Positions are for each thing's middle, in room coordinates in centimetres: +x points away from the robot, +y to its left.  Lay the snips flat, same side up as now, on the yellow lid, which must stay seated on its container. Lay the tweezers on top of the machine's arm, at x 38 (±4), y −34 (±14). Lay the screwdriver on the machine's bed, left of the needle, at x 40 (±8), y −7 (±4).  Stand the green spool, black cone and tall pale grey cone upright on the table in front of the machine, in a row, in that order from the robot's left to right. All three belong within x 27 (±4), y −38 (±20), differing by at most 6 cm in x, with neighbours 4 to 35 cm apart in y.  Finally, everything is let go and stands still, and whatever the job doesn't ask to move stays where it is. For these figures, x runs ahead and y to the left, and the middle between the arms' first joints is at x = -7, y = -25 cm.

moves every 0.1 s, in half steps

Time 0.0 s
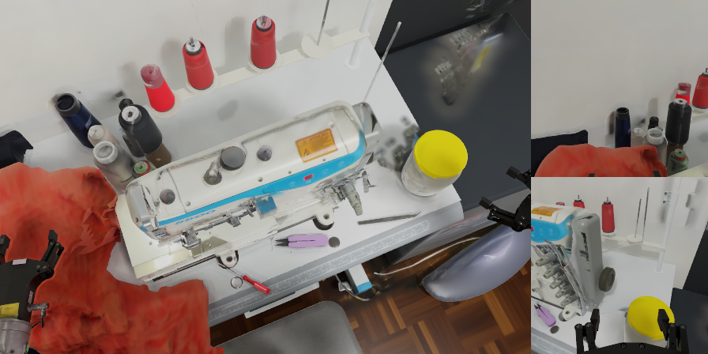C571 R596680308433525570572499569071e615682189 L399682288489527596599502511071e451708177

R494512500498494495460
R485524499496488492460
R468554499491474484462
R456580497487464476481e573440533
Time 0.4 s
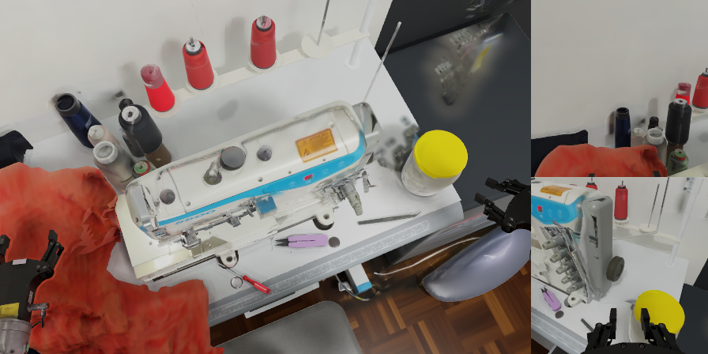C571 R592688308428533560563495578026e621679193 L399682288489527596599502511071e451708177

R446594496485456471492e586426550
R446610489480452467500
R445608489484452469500
R445606489485452469500
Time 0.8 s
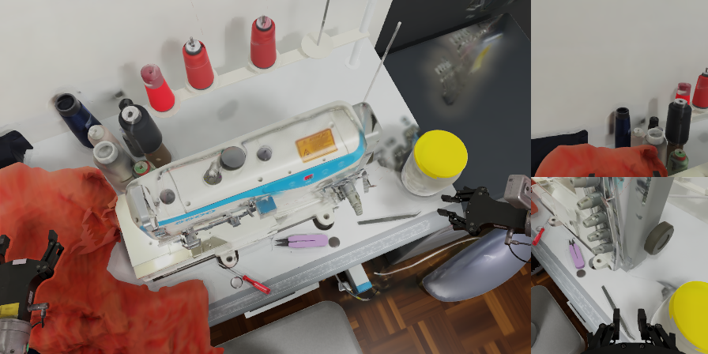C571 R581709307423556530532494594022e635667208 L399682288489527596599502511071e451708177

R448606490487450470500e556434624
R451604493487450470500e546422644
R466598501487456470500
R478582515493462472500
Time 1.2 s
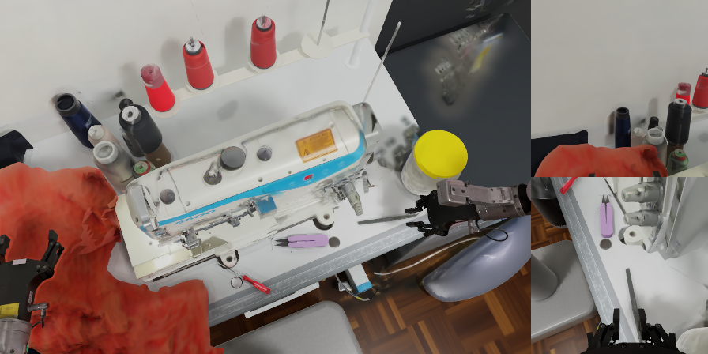C571 R572729306431572501499498600022e642655234 L399682288489527596599502511071e451708177

R488552521497476480500
R497530516498484487500
R499514508500492494500
R503504503
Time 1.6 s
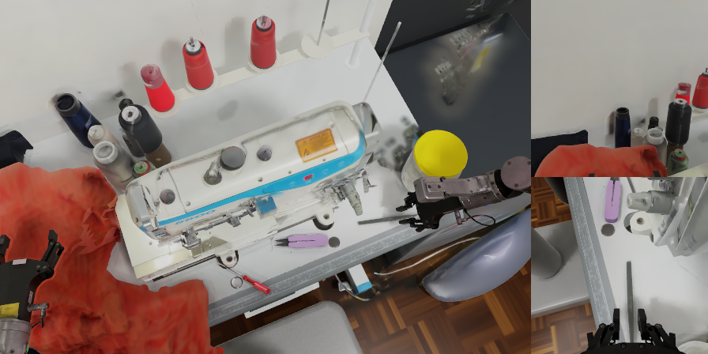C571 R571735309437578493489500599022e641646249 L399682288489527596599502511071e451708177

hold
hold
hold
hold
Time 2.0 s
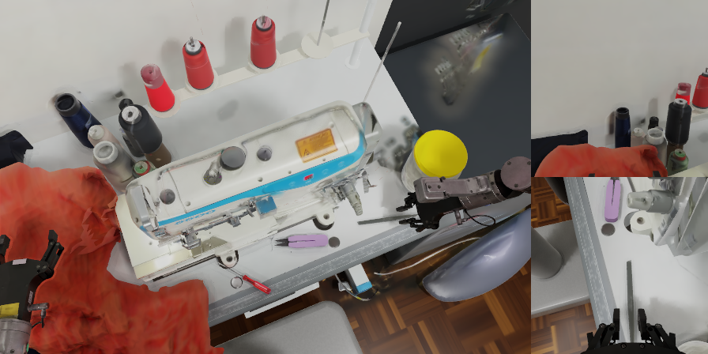C571 R571735309437578493489500599022e641646250 L399682288489527596599502511071e451708177

R495506502500502500500
R490514503
R485526501498502499500
R482532502498504499500
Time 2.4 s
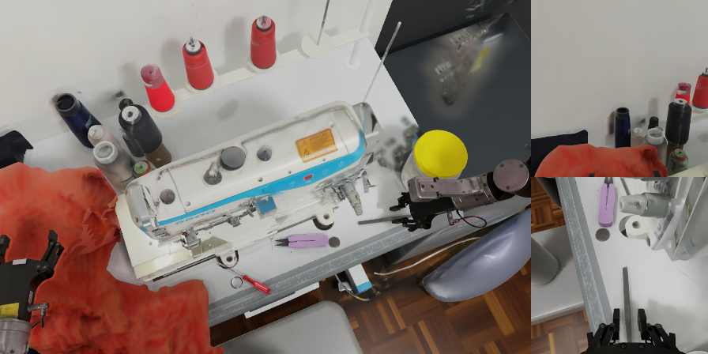C571 R567738310435576496493499600022e639640256 L399682288489527596599502511071e451708177

R488536498e452420593
R494542487496496492500
R490534488
R487526493
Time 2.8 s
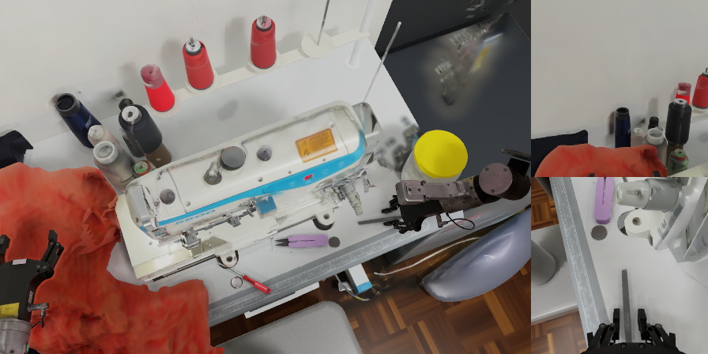C571 R565743310437577495492500600022e631631269 L399682288489527596599502511071e451708177

R491518497
R494512498
R498506499
R501504498e504506495
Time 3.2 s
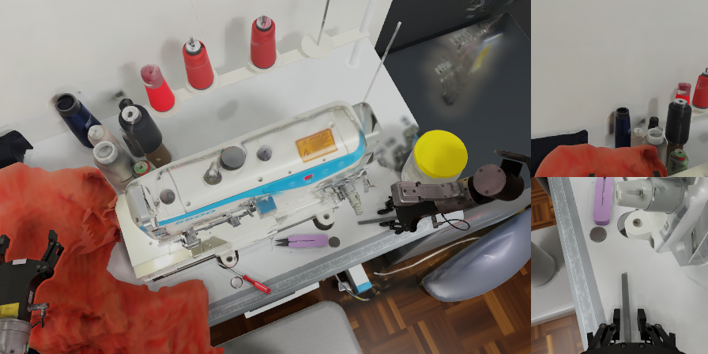C571 R564745310437577495492500600021e629631272 L399682288489527596599502511071e451708177

R503502497
R503502497
R503502497
R501502496
R501502496
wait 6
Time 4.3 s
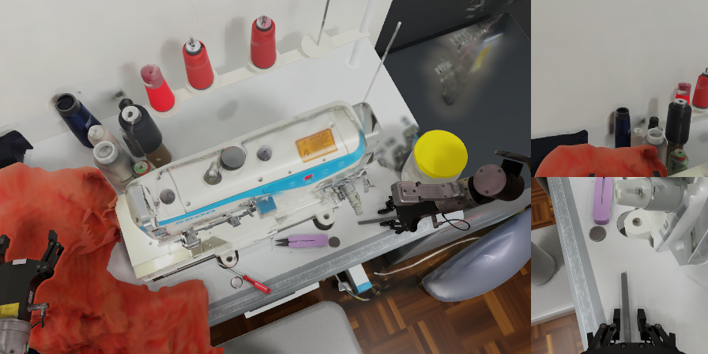C571 R564745310437578495492500600021e630631271 L399682288489527596599502511071e451708177

R501500498500500500480
R501500498500500500480
R500498500500500500489
R497496503502500501493
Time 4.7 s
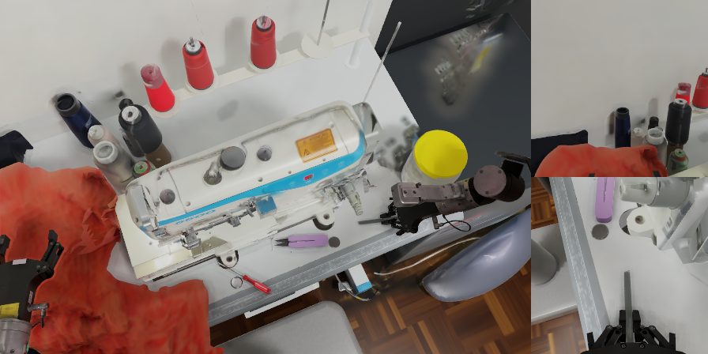C571 R564746309438578494492501600008e630631271 L399682288489527596599502511071e451708177

R497496503502500501493
R499498504502502501493
hold
hold
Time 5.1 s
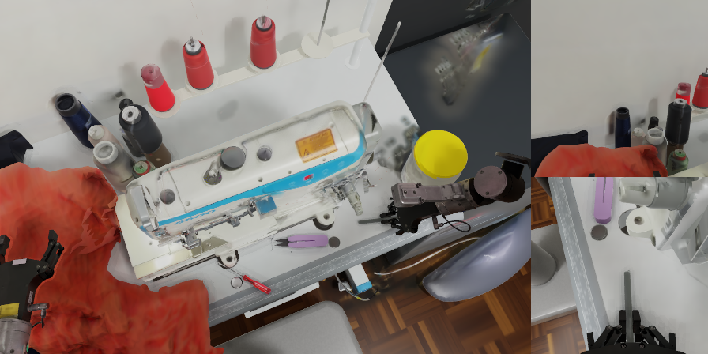C571 R564745309437578495492500600008e631632270 L399682288489527596599502511071e451708177

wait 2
R500492500
R501484498
R501458496
R502436494
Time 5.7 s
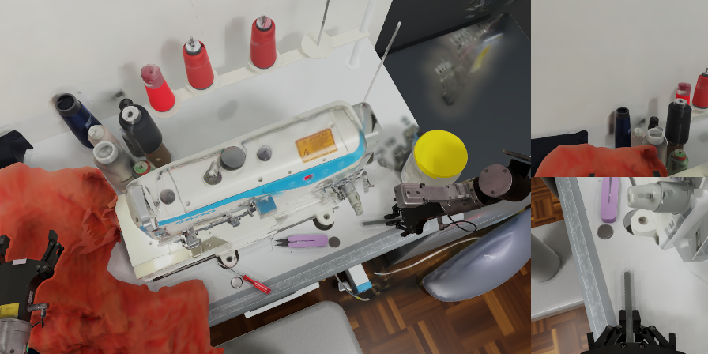C571 R567741307441580493491502600008e636635262 L399682288489527596599502511071e451708177

R498400506504504508493
R486366522507510515493
R500360519509508510493
R495366507506506506493
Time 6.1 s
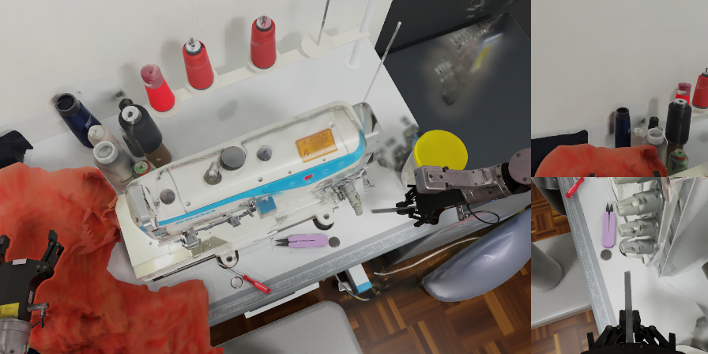C571 R566717308436577497495499600008e642653240 L399682288489527596599502511071e451708177

R483368505506504506493
R475368506508502507493
R466370505511502506493e502484505
R459372507511502506493e502472518
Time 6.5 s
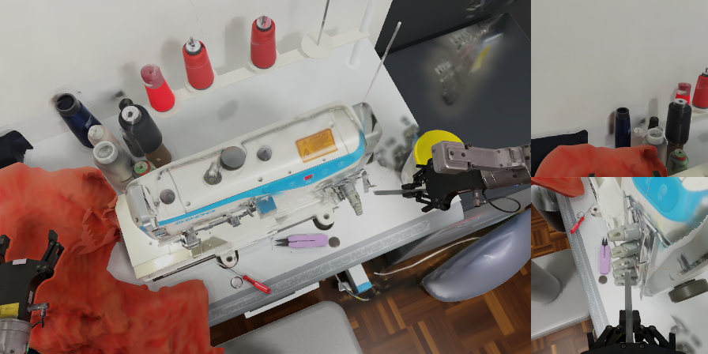C571 R560690309432573503498494600008e642652239 L399682288489527596599502511071e451708177

R452382508508498503493
R445384512506496502493
R427390521506492500493
R416402527504492499493
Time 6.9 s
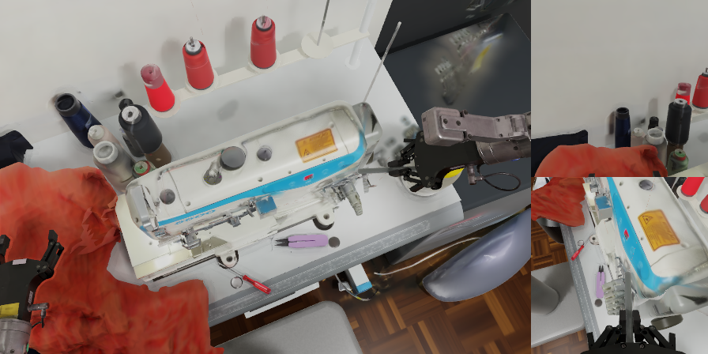C571 R547668312431572503495492600008e640642252 L399682288489527596599502511071e451708177

R404424538499490496493
R395440543496488492493
R387468549493488489493
R384490552491488488493
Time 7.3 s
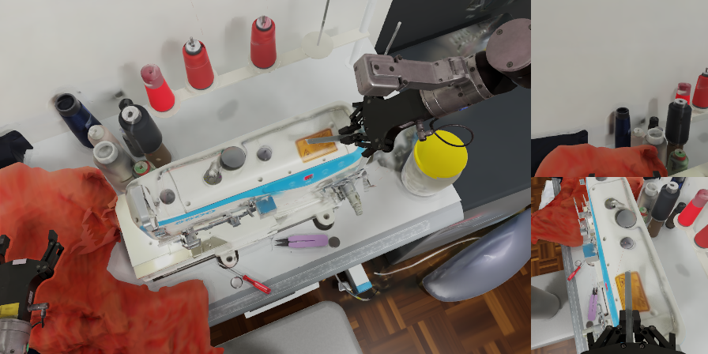C571 R525657321434575495487496599008e628622271 L399682288489527596599502511071e451708177

R399520538493490489493
R417540525494492492493
R452540510496496494493
R478532501
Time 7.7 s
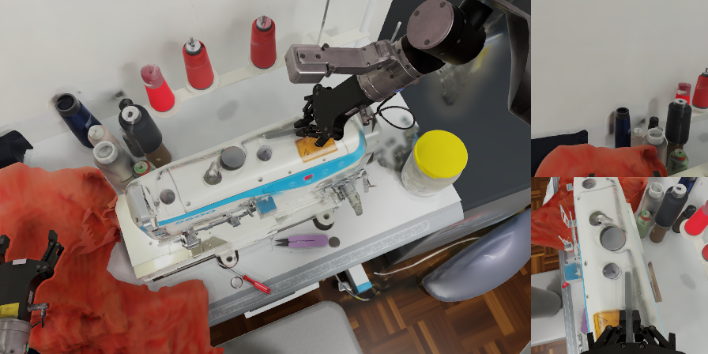C571 R511663326438578490483500599008e614615283 L399682288489527596599502511071e451708177

R492518497e499520508
R496510494e502520507
R497504497
hold
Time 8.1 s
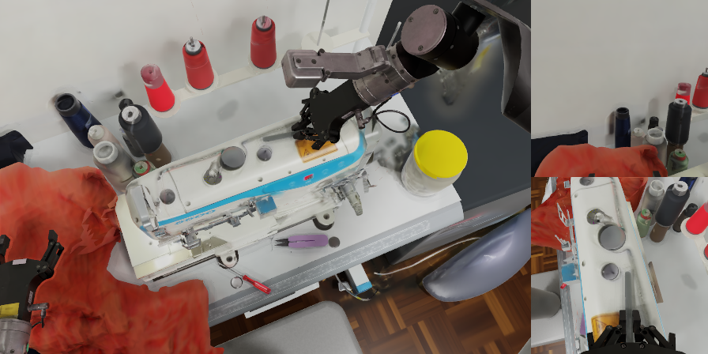C571 R511665325438578490483500599008e614617283 L399682288489527596599502511071e451708177

hold
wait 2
R501498498499500502514
R500496500500500500512
R500496500500500500509
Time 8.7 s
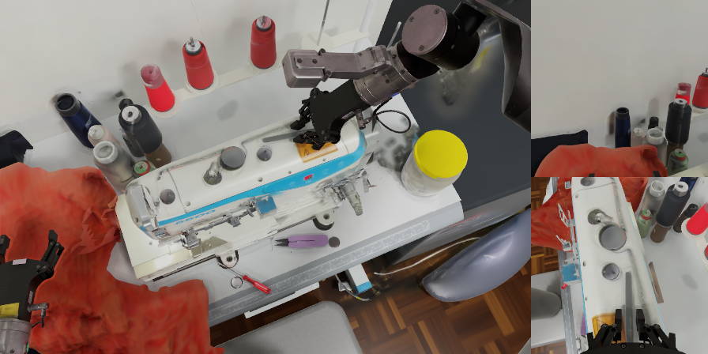C571 R511665325438578489483500599018e614618283 L399682288489527596599502511071e451708177

hold
hold
hold
R502488501500500500522
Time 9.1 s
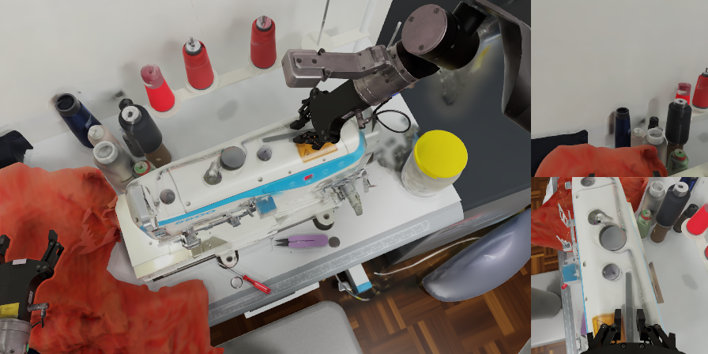C571 R511665325438578489483500599019e614618283 L399682288489527596599502511071e451708177

R506482502500500500522
R525464483499498504515
R543452462497498508500
R557470429498498512500
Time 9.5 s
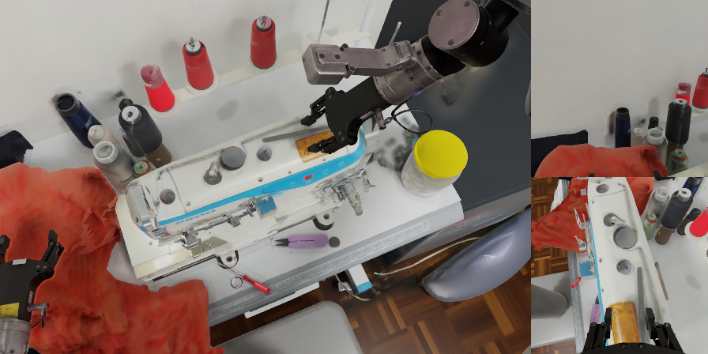C571 R517658319436575487482501598041e620619278 L399682288489527596599502511071e451708177

R561494401495494515500
R557528393491494514500
R553552398489496513500
R545576404488498510500
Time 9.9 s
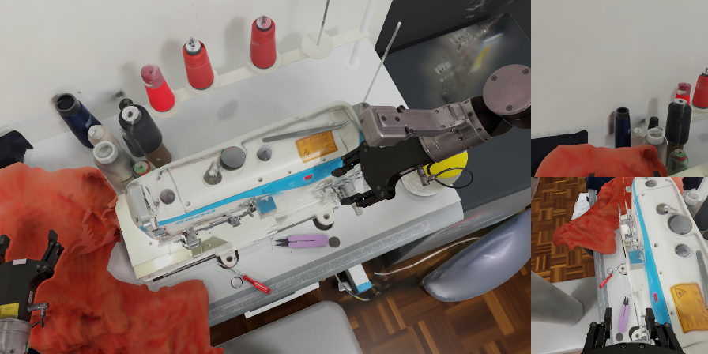C571 R528664299429568481478505597041e635632263 L399682288489527596599502511071e451708177

R539590410486500510500
R531602420486504510500
R524610428486506510500
R512618447489510507500
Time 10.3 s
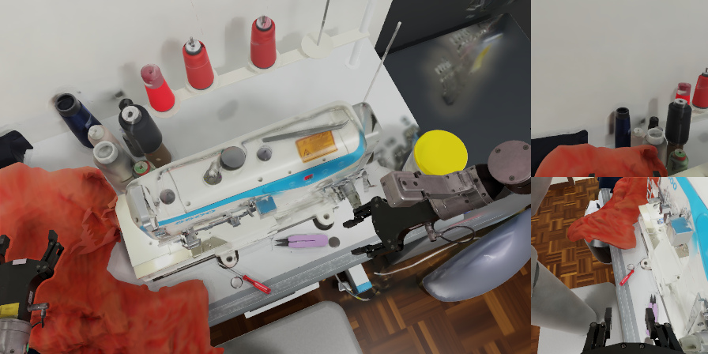C571 R534685285424562478480510597041e642644246 L399682288489527596599502511071e451708177

R505626463492516506500
R497630480497520503500
R491632490499522502500
R483630500505526498500
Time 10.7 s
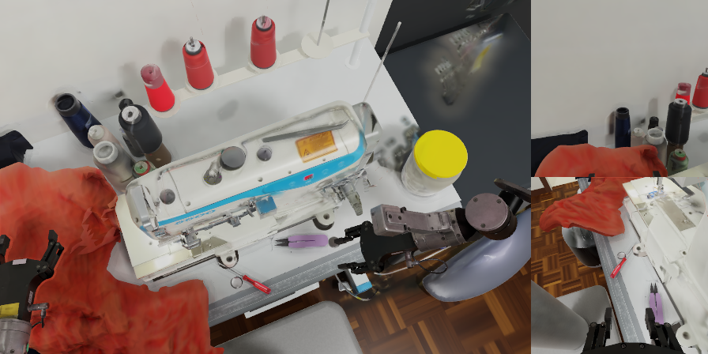C571 R532710284420560492496507600041e643644244 L399682288489527596599502511071e451708177

R481632510508530494500
R481614523512528491500
R485602537515528488500
R490568528512518491500
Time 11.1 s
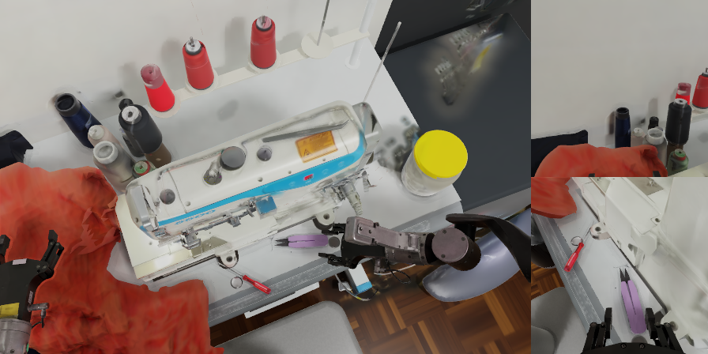C571 R528731293424562517518495598041e636637262 L399682288489527596599502511071e451708177

R499546510505508491500e447472583
R500522506501506496500e466480547
R502508501
hold
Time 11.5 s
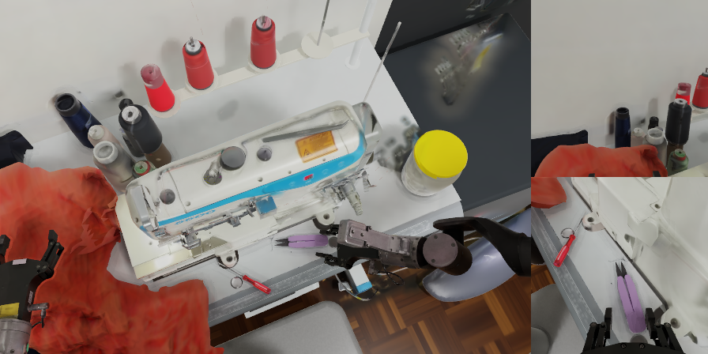C571 R528735294426564520521493598041e630634271 L399682288489527596599502511071e451708177

hold
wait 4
R495506502
R490510505
R481520506501502498500
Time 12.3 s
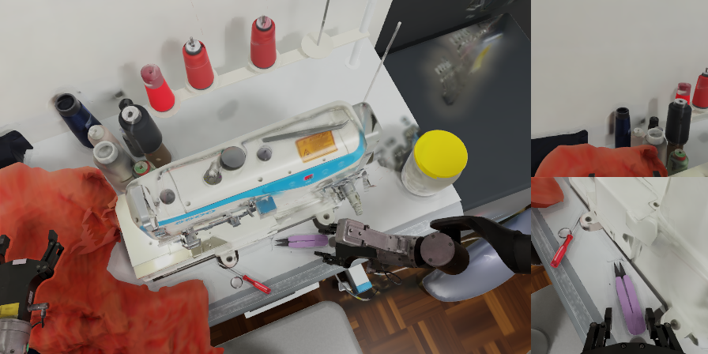C571 R526736295426564521522493597041e627634275 L399682288489527596599502511071e451708177

R475528510
R473530505e444506555
R475528506500500500500e450510546
R478524503
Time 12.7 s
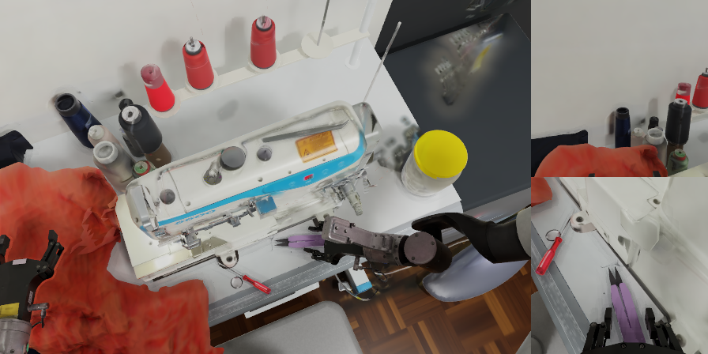C571 R522742297426564523524493597041e618636284 L399682288489527596599502511071e451708177

R481520500
R487514502
R491508501
R496504501
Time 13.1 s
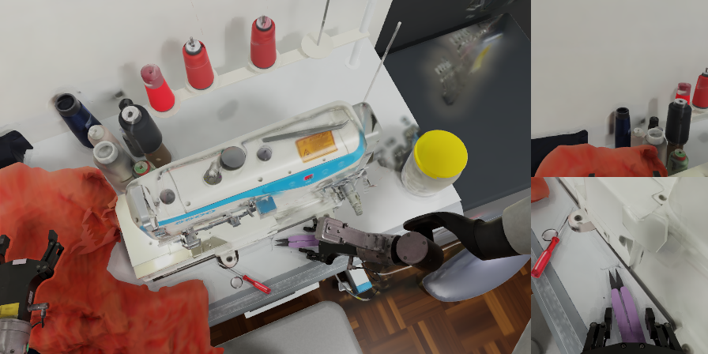C571 R519744298427564522523493597041e615637287 L399682288489527596599502511071e451708177

hold
hold
hold
R498500499500500500460
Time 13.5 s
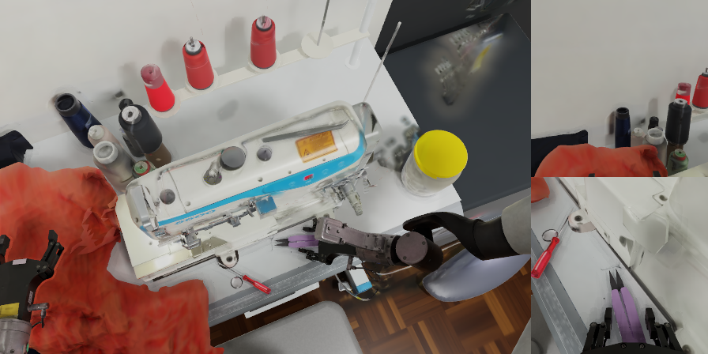C571 R519744298426564522523493597035e615637287 L399682288489527596599502511071e451708177

R498500499500500500460
R498500499500500500472
R500500500500500500477
R500500500500500500477
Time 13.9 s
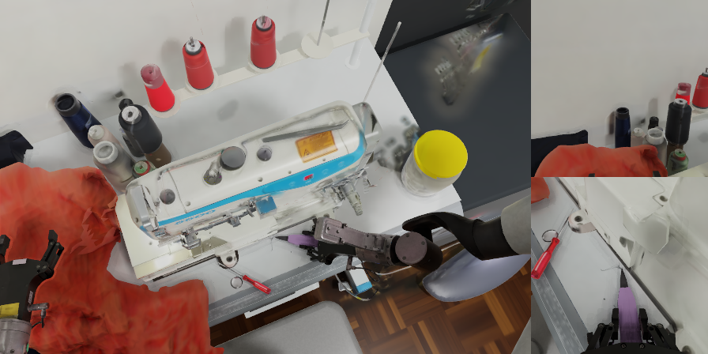C571 R519744298426564522523493597024e615637287 L399682288489527596599502511071e451708177

R500500500500500500477
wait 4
R496494492
R495488485
R485470465
R480456448
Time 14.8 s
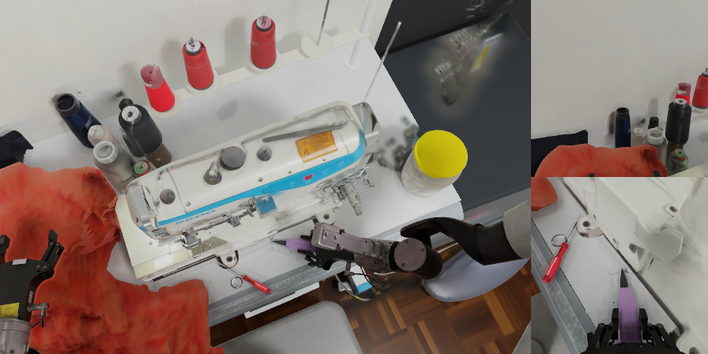C571 R517740293427564523524492597024e617636284 L399682288489527596599502511071e451708177

R517456453495498502490
R556462469491496501490
R584478502494500500490
R589484525497502503490
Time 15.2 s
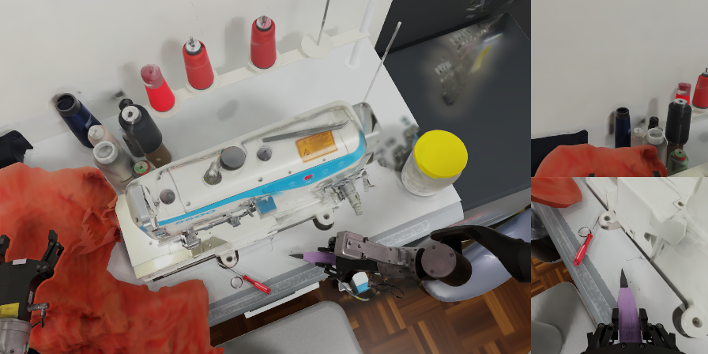C571 R529735287426566516519498598024e631635268 L399682288489527596599502511071e451708177

R599486544497506501490
R594476557499510504490
R615466571502514501490e522550349
R625468560502508494490
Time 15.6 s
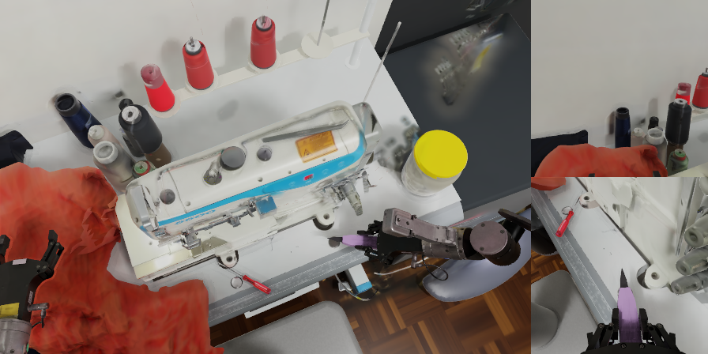C571 R550731296427566516521499598024e644649233 L399682288489527596599502511071e451708177

R613450557503506497490
R606438559503506497490
R591426566506506500490
R578416572508506503490e496518488
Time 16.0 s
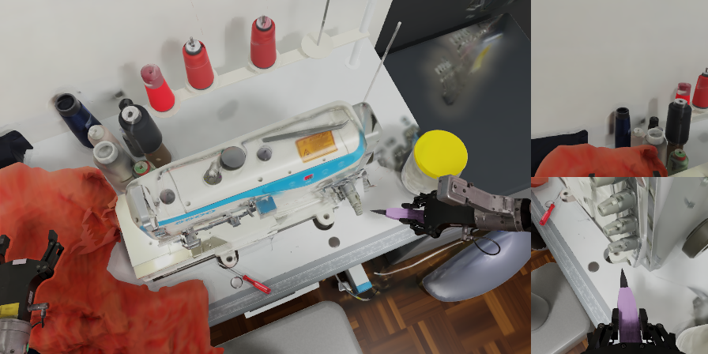C571 R570718308428567519524497597024e644650225 L399682288489527596599502511071e451708177

R570420584508504503490e498516516
R567422598509506503490
R565446608508508503490
R566466613506508502490
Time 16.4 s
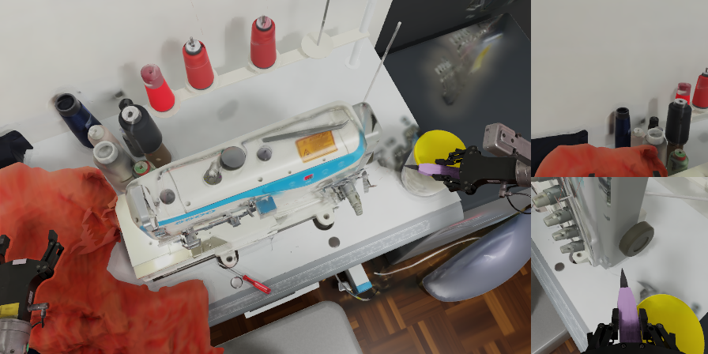C571 R582706325428564525528494596024e644651231 L399682288489527596599502511071e451708177

R548506581
R527536550
R513544522
R507532511
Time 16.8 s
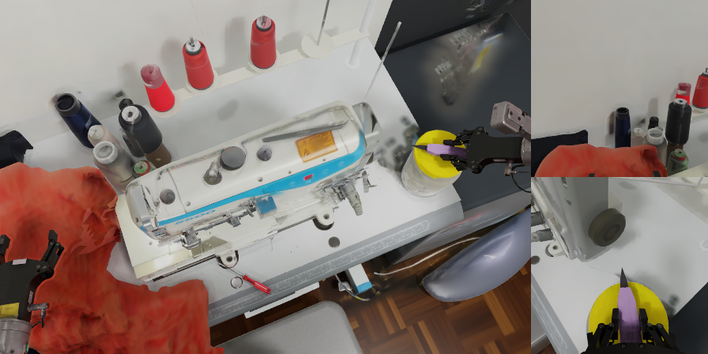C571 R589710337428564527530493595024e643646242 L399682288489527596599502511071e451708177

R501520504
R499512502
R500506500
hold
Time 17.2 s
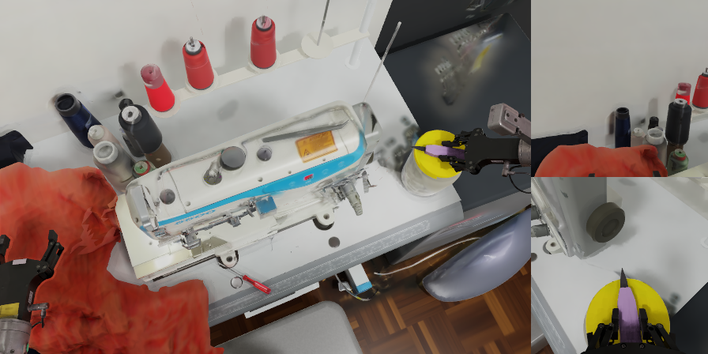C571 R589712337428564527530493595024e643646244 L399682288489527596599502511071e451708177

hold
hold
R500500500500502500516
R500500500500502500516
R498498499500500500513
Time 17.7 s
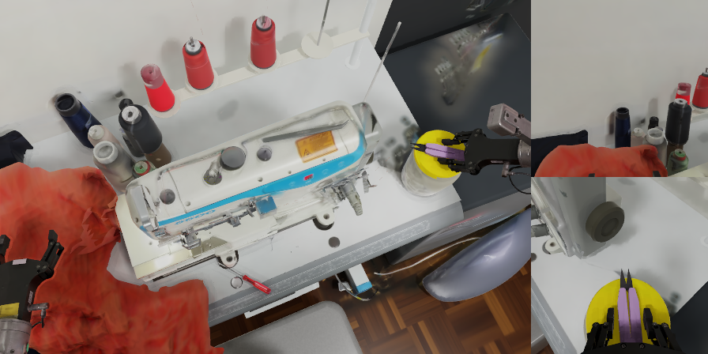C571 R590713337428564527530493595037e643646244 L399682288489527596599502511071e451708177

hold
hold
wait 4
R503492499
R505482498
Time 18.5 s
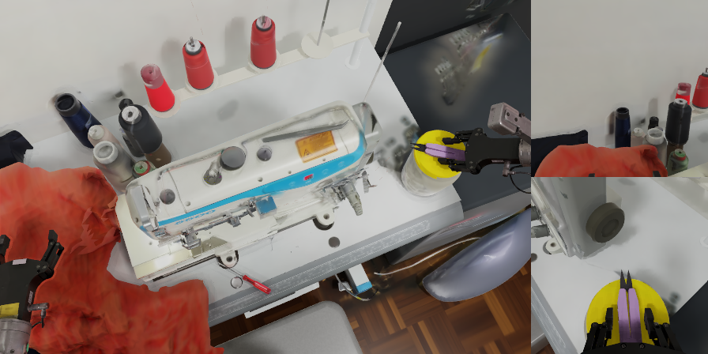C571 R590711337428564527530493595038e643646243 L399682288489527596599502511071e451708177

R520460492
R532444488
R548440485
R557446478
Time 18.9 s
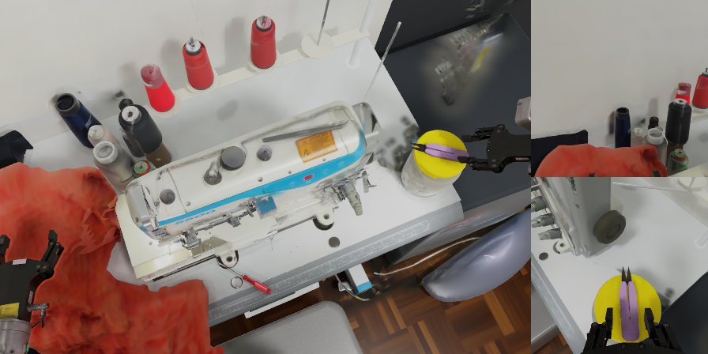C571 R597701334428564526529493595038e643648238 L399682288489527596599502511071e451708177

R548464483
R533478491
R517492495e503484497
R506500500e502484501
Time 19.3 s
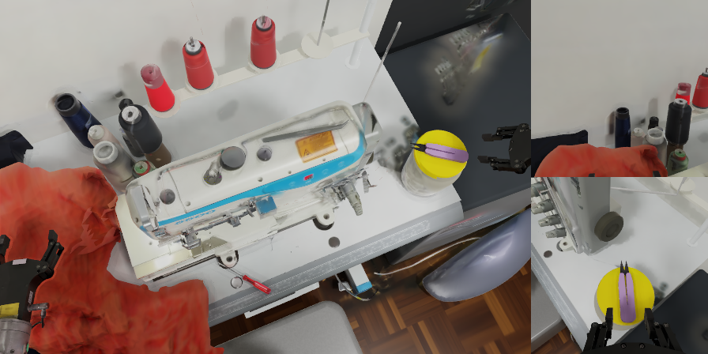C571 R602696332428564528530493595038e644649234 L399682288489527596599502511071e451708177

R503506499
hold
hold
L511506498497506501460
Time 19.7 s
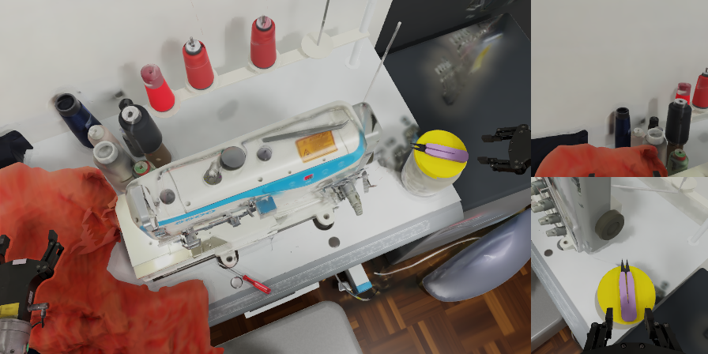C571 R602697332428564527530493595038e644648235 L400682288489527596599502511065e450708176

L520512497492512504460
L545528493483524507464
L566542487476534508482
L579552481473542511493
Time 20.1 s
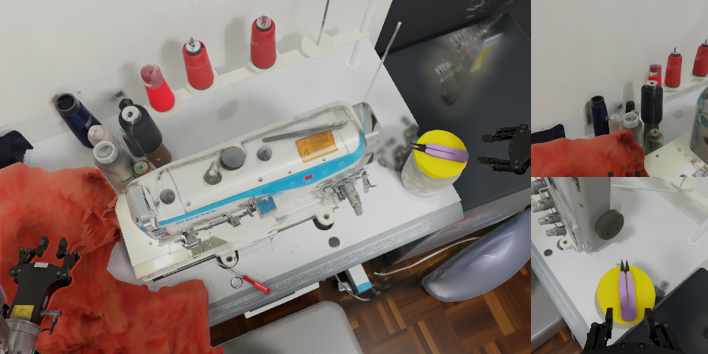C571 R602697332428564527530493595038e644648235 L410688286506538592599507491024e443704170

L584554479470546513500
L585554475469546515500
L585552471469546515500
L589554466470546513500
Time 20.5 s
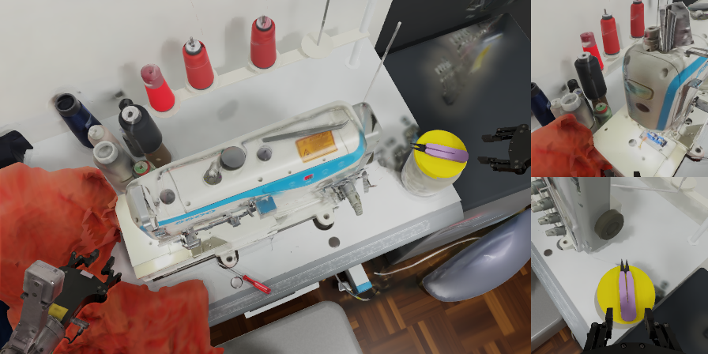C571 R602697332428564527530493595038e644648235 L428698280530558576590510457024e429695164

L587554463472546513500e419430482
L591552460473548516500e419422490
L588556455472548518500
L594550457478550515500
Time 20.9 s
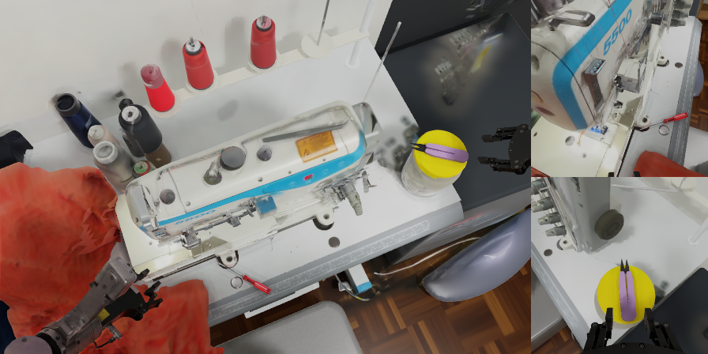C571 R602697332428564527530493595038e644648235 L447709272545574550569507427024e415683164

L593546459481548517500e444444539
L585540469488544517500e451452548
L574538477491542518500
L567532492496538518500
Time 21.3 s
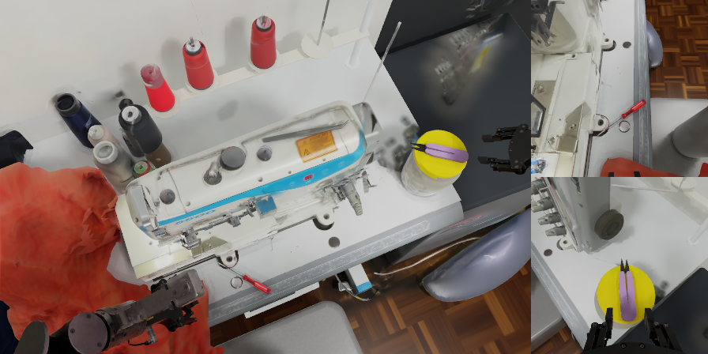C571 R602697332428564527530493595038e644648235 L463718266547584528542506410024e407676174

L566526500501538515500
L562524505503538516500e490494575
L561526507502538518500e489488583
L554526511503540522500
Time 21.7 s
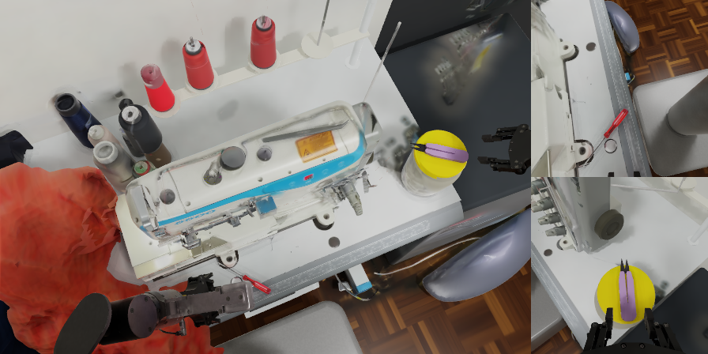C571 R602697332428564527530493595038e644648235 L475724267542589517516511402024e406676190

L556524509502542524500
L557524514501544526500
L557524514501548528500e515460624
L550520516500548530500e517432636
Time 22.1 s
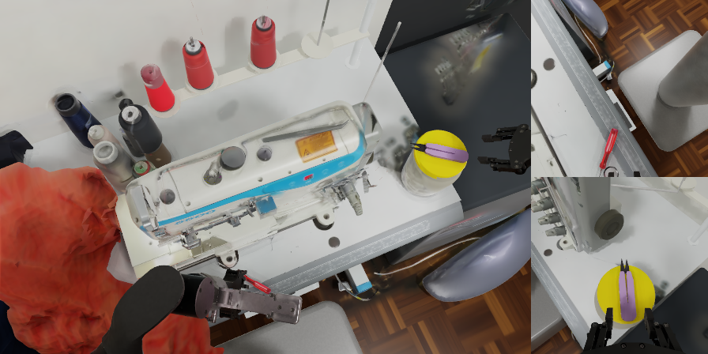C571 R602697332428564527530493595038e644648235 L487730268528596505482510402024e410673212

L540518519501546534500
L531516520499542533500
L528512516497540531500e556420611
L516508514500528523500
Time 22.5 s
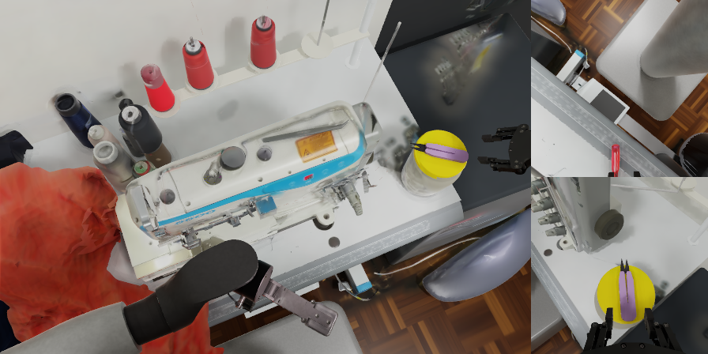C571 R602697332428564527530493595038e644648235 L493733271508600498453502412024e418659234

L509504512501518515500
L503502503500508506500e515474522
Le505480510
L497500503
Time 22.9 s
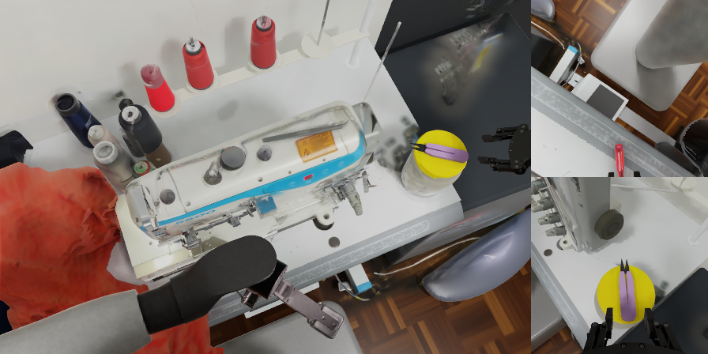C571 R602697332428564527530493595038e644648235 L494733272503600498448500414024e422655239

hold
hold
L502508501
L502516501500498500500
L501530503e509490510
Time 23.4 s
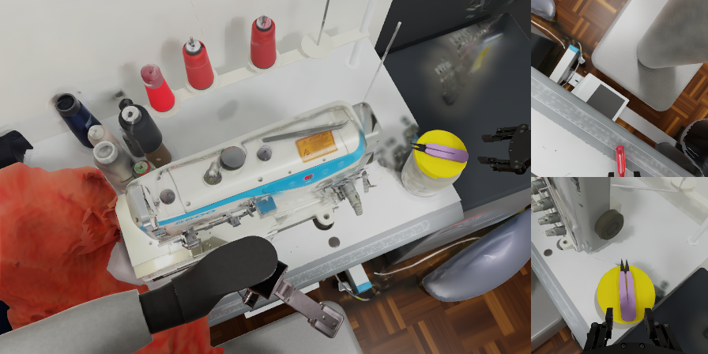C571 R602697332428564527530493595038e644648235 L494734272503600498449500414024e422655239

L502542501499496502500e512488513
L496542505
L499538502
L500534500
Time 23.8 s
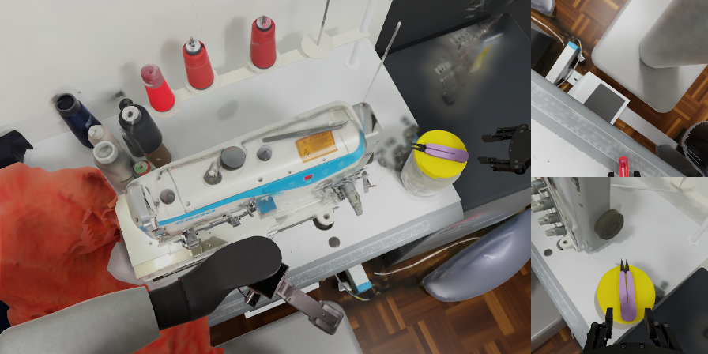C571 R602697332428564527530493595038e644648235 L495743273502600499450500413024e424655241

L501530498e509486510
L500520500e508476513
L494510504
L497504503
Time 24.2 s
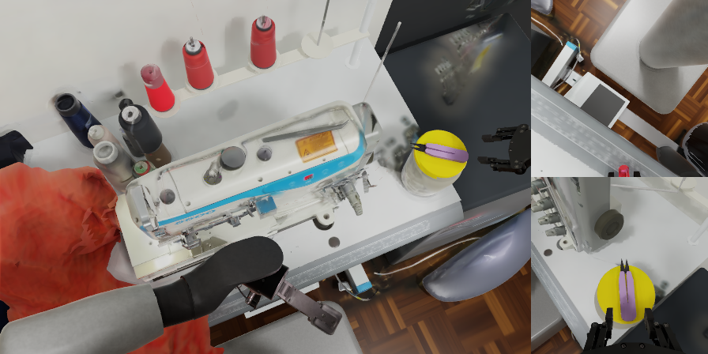C571 R602697332428564527530493595038e644648235 L495746273502600498450500413024e426653243

hold
hold
hold
L500502500500500500476
L500502500500500500476
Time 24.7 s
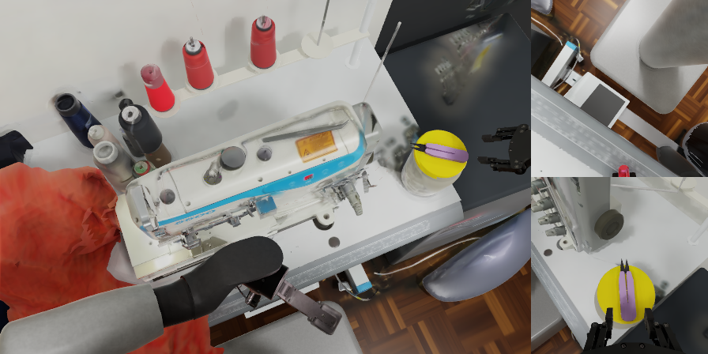C571 R602697332428564527530493595038e644648235 L495746273502600498450500413013e426653243

L500500500500500500486
L500500500500500500488
L500500500500500500488
L500500500500500500488
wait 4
L501492498
L502482494
L490446486500490494490
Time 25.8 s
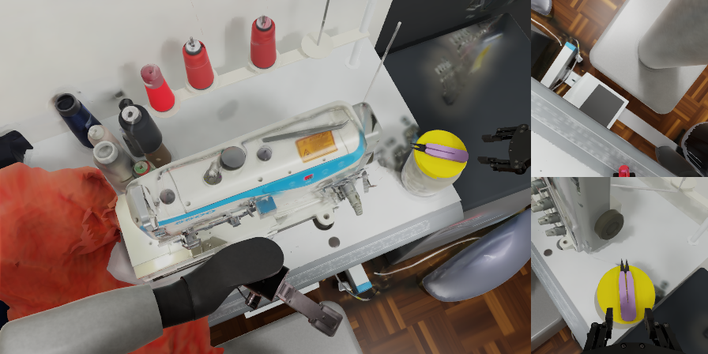C571 R602697332428564527530493595038e644648235 L495744271503600498451500413012e424651241

L479418482500482489490e449448469
L452410485502466484490e423448436
L431414490503452480490
L421424489502446477490
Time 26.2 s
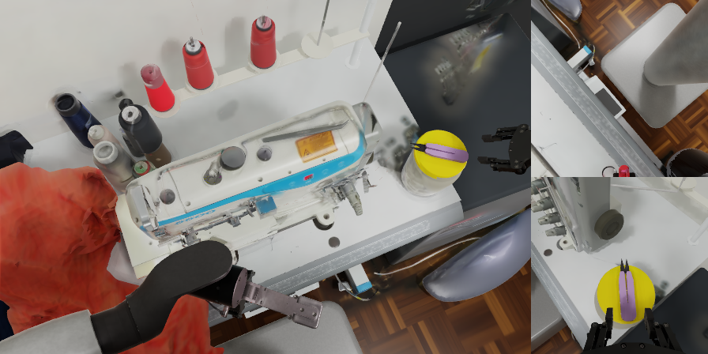C571 R602697332428564527530493595038e644648235 L485727267516599500476503403012e409645227

L423430490504446478490
L424440488504446478490
L426446486504448476490
L428454487504448476490
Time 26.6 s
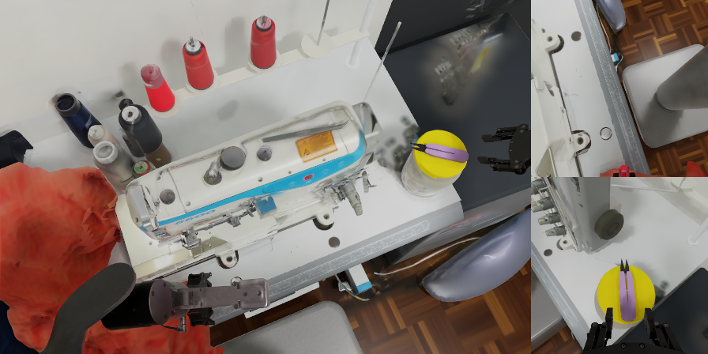C571 R602697332428564527530493595038e644648235 L472717265530595509510506401012e398644203

L430458488504446478490
L432464488502446477490
L435468492504448478490
L436472496504448478490
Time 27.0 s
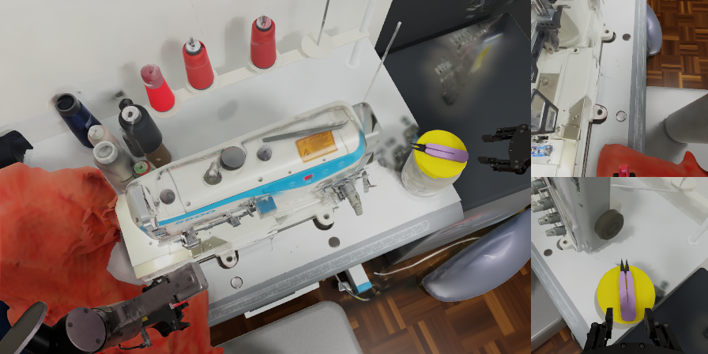C571 R602697332428564527530493595038e644648235 L459709263540589525548503412012e396643178

L439474497502448477490
L438478508497448478490
L439480516495448479490
L438484531490448480490
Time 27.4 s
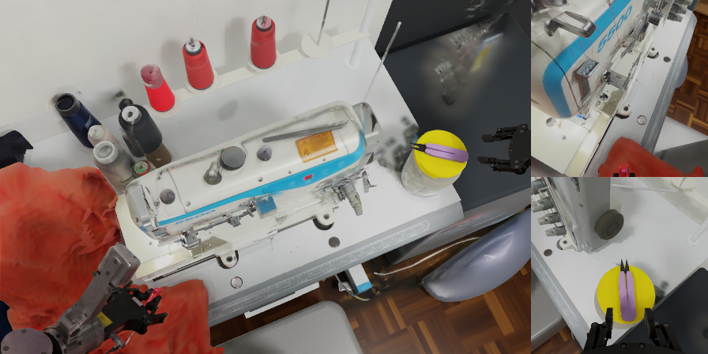C571 R602697332428564527530493595038e644648235 L446704266542581540579488440012e399640164

L440488538488450479490
L442490549486452480490
L446490555484454479490
L453492560483458481490
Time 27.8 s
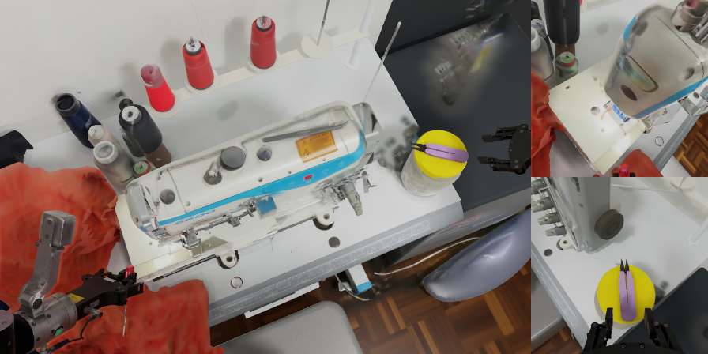C571 R602697332428564527530493595038e644648235 L435702275540580545591469474012e398641168

L455494560481460481490
L463498563481462481490
L463502568483462483490
L485522573481464483490e497530573
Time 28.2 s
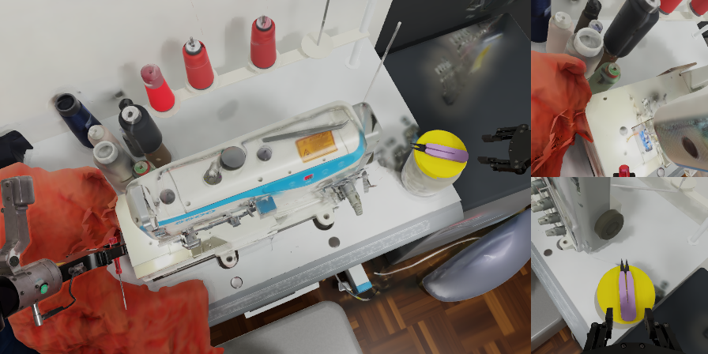C571 R602697332428564527530493595038e644648235 L428703288538581545589455506012e396643180

L500542577481464483490e501534581
L518550551490480488490
L524548523495494496490
L524542509
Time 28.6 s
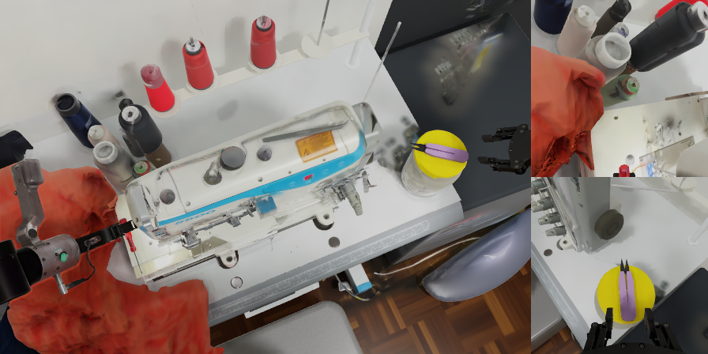C571 R602697332428564527530493595038e644648235 L431712298537581545584450521012e396648191

L521536506
L516530503
L516526503
L512518502
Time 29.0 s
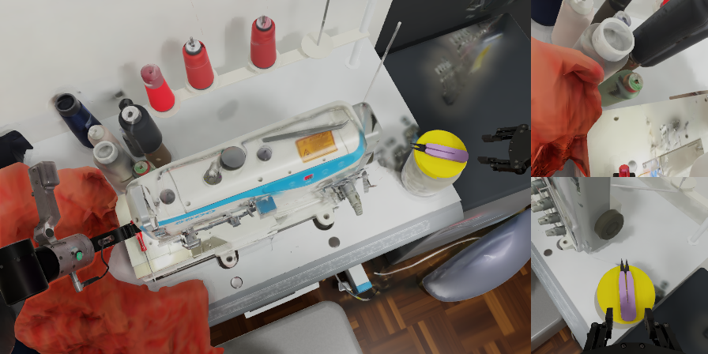C571 R602697332428564527530493595038e644648235 L434717299537581545584450521012e397650193

L508512501
L503506499
L503504499
L501504498
L501504498
L501504498
L501502498
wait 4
L501496498500500500514
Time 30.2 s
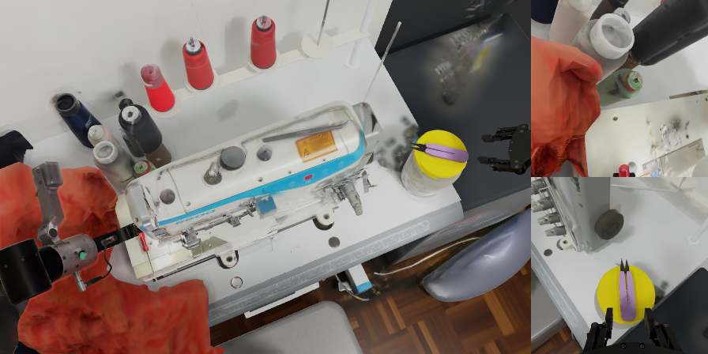C571 R602697332428564527530493595038e644648235 L434718299538581544584450521012e397651193

L501492498500500500512
L500492500500500500510
L497494501
L497496501
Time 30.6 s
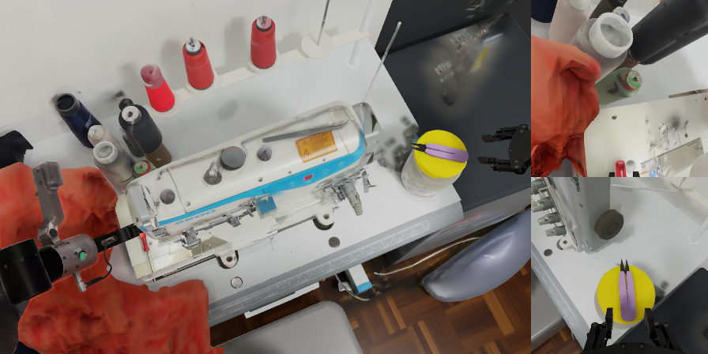C571 R602697332428564527530493595038e644648235 L435718299538581544584450521022e397651193

L499496502
L499496502
L499496502
L499496502
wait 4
L496492494500500500540
L493488489500500500540
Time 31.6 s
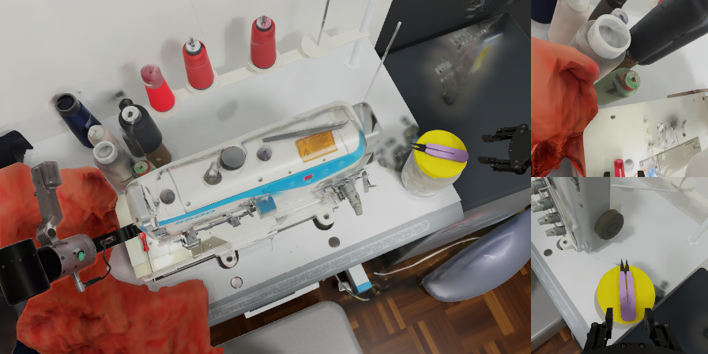C571 R602697332428564527530493595038e644648235 L435716298538581544584449521043e397650192

L468474471501500503536
L447466458503500503518
L436434490513508511507
L438410520522516516500
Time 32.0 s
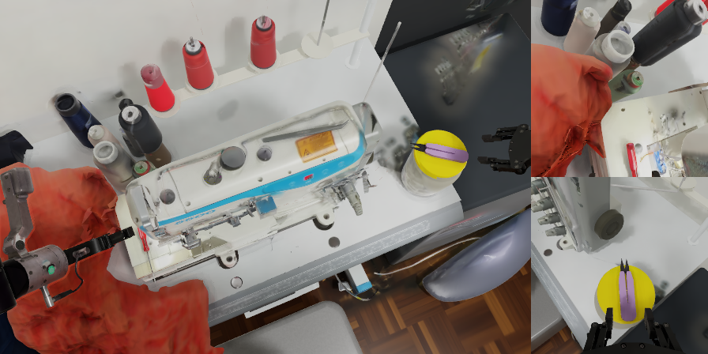C571 R602697332428564527530493595038e644648235 L425707294536581547587453514069e396647187

L450406563527520520500
L458420587527524525500
L486436605525530526500
L498446612522530527500
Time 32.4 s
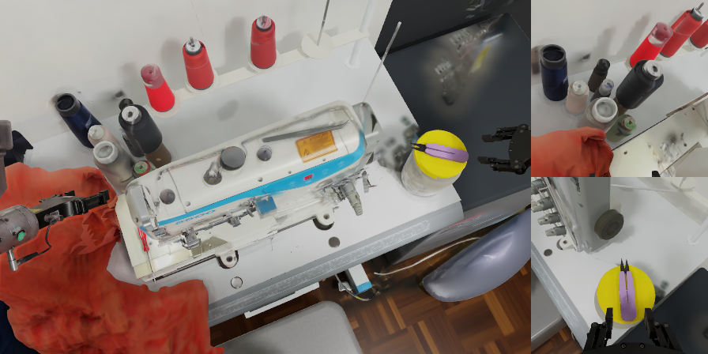C571 R602697332428564527530493595038e644648235 L417692312530578555595471489069e397645197

L525454609520534526500
L544458603518538526500
L551464588515536524500
L550466579513534524500
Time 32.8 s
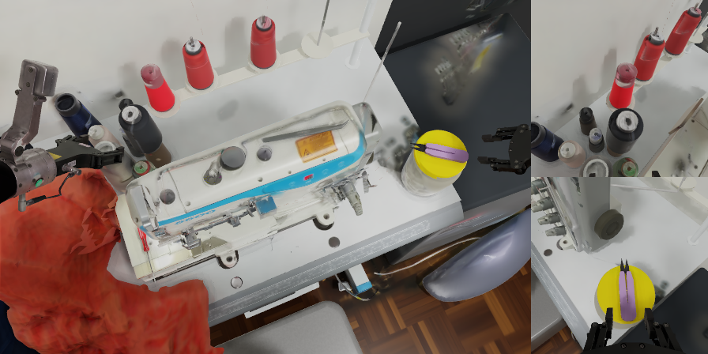C571 R602697332428564527530493595038e644648235 L424685329531576557593489465069e401641214

L534478554508524518500
L520486533506514513500
L505496515502506505500
L505500504
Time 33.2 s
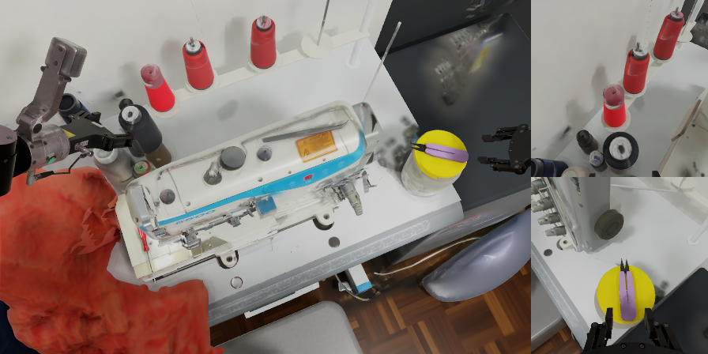C571 R602697332428564527530493595038e644648235 L429681337531577557588499453069e405637222

hold
hold
hold
L501508504
L503512510
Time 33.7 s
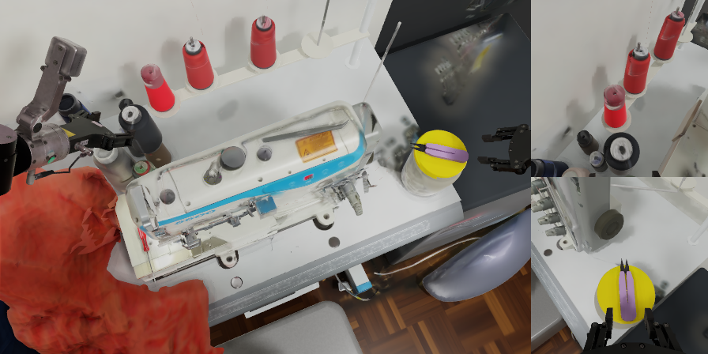C571 R602697332428564527530493595038e644648235 L429681338531576557588499453069e405637223

L510524520
L513536528
L516540527
L513538524
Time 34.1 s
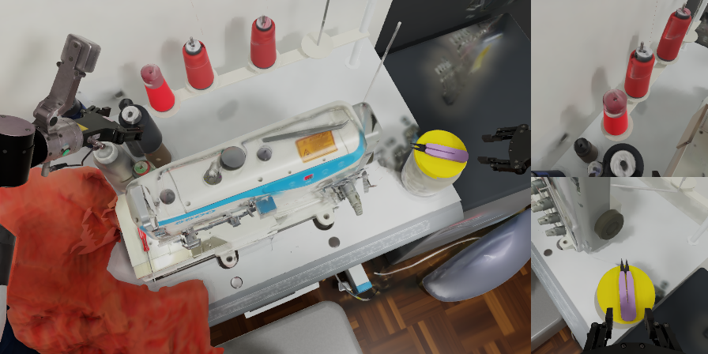C571 R602697332428564527530493595038e644648235 L432687343531576557588499453069e408639227

L510532519
L509530516
L508526513
L506524513
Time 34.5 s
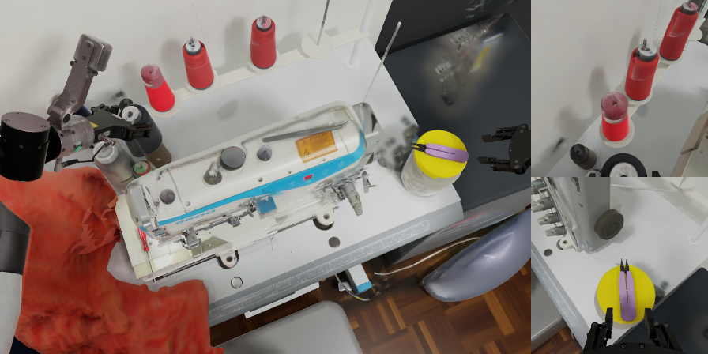C571 R602697332428564527530493595038e644648235 L434692347531576557588499453069e411640230

L504518508
L503514503
L499508502
L500506500
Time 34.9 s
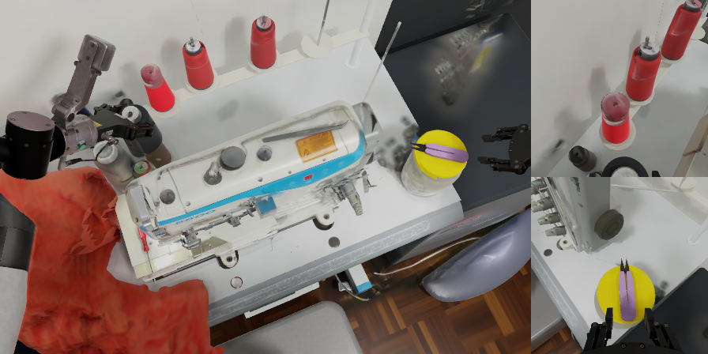C571 R602697332428564527530493595038e644648235 L434693348531576557588499453069e412641231

L500506500
L501504498
L501504498
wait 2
L500502500500500500460
L500502500500500500460
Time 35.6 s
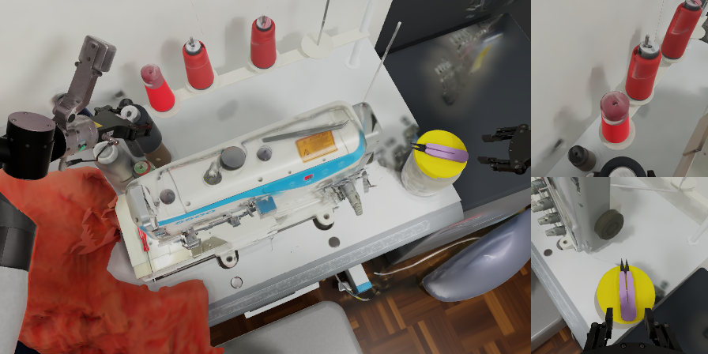C571 R602697332428564527530493595038e644648235 L434694348531577556588499453058e412641231

L500500500500500500460
L500500500500500500460
L500500500500500500460
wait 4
L500490500
L500478500
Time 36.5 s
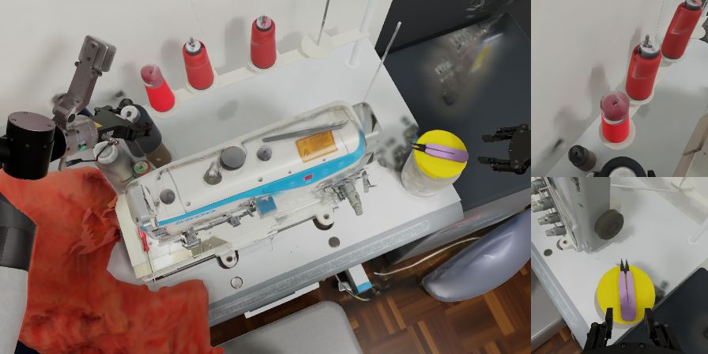C571 R602697332428564527530493595038e644648235 L434693347531577556588499453059e411640231

L500438494
L500402489
L486388461504504499490
L475392432504506499490
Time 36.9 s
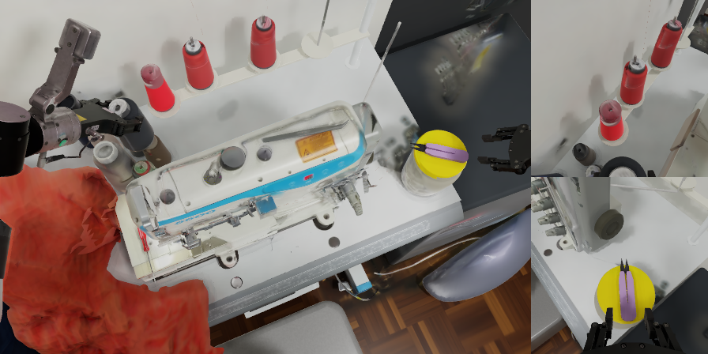C571 R602697332428564527530493595038e644648235 L433677341532577555587499451059e408634226

L455420405
L449444393502504501490
L456470380502506501490
L463482377e463512383
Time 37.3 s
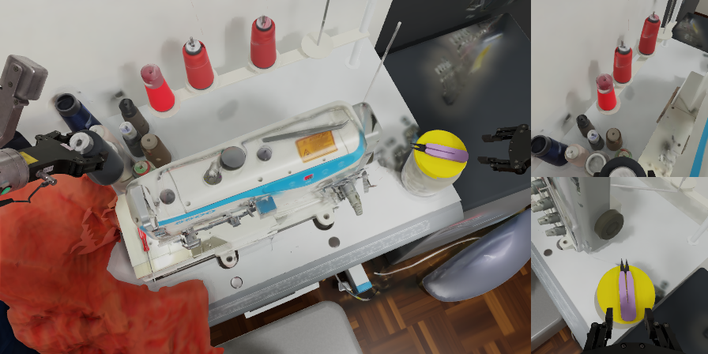C571 R602697332428564527530493595038e644648235 L424669322533577555586499449059e399630208

L486500372500506500490e473522380
L506508370500508500490
L528522374498510499490
L539526378499510497490
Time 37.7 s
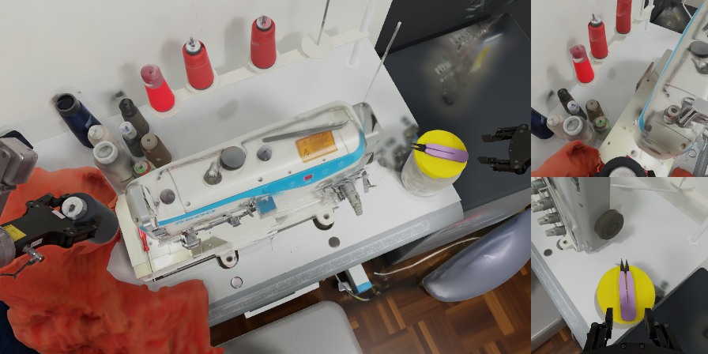C571 R602697332428564527530493595038e644648235 L424671295536577553583499445059e395634184

L557532387499510496490
L567538394498510495490
L583544409495512496490
L594548421494512494490
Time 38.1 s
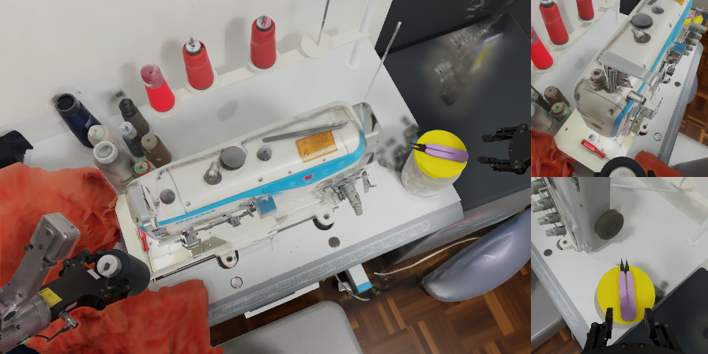C571 R602697332428564527530493595038e644648235 L440680272543577547578495438059e398638165

L608554447494512494490
L613558468492512493490
L620560492492512493490
L617562510494510494490
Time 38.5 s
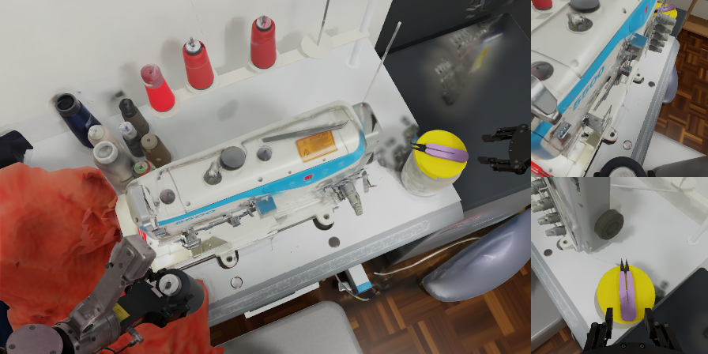C571 R602697332428564527530493595038e644648235 L462692268549577541574489434059e397639170

L609558522497506497490
L601556527497500497490e492544601
L591548530500496500490e499554597
L587542529501492498490
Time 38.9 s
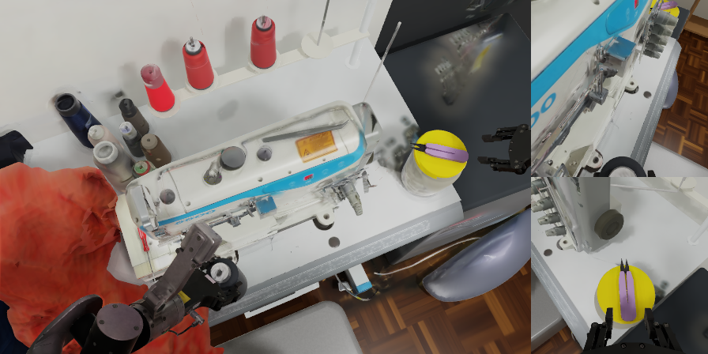C571 R602697332428564527530493595038e644648235 L481703275547577543576488436059e396646189

L579534528502490501490
L571532527503486503490
L563526527505482504490
L560524523504482506490
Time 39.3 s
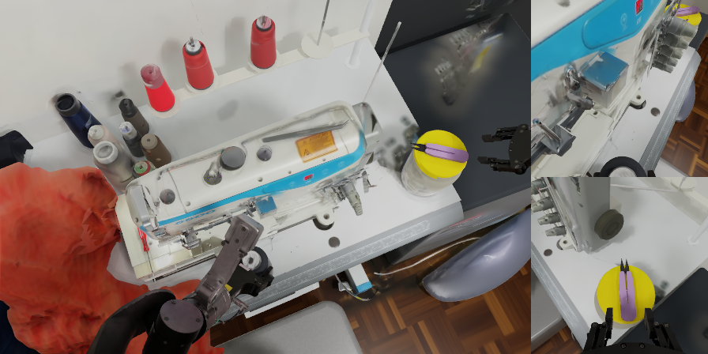C571 R602697332428564527530493595038e644648235 L492709281540577550583492445059e399654205

L557526525504478506490
L554528528506474506490e558566580
L539538520504480506490e551560554
L529544513501488503490
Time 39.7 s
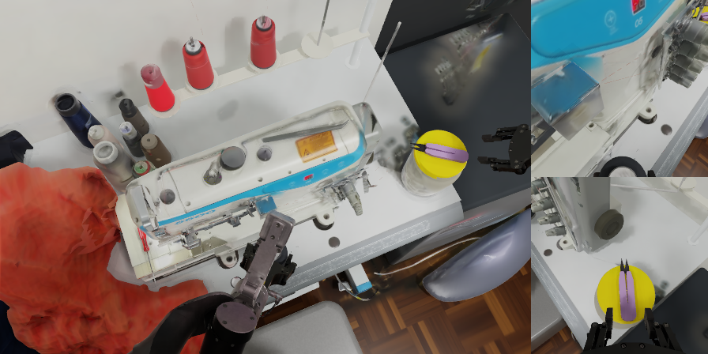C571 R602697332428564527530493595038e644648235 L501715287527576559592499460059e409665219

L510540508
L508532503
L504518501
L503510499
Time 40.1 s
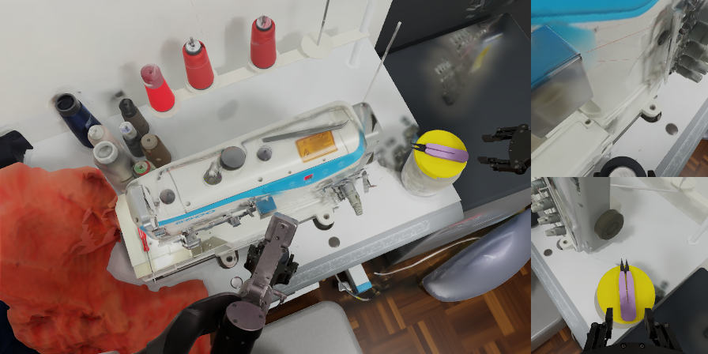C571 R602697332428564527530493595038e644648235 L502722287524577560593500463059e412668221

hold
hold
hold
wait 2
L501500503500500500514
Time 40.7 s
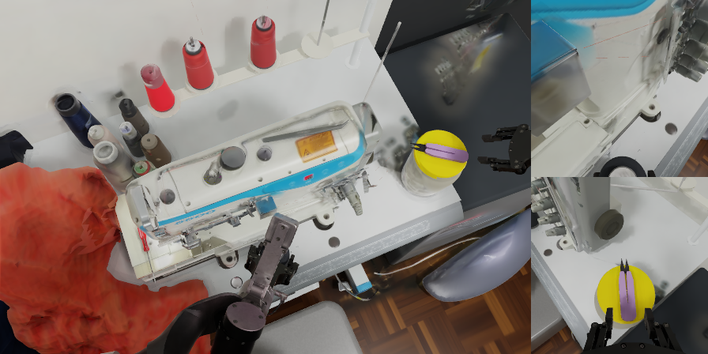C571 R602697332428564527530493595038e644648235 L502722287524577560593500463059e412669221

L501500503500500500512
L502498501500500500511
hold
hold
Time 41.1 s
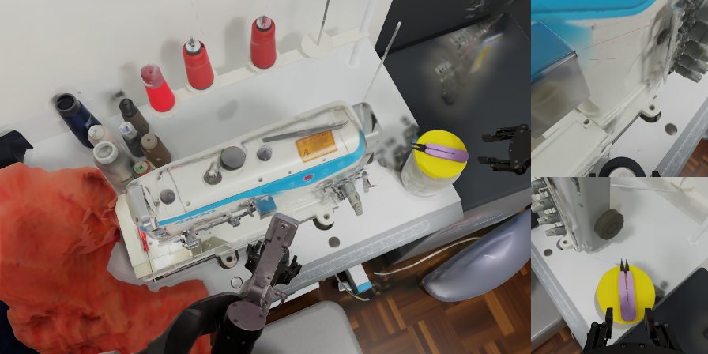C571 R602697332428564527530493595038e644648235 L502722288524577559593500463069e412668221

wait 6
L497492497
L496484492
L492458482
L488436474501502498500
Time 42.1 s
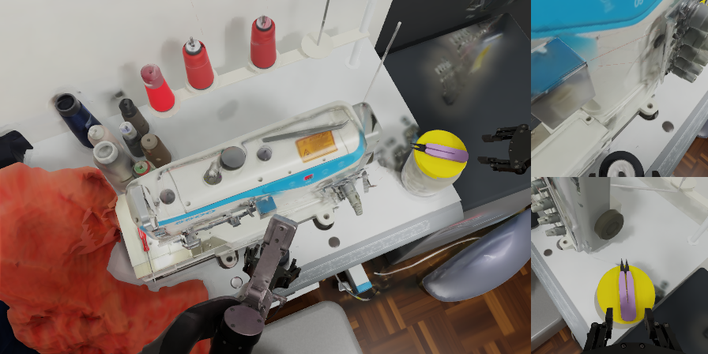C571 R602697332428564527530493595038e644648235 L501717285524577559593499463069e410666219

L478442484496514492500
L467462492490522488500
L449482495493518489500
L446494489497516490500
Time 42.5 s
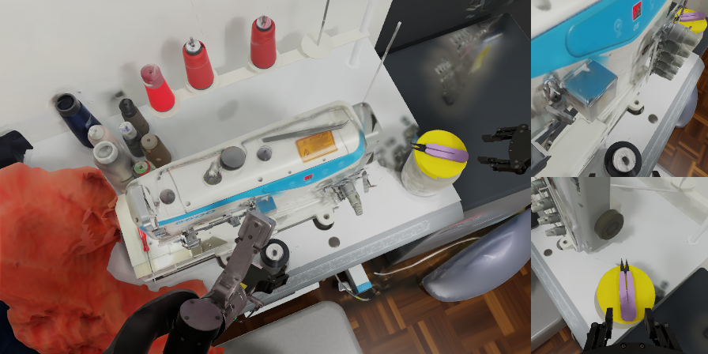C571 R602697332428564527530493595038e644648235 L496710281540577550585489449069e402658208

L443506475497516490500
L437506473499514491500
L425510467500512494500
L417510464504510495500
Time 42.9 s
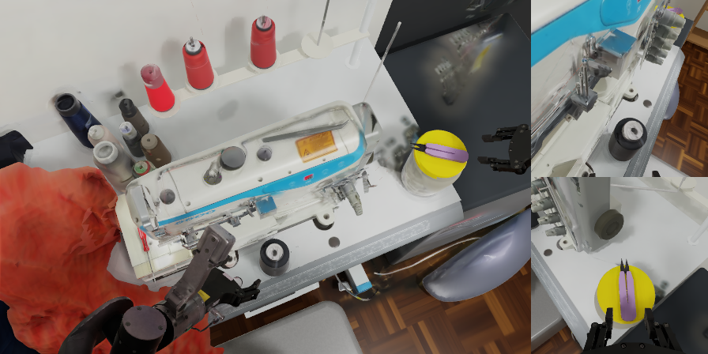C571 R602697332428564527530493595038e644648235 L484709276550573546577485438069e397651189

L398506459507506498500
L382502456510504501500
L368492476509498503500
L361482497509494505500
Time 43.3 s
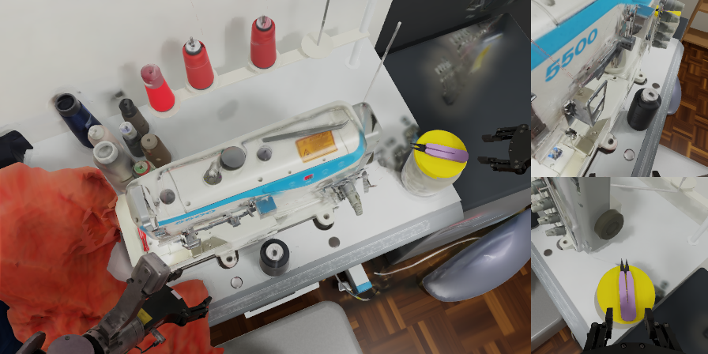C571 R602697332428564527530493595038e644648235 L461708270552570549575490435069e398642168

L365474535508492507500
L369472557506490508500
L382470581504490508500
L393472591500490506500
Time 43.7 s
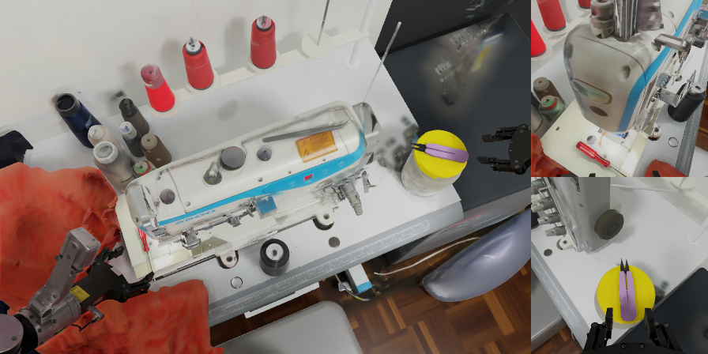C571 R602697332428564527530493595038e644648235 L436703282545571554579495439069e398642169

L411474606500492506500
L422476617497490508500e492546601
L436482626496488505500e500550614
L450492629497486501500
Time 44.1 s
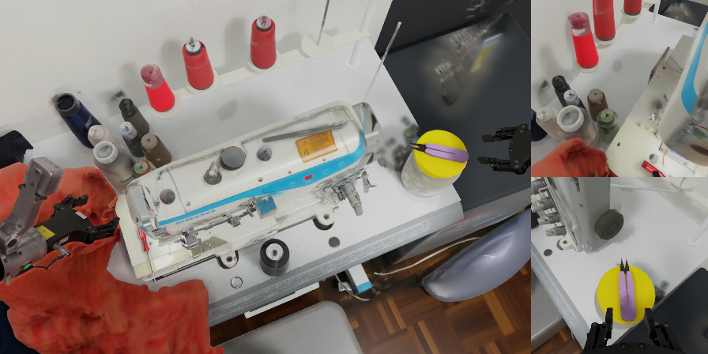C571 R602697332428564527530493595038e644648235 L420699306537574556584499446069e396649190

L456504618495488502500
L462500614496488505500
L474502580497490503500
L487502548497494501500
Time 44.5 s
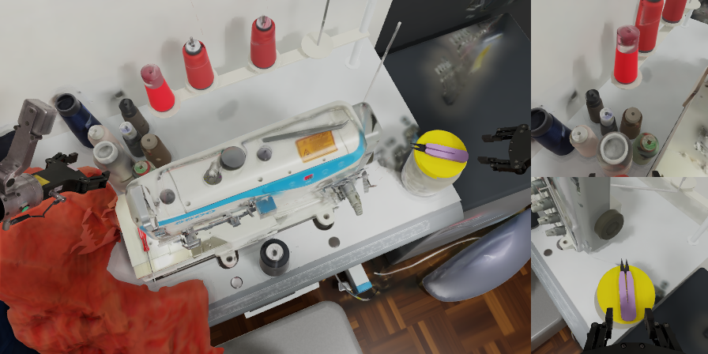C571 R602697332428564527530493595038e644648235 L413698326531576557588500452069e400650209

L490504517
L497504503
L499504497e502510501
L499504497
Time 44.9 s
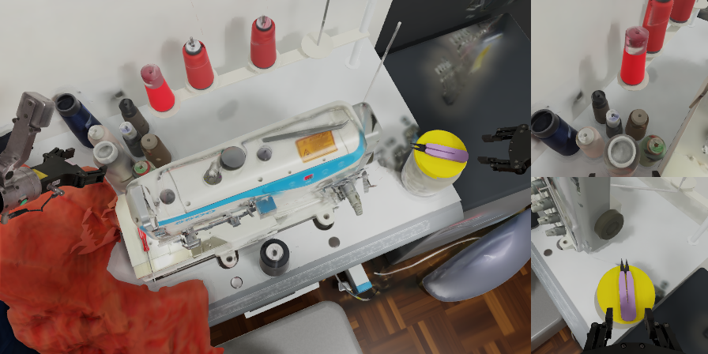C571 R602697332428564527530493595038e644648235 L412698327530576557588500453069e401651211

L503506499
L501506496
L499504497
hold
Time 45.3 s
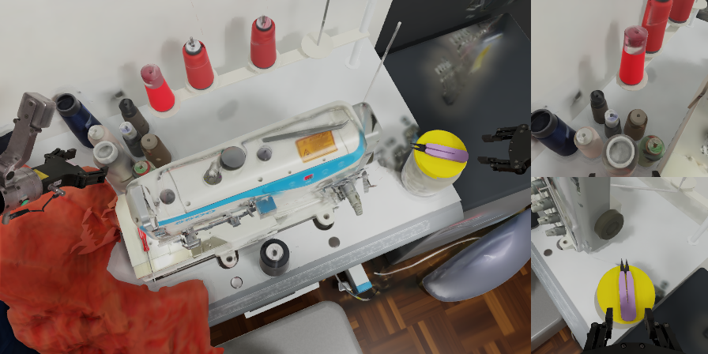C571 R602697332428564527530493595038e644648235 L413699327531577557588500453069e401651211

hold
hold
hold
L502504505500500500492
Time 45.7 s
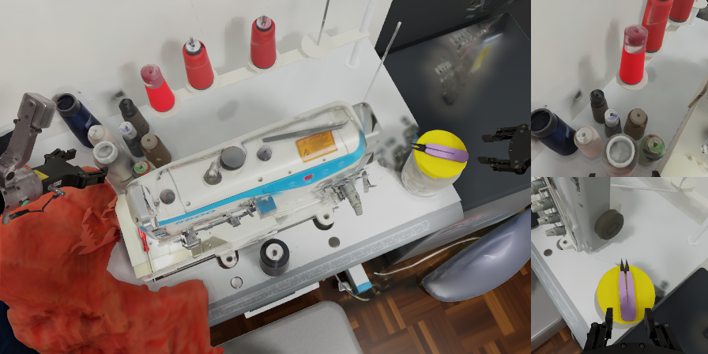C571 R602697332428564527530493595038e644648235 L412699327531577557588500453069e401651211

L504510512500500500492
L511518523500500500494
L513526530
L515530529
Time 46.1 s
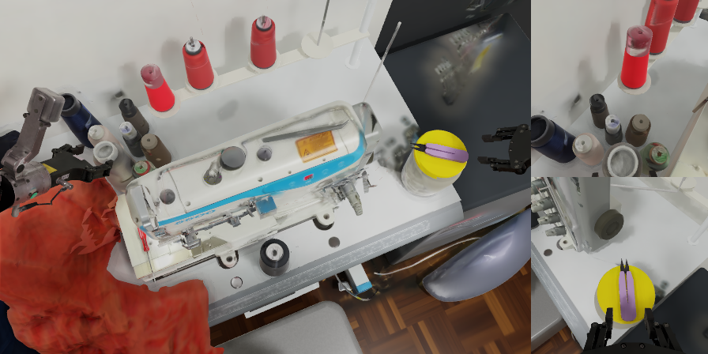C571 R602697332428564527530493595038e644648235 L414702332531576557588499453062e403653216

L514528526
L511524523
L510520519
L507514511
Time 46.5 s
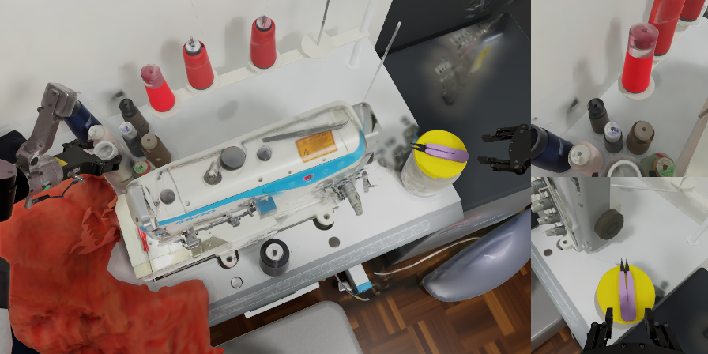C571 R602697332428564527530493595038e644648235 L417706336531576557588499453062e406654220

L504510508
L501506504
hold
hold
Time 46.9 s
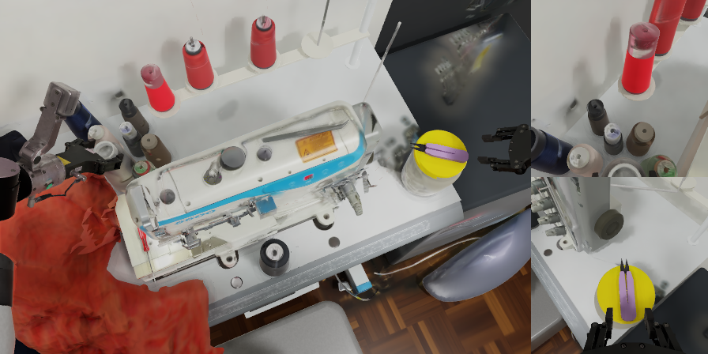C571 R602697332428564527530493595038e644648235 L417707336531576557588499453062e406654221

hold
L500502500500500500460
L500502500500500500460
L500500500500500500460
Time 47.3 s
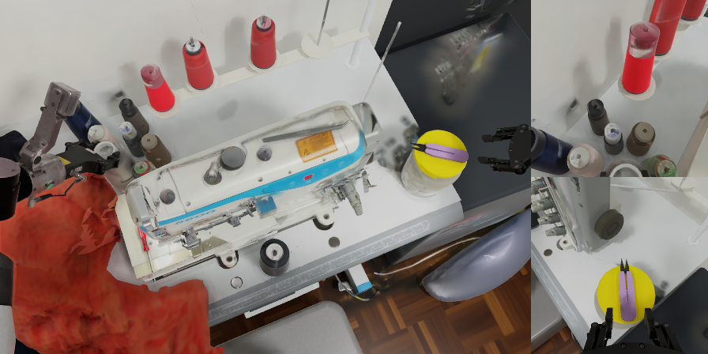C571 R602697332428564527530493595038e644648235 L417707336531576557588499453043e406654221

L500500500500500500460
L500500500500500500460
L500500500500500500460
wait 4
L500498500
L499494502
L500480506
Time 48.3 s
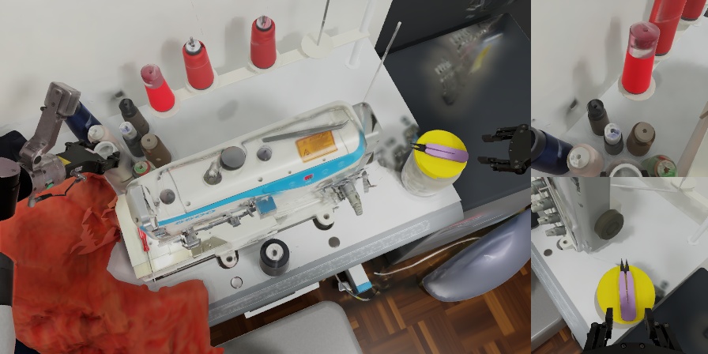C571 R602697332428564527530493595039e644648235 L417707336531577556588499453043e406654221

L499464510
L500426513
L500400513
L499386515
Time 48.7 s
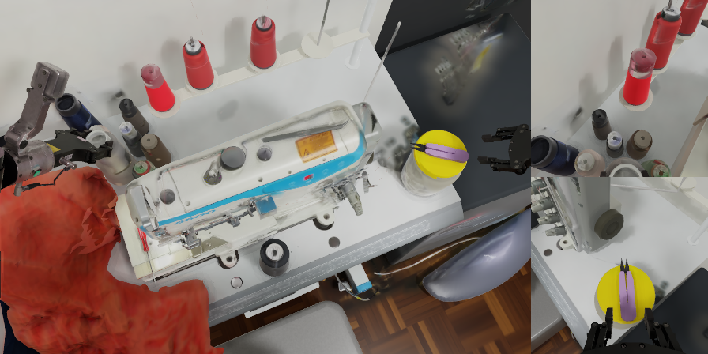C571 R602697332428564527530493595039e644648235 L417697338531577556588499453043e406649223

L500386513
L506380502504502501490
L513370492506504500490
L514376454508508501490
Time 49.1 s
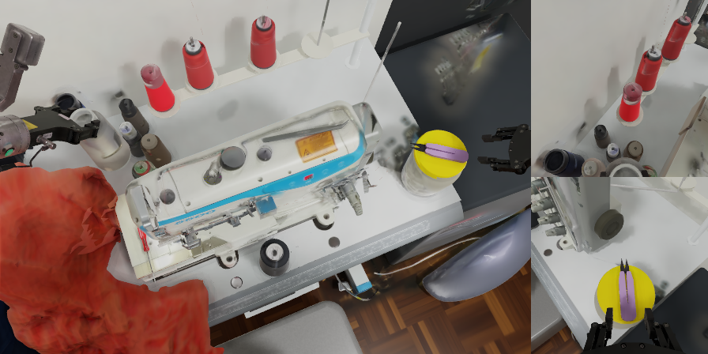C571 R602697332428564527530493595039e644648235 L419672336532576556587499451043e405639222

L512388419506510502490e466470435
L507418390501510503490
L509438378501510503490
L515464367499510502490
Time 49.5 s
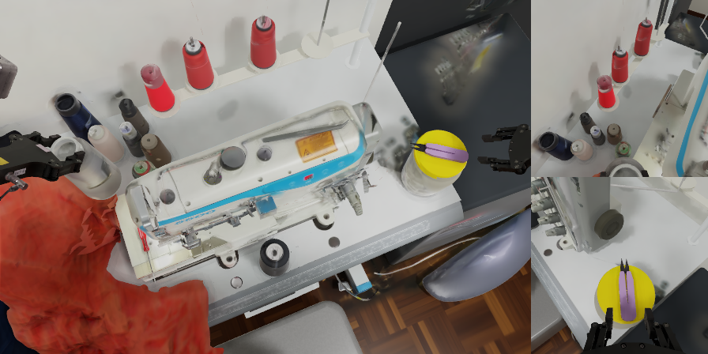C571 R602697332428564527530493595039e644648235 L421659313535577553584500445043e398635205

L521474365499510502490
L533486365498508499490
L542492371499508497490
L559504377499508497490
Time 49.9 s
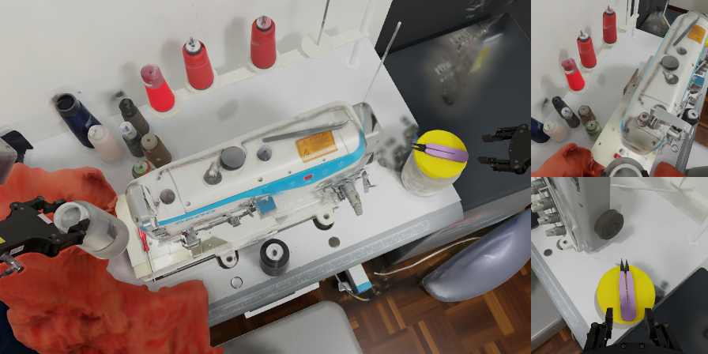C571 R602697332428564527530493595039e644648235 L427657290539578550580498440043e395636185

L569508383497508497490
L592510403497512497490
L608510424499514497490
L622508456500518500490
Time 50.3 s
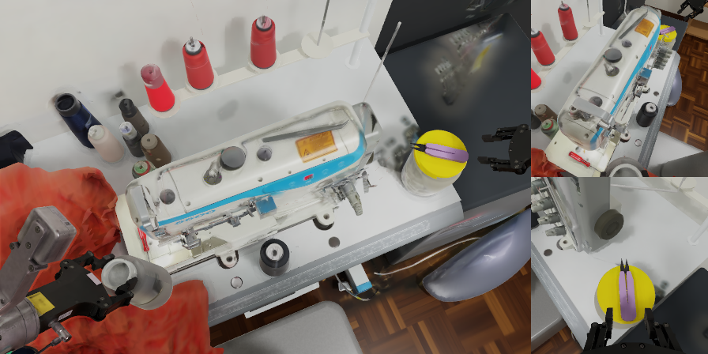C571 R602697332428564527530493595039e644648235 L449659269546577544574493433043e397637172

L627504484502520501490
L629498508502518501490
L624496521504514501490
L618498532505512504490
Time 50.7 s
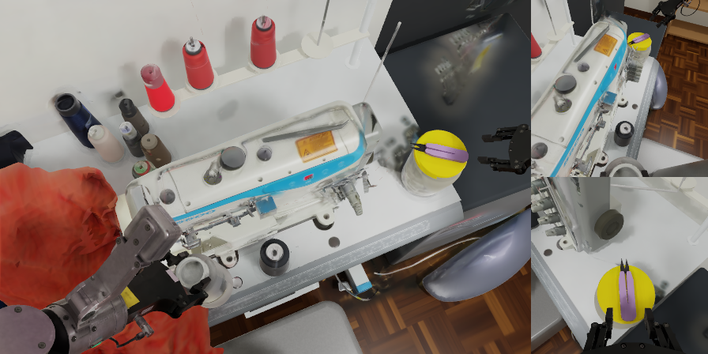C571 R602697332428564527530493595039e644648235 L474660271551576540567493427043e396632186

L621502537504510501490
L626508541502504501490
L624514544502498501490
L622528546502492501490
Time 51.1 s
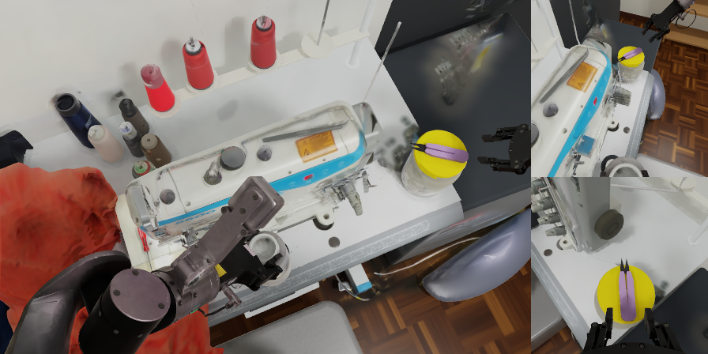C571 R602697332428564527530493595039e644648235 L497662279552576540567494426043e400625207

L619540547502488501490e565452616
L605566544502484501490e570476612
L592586541501480503490
L565612532498476506490
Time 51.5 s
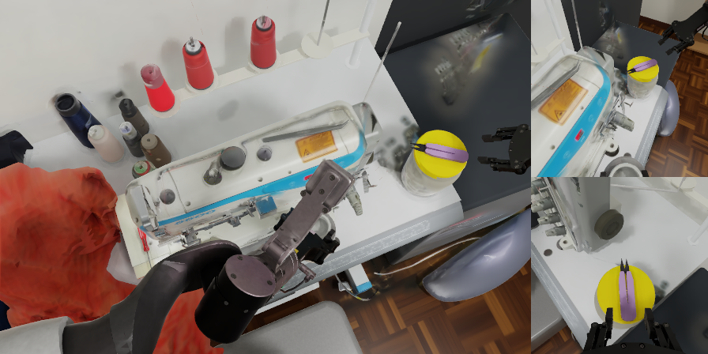C571 R602697332428564527530493595039e644648235 L519677291543575550579496438043e415622232

L545626529499474508490
L520618520499480508490e547580559
L509602512498488506490e530586536
L504572506498492499490
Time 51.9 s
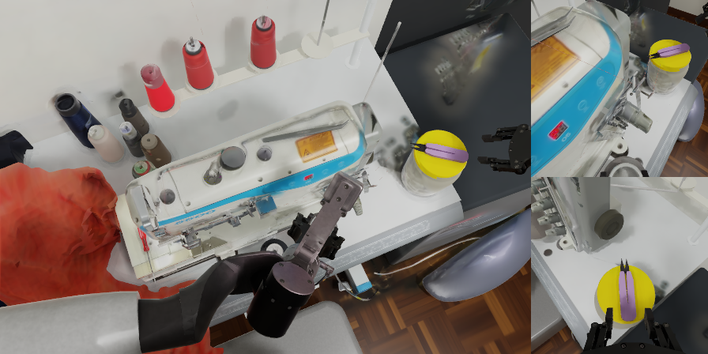C571 R602697332428564527530493595039e644648235 L522699296532577555586500450043e424634243

L500550500
L497532501
L499526502
L499516504
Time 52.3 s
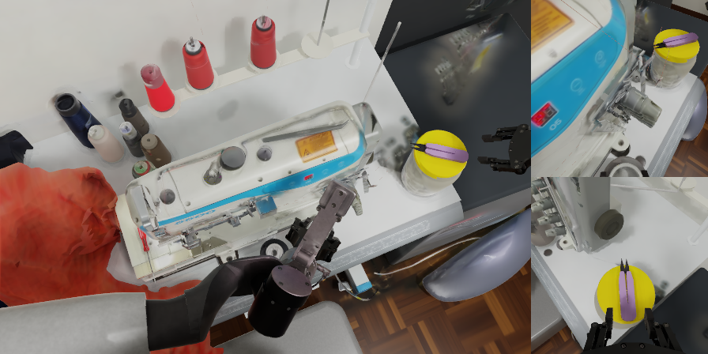C571 R602697332428564527530493595039e644648235 L522706296532577555587500450043e425638244

L499508502
hold
hold
hold
hold
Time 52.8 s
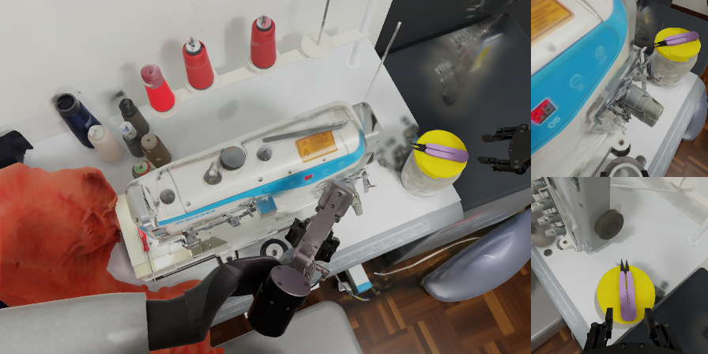C571 R602697332428564527530493595039e644648235 L522707296532577556587500450043e424639244

L502498501500500500516
L502498501500500500516
L502498501500500500514
hold
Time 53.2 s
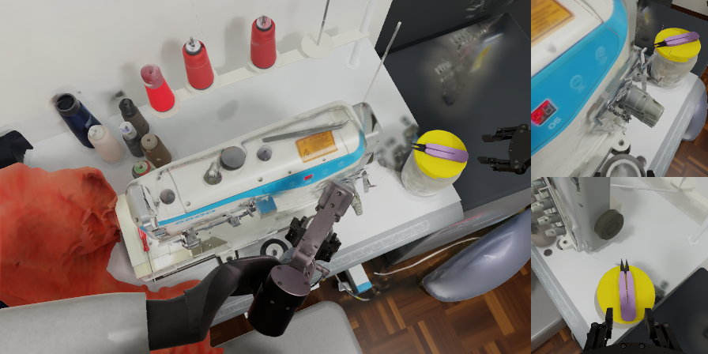C571 R602697332428564527530493595039e644648235 L522707296532577556587500450057e424639244

hold
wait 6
L498494495
L495486490
L477468470499504497500
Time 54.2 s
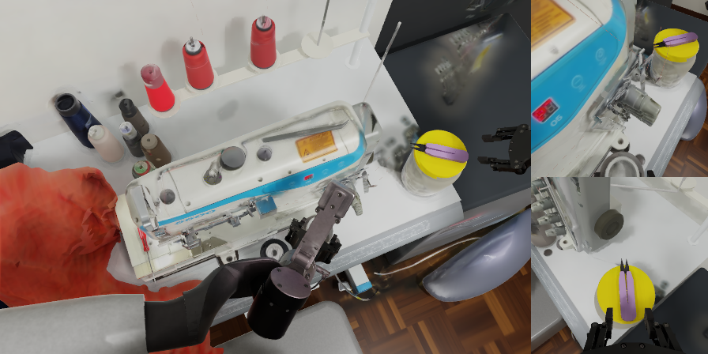C571 R602697332428564527530493595039e644648235 L521705294533577555587499450057e422638242

L461452454497506497500
L428458447490510492500
L404472442484516490500
L381480453484510490500e404512353
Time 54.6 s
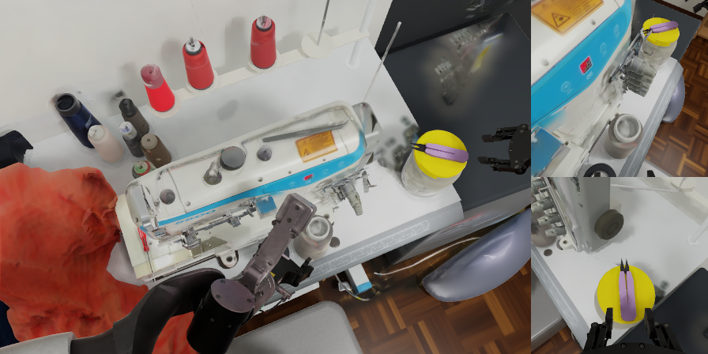C571 R602697332428564527530493595039e644648235 L506698283542579544581490442057e407634223

L381480458486506491500e424522350
L384484456486502491500
L384484456490502492500
L381484458494498494500
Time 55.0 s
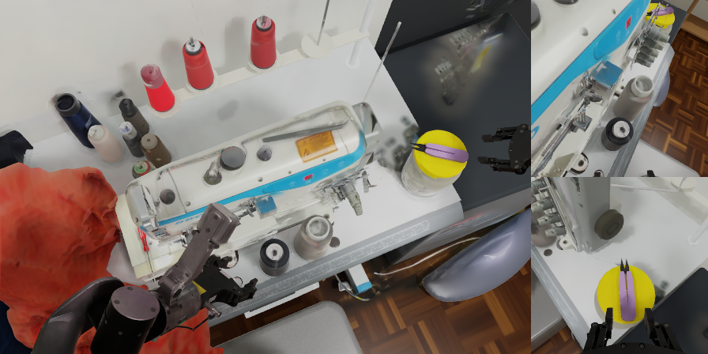C571 R602697332428564527530493595039e644648235 L482695273548580535577480440057e396636194

L379482459495494496500
L377484471498490499500
L374486485499488502500
L374488513503488503500
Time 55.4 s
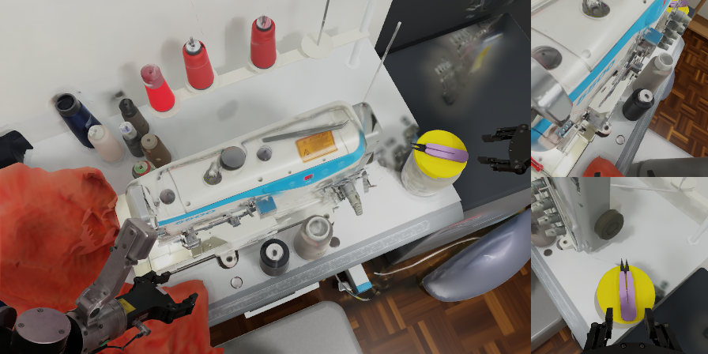C571 R602697332428564527530493595039e644648235 L458692268546581536580480443057e396637173

L378488539509490503500
L386490563511494504500
L395494575511498506500
L410498591511504506500
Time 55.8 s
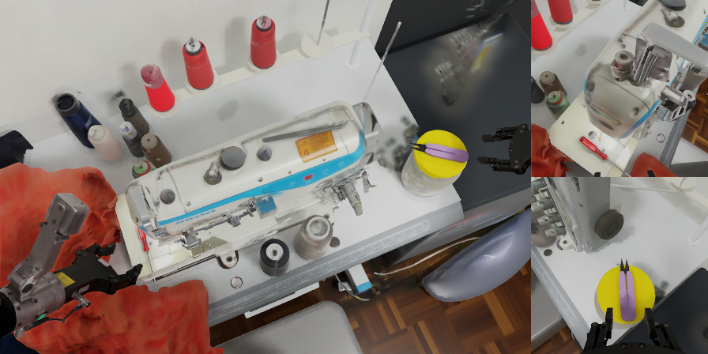C571 R602697332428564527530493595039e644648235 L435690282542579544582488444057e396637175

L420502599513506507500
L436514607513508507500e496516590
L450526612511510506500e500524600
L479550612508512503500
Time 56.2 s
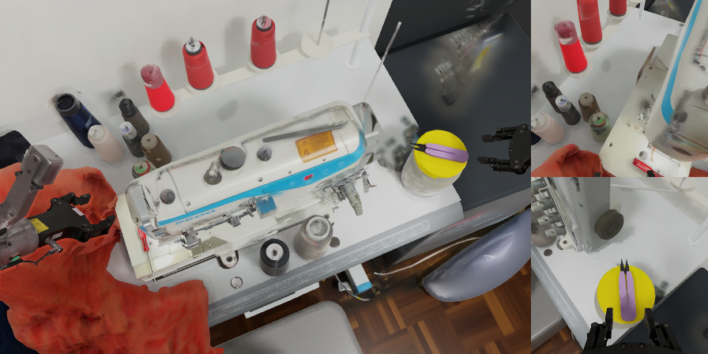C571 R602697332428564527530493595039e644648235 L422692305541577549578498438057e396639193

L493568608506512502500
L514582586501510503500
L525588566497508501500
L526568541497506501500
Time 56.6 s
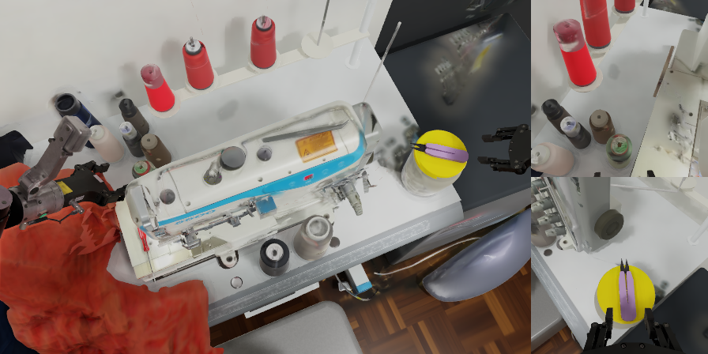C571 R602697332428564527530493595039e644648235 L425706322544576548574500433057e400644211

L515548522
L506524508e508518513
L500512500e503514503
L501504498
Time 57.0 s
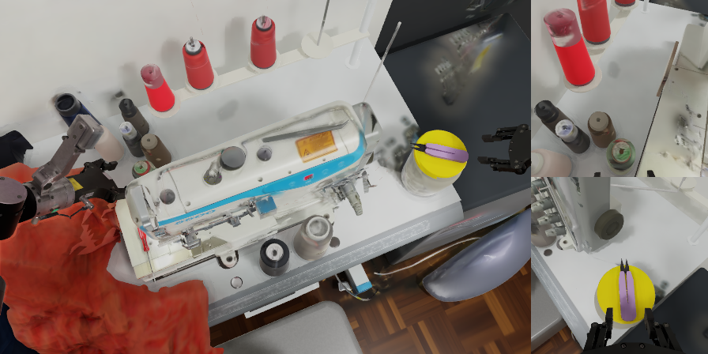C571 R602697332428564527530493595039e644648235 L426710324543576548574500432057e402647214

L501504498
L501504496
L501504496
L501504496
hold
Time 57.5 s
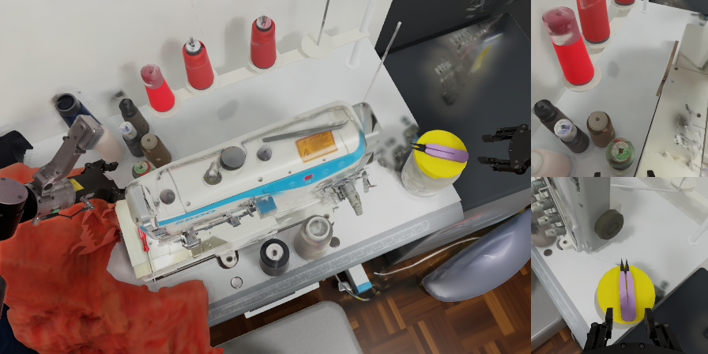C571 R602697332428564527530493595039e644648235 L426711324544577547573500432057e402647214

hold
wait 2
L502506505
L506510508
L513522517
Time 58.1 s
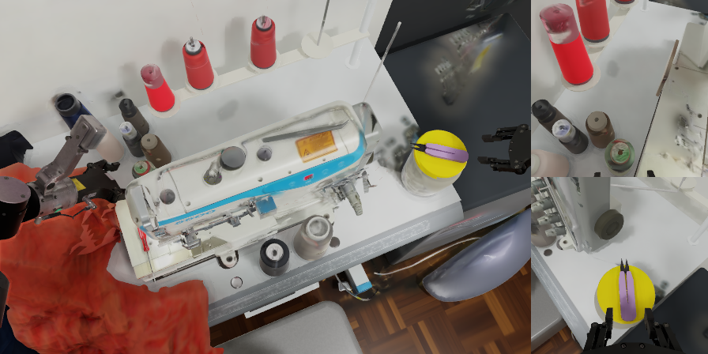C571 R602697332428564527530493595039e644648235 L427712324544577547573500432057e402647215

L518530526
L523532525
L521530524
L517524519
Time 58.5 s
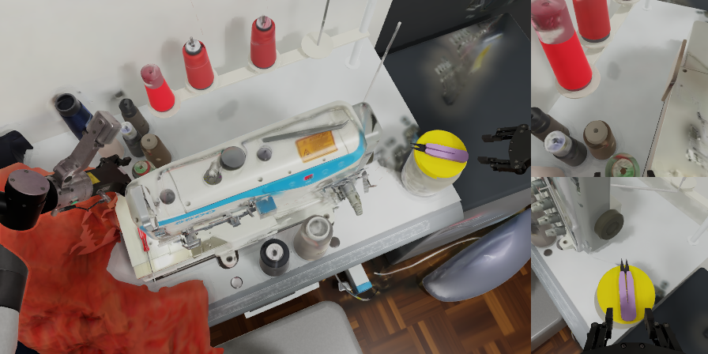C571 R602697332428564527530493595039e644648235 L431718330544577547573500432057e405650221

L515518516
L509512512
L506508506
L501504503
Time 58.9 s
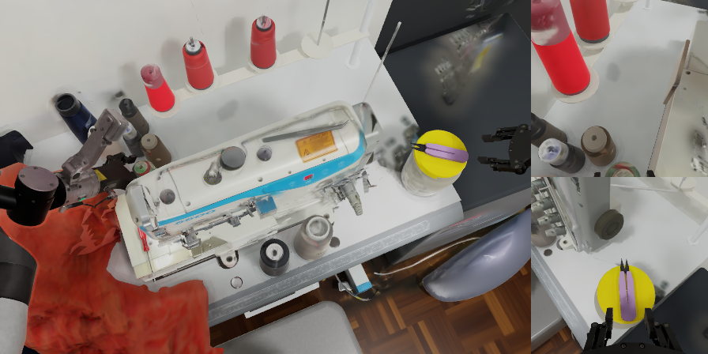C571 R602697332428564527530493595039e644648235 L433719331544577547573500432057e407652223

L501504503
L502504501
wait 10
L500502500498502499460
L500502500498502499460
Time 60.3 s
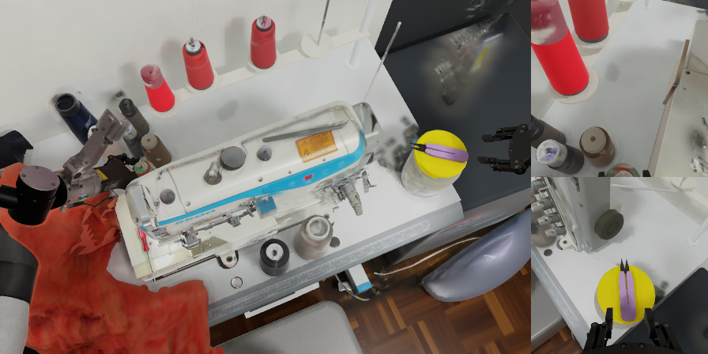C571 R602697332428564527530493595039e644648235 L433720332544577547573499432047e407652223

L497500501500500500460
L498500499500500500460
L498498499500500500460
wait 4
L499496502
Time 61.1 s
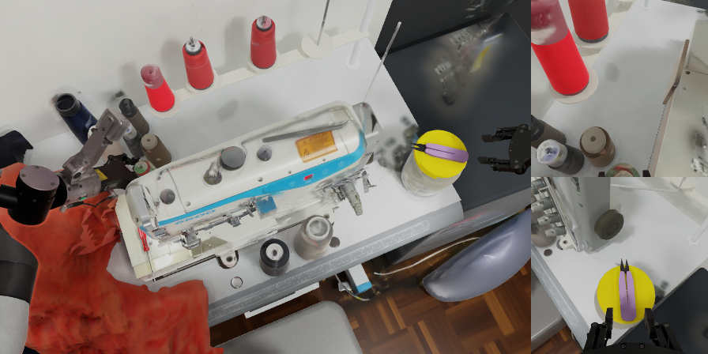C571 R602697332428564527530493595039e644648235 L433720331544577547573499432047e407651223

L499494502
L498474506
L497456509
L497420514
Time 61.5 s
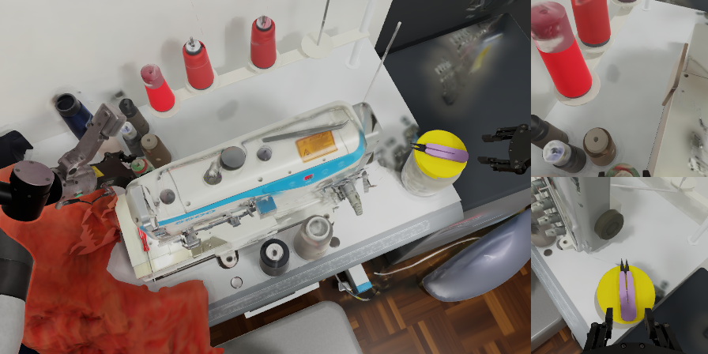C571 R602697332428564527530493595039e644648235 L432715332544578545573499432047e407649224

L500398513
L498380512
L495378507
L481372489506500500490e483464475
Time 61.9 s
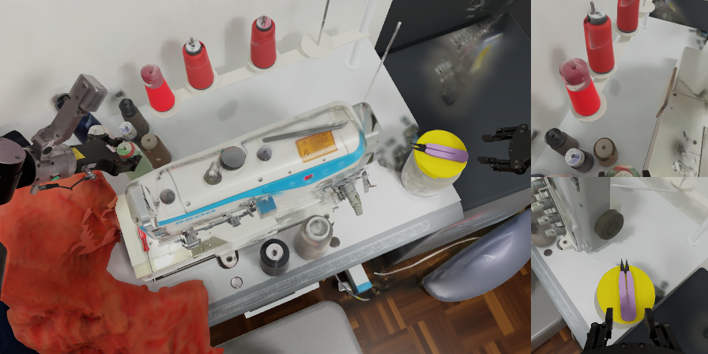C571 R602697332428564527530493595039e644648235 L431697332544578545573498432047e406641223

L470368472508500501490e478466460
L465382443506500500490
L466400418
L479434393
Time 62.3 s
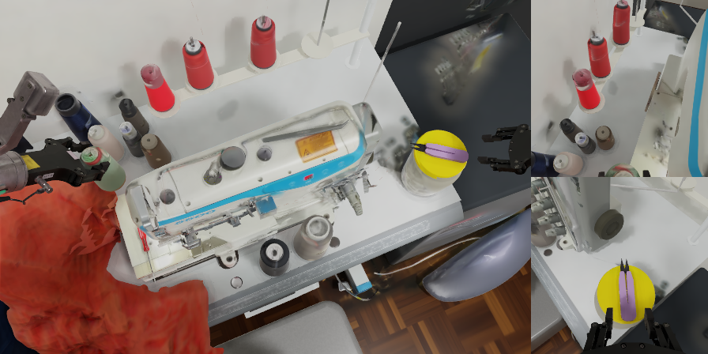C571 R602697332428564527530493595039e644648235 L424674317543577547573500432047e399635208

L492458378503504499490
L516486372501506498490
L530498375500506500490
L547512379500506500490
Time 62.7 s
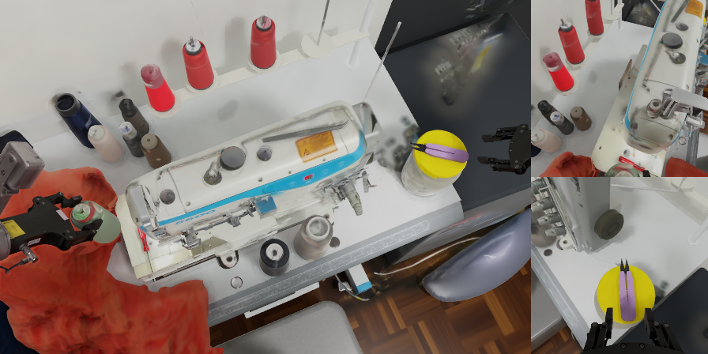C571 R602697332428564527530493595039e644648235 L427672292545577545571499430047e396636185

L559522383499506497490
L574532395499508497490
L584536407498508499490
L601544430498508499490
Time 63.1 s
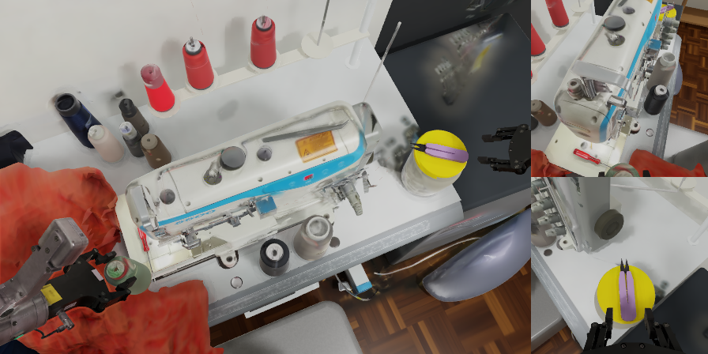C571 R602697332428564527530493595039e644648235 L442679272548577542568498427047e397638168

L614552449499510497490
L618564472497512497490
L617568493499510497490
L615576511500508500490
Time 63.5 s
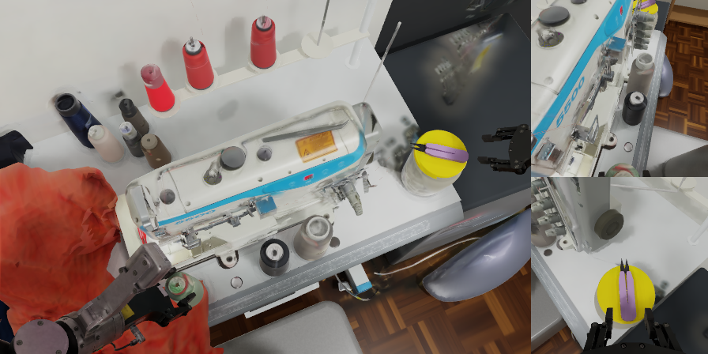C571 R602697332428564527530493595039e644648235 L464692269550577540565497424047e397640172

L609582522500508500490e489548596
L601588534500504500490e498566606
L593590544503500499490
L563578531
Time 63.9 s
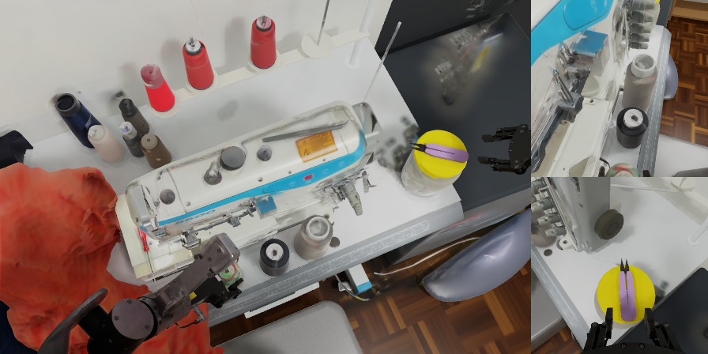C571 R602697332428564527530493595039e644648235 L482710277550577541564500423047e397650191

L536566517500500500490
L513546511
L512532502
L506518502
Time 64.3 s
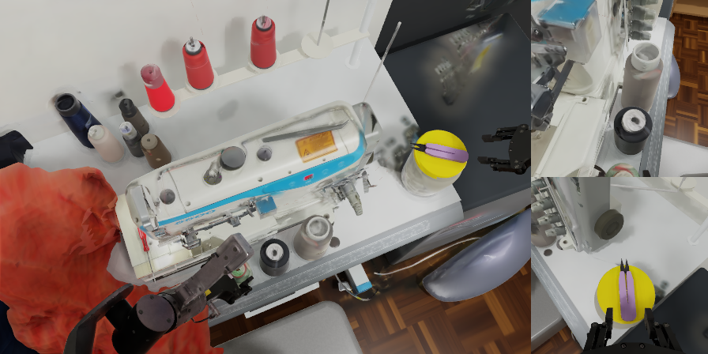C571 R602697332428564527530493595039e644648235 L485718279549577541564500423047e398655196

L504510501
L504502501
L504498501
hold
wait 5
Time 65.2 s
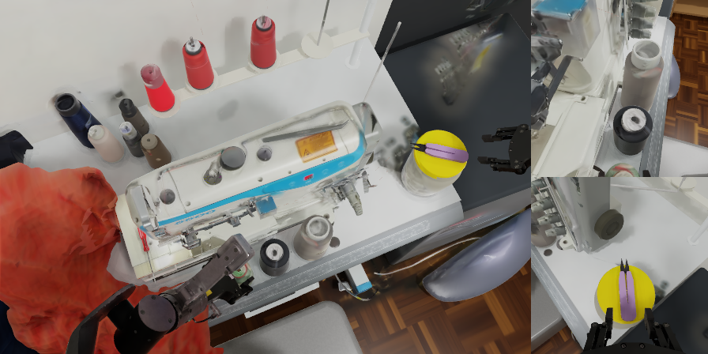C571 R602697332428564527530493595039e644648235 L485720279549577541564500423047e398655196

L502500501501500498516
L502500501501500498516
L498500499500500500514
hold
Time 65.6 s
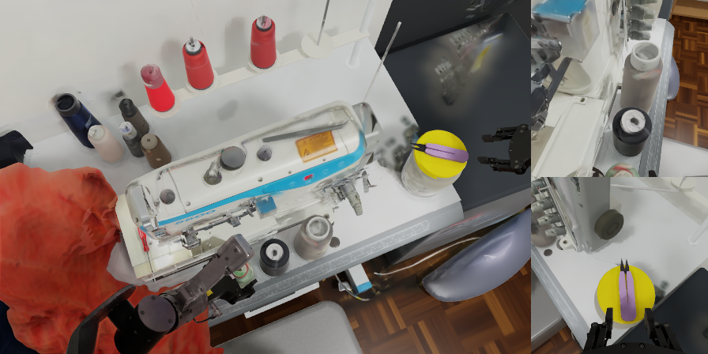C571 R602697332428564527530493595039e644648235 L485720279550576541564500423061e398655196

hold
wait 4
L497492497
L493486495
L481466489
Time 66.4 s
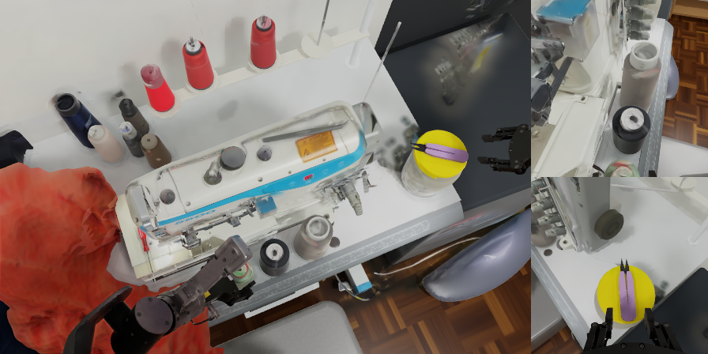C571 R602697332428564527530493595039e644648235 L484718277550577541564499423061e398654194

L470452483
L455446484
L446446485
L456460493
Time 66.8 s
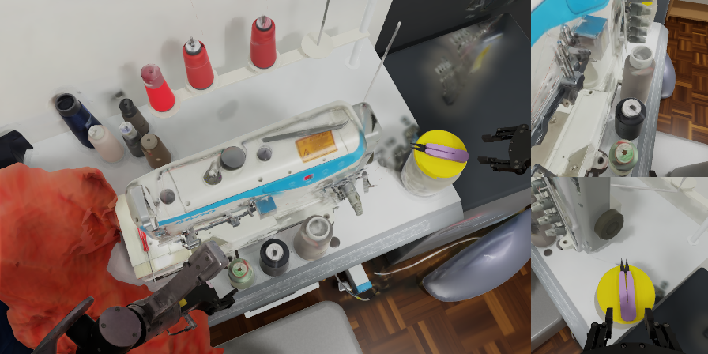C571 R602697332428564527530493595039e644648235 L477709274550577540564499423061e396648185

L471474498
L487488500
L495494502
hold
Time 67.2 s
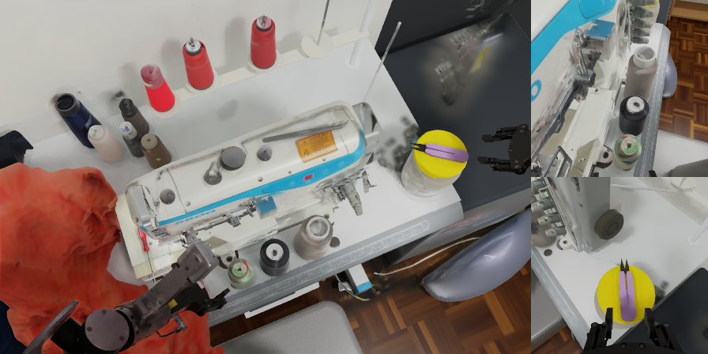C571 R602697332428564527530493595039e644648235 L473706273550577541564500423061e396646182

hold
hold
hold
hold
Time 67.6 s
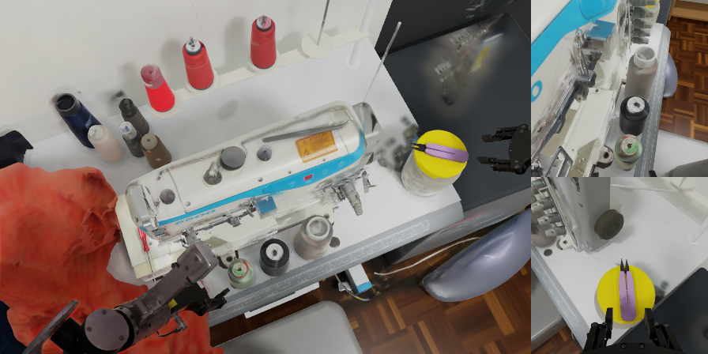C571 R602697332428564527530493595039e644648235 L473706273550576541564500423061e396646182

hold
hold
hold
hold
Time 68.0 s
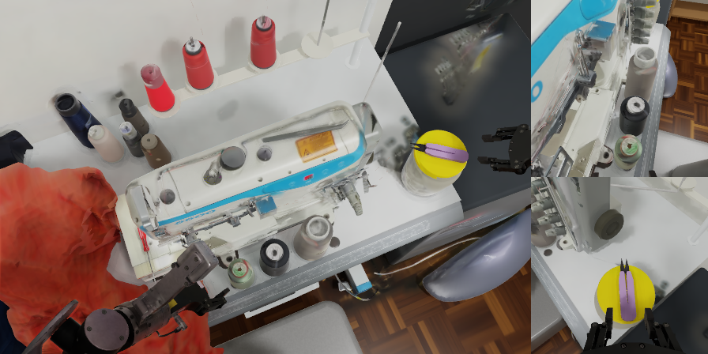C571 R602697332428564527530493595039e644648235 L473706273550576541564500423061e396646182

hold
hold
hold
hold
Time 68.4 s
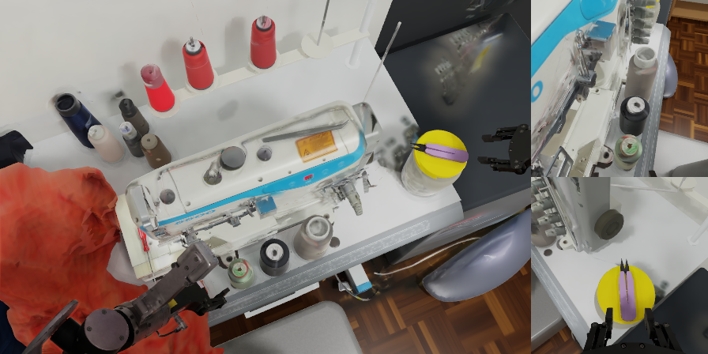C571 R602697332428564527530493595039e644648235 L473706273550576541564500423061e396646182

done
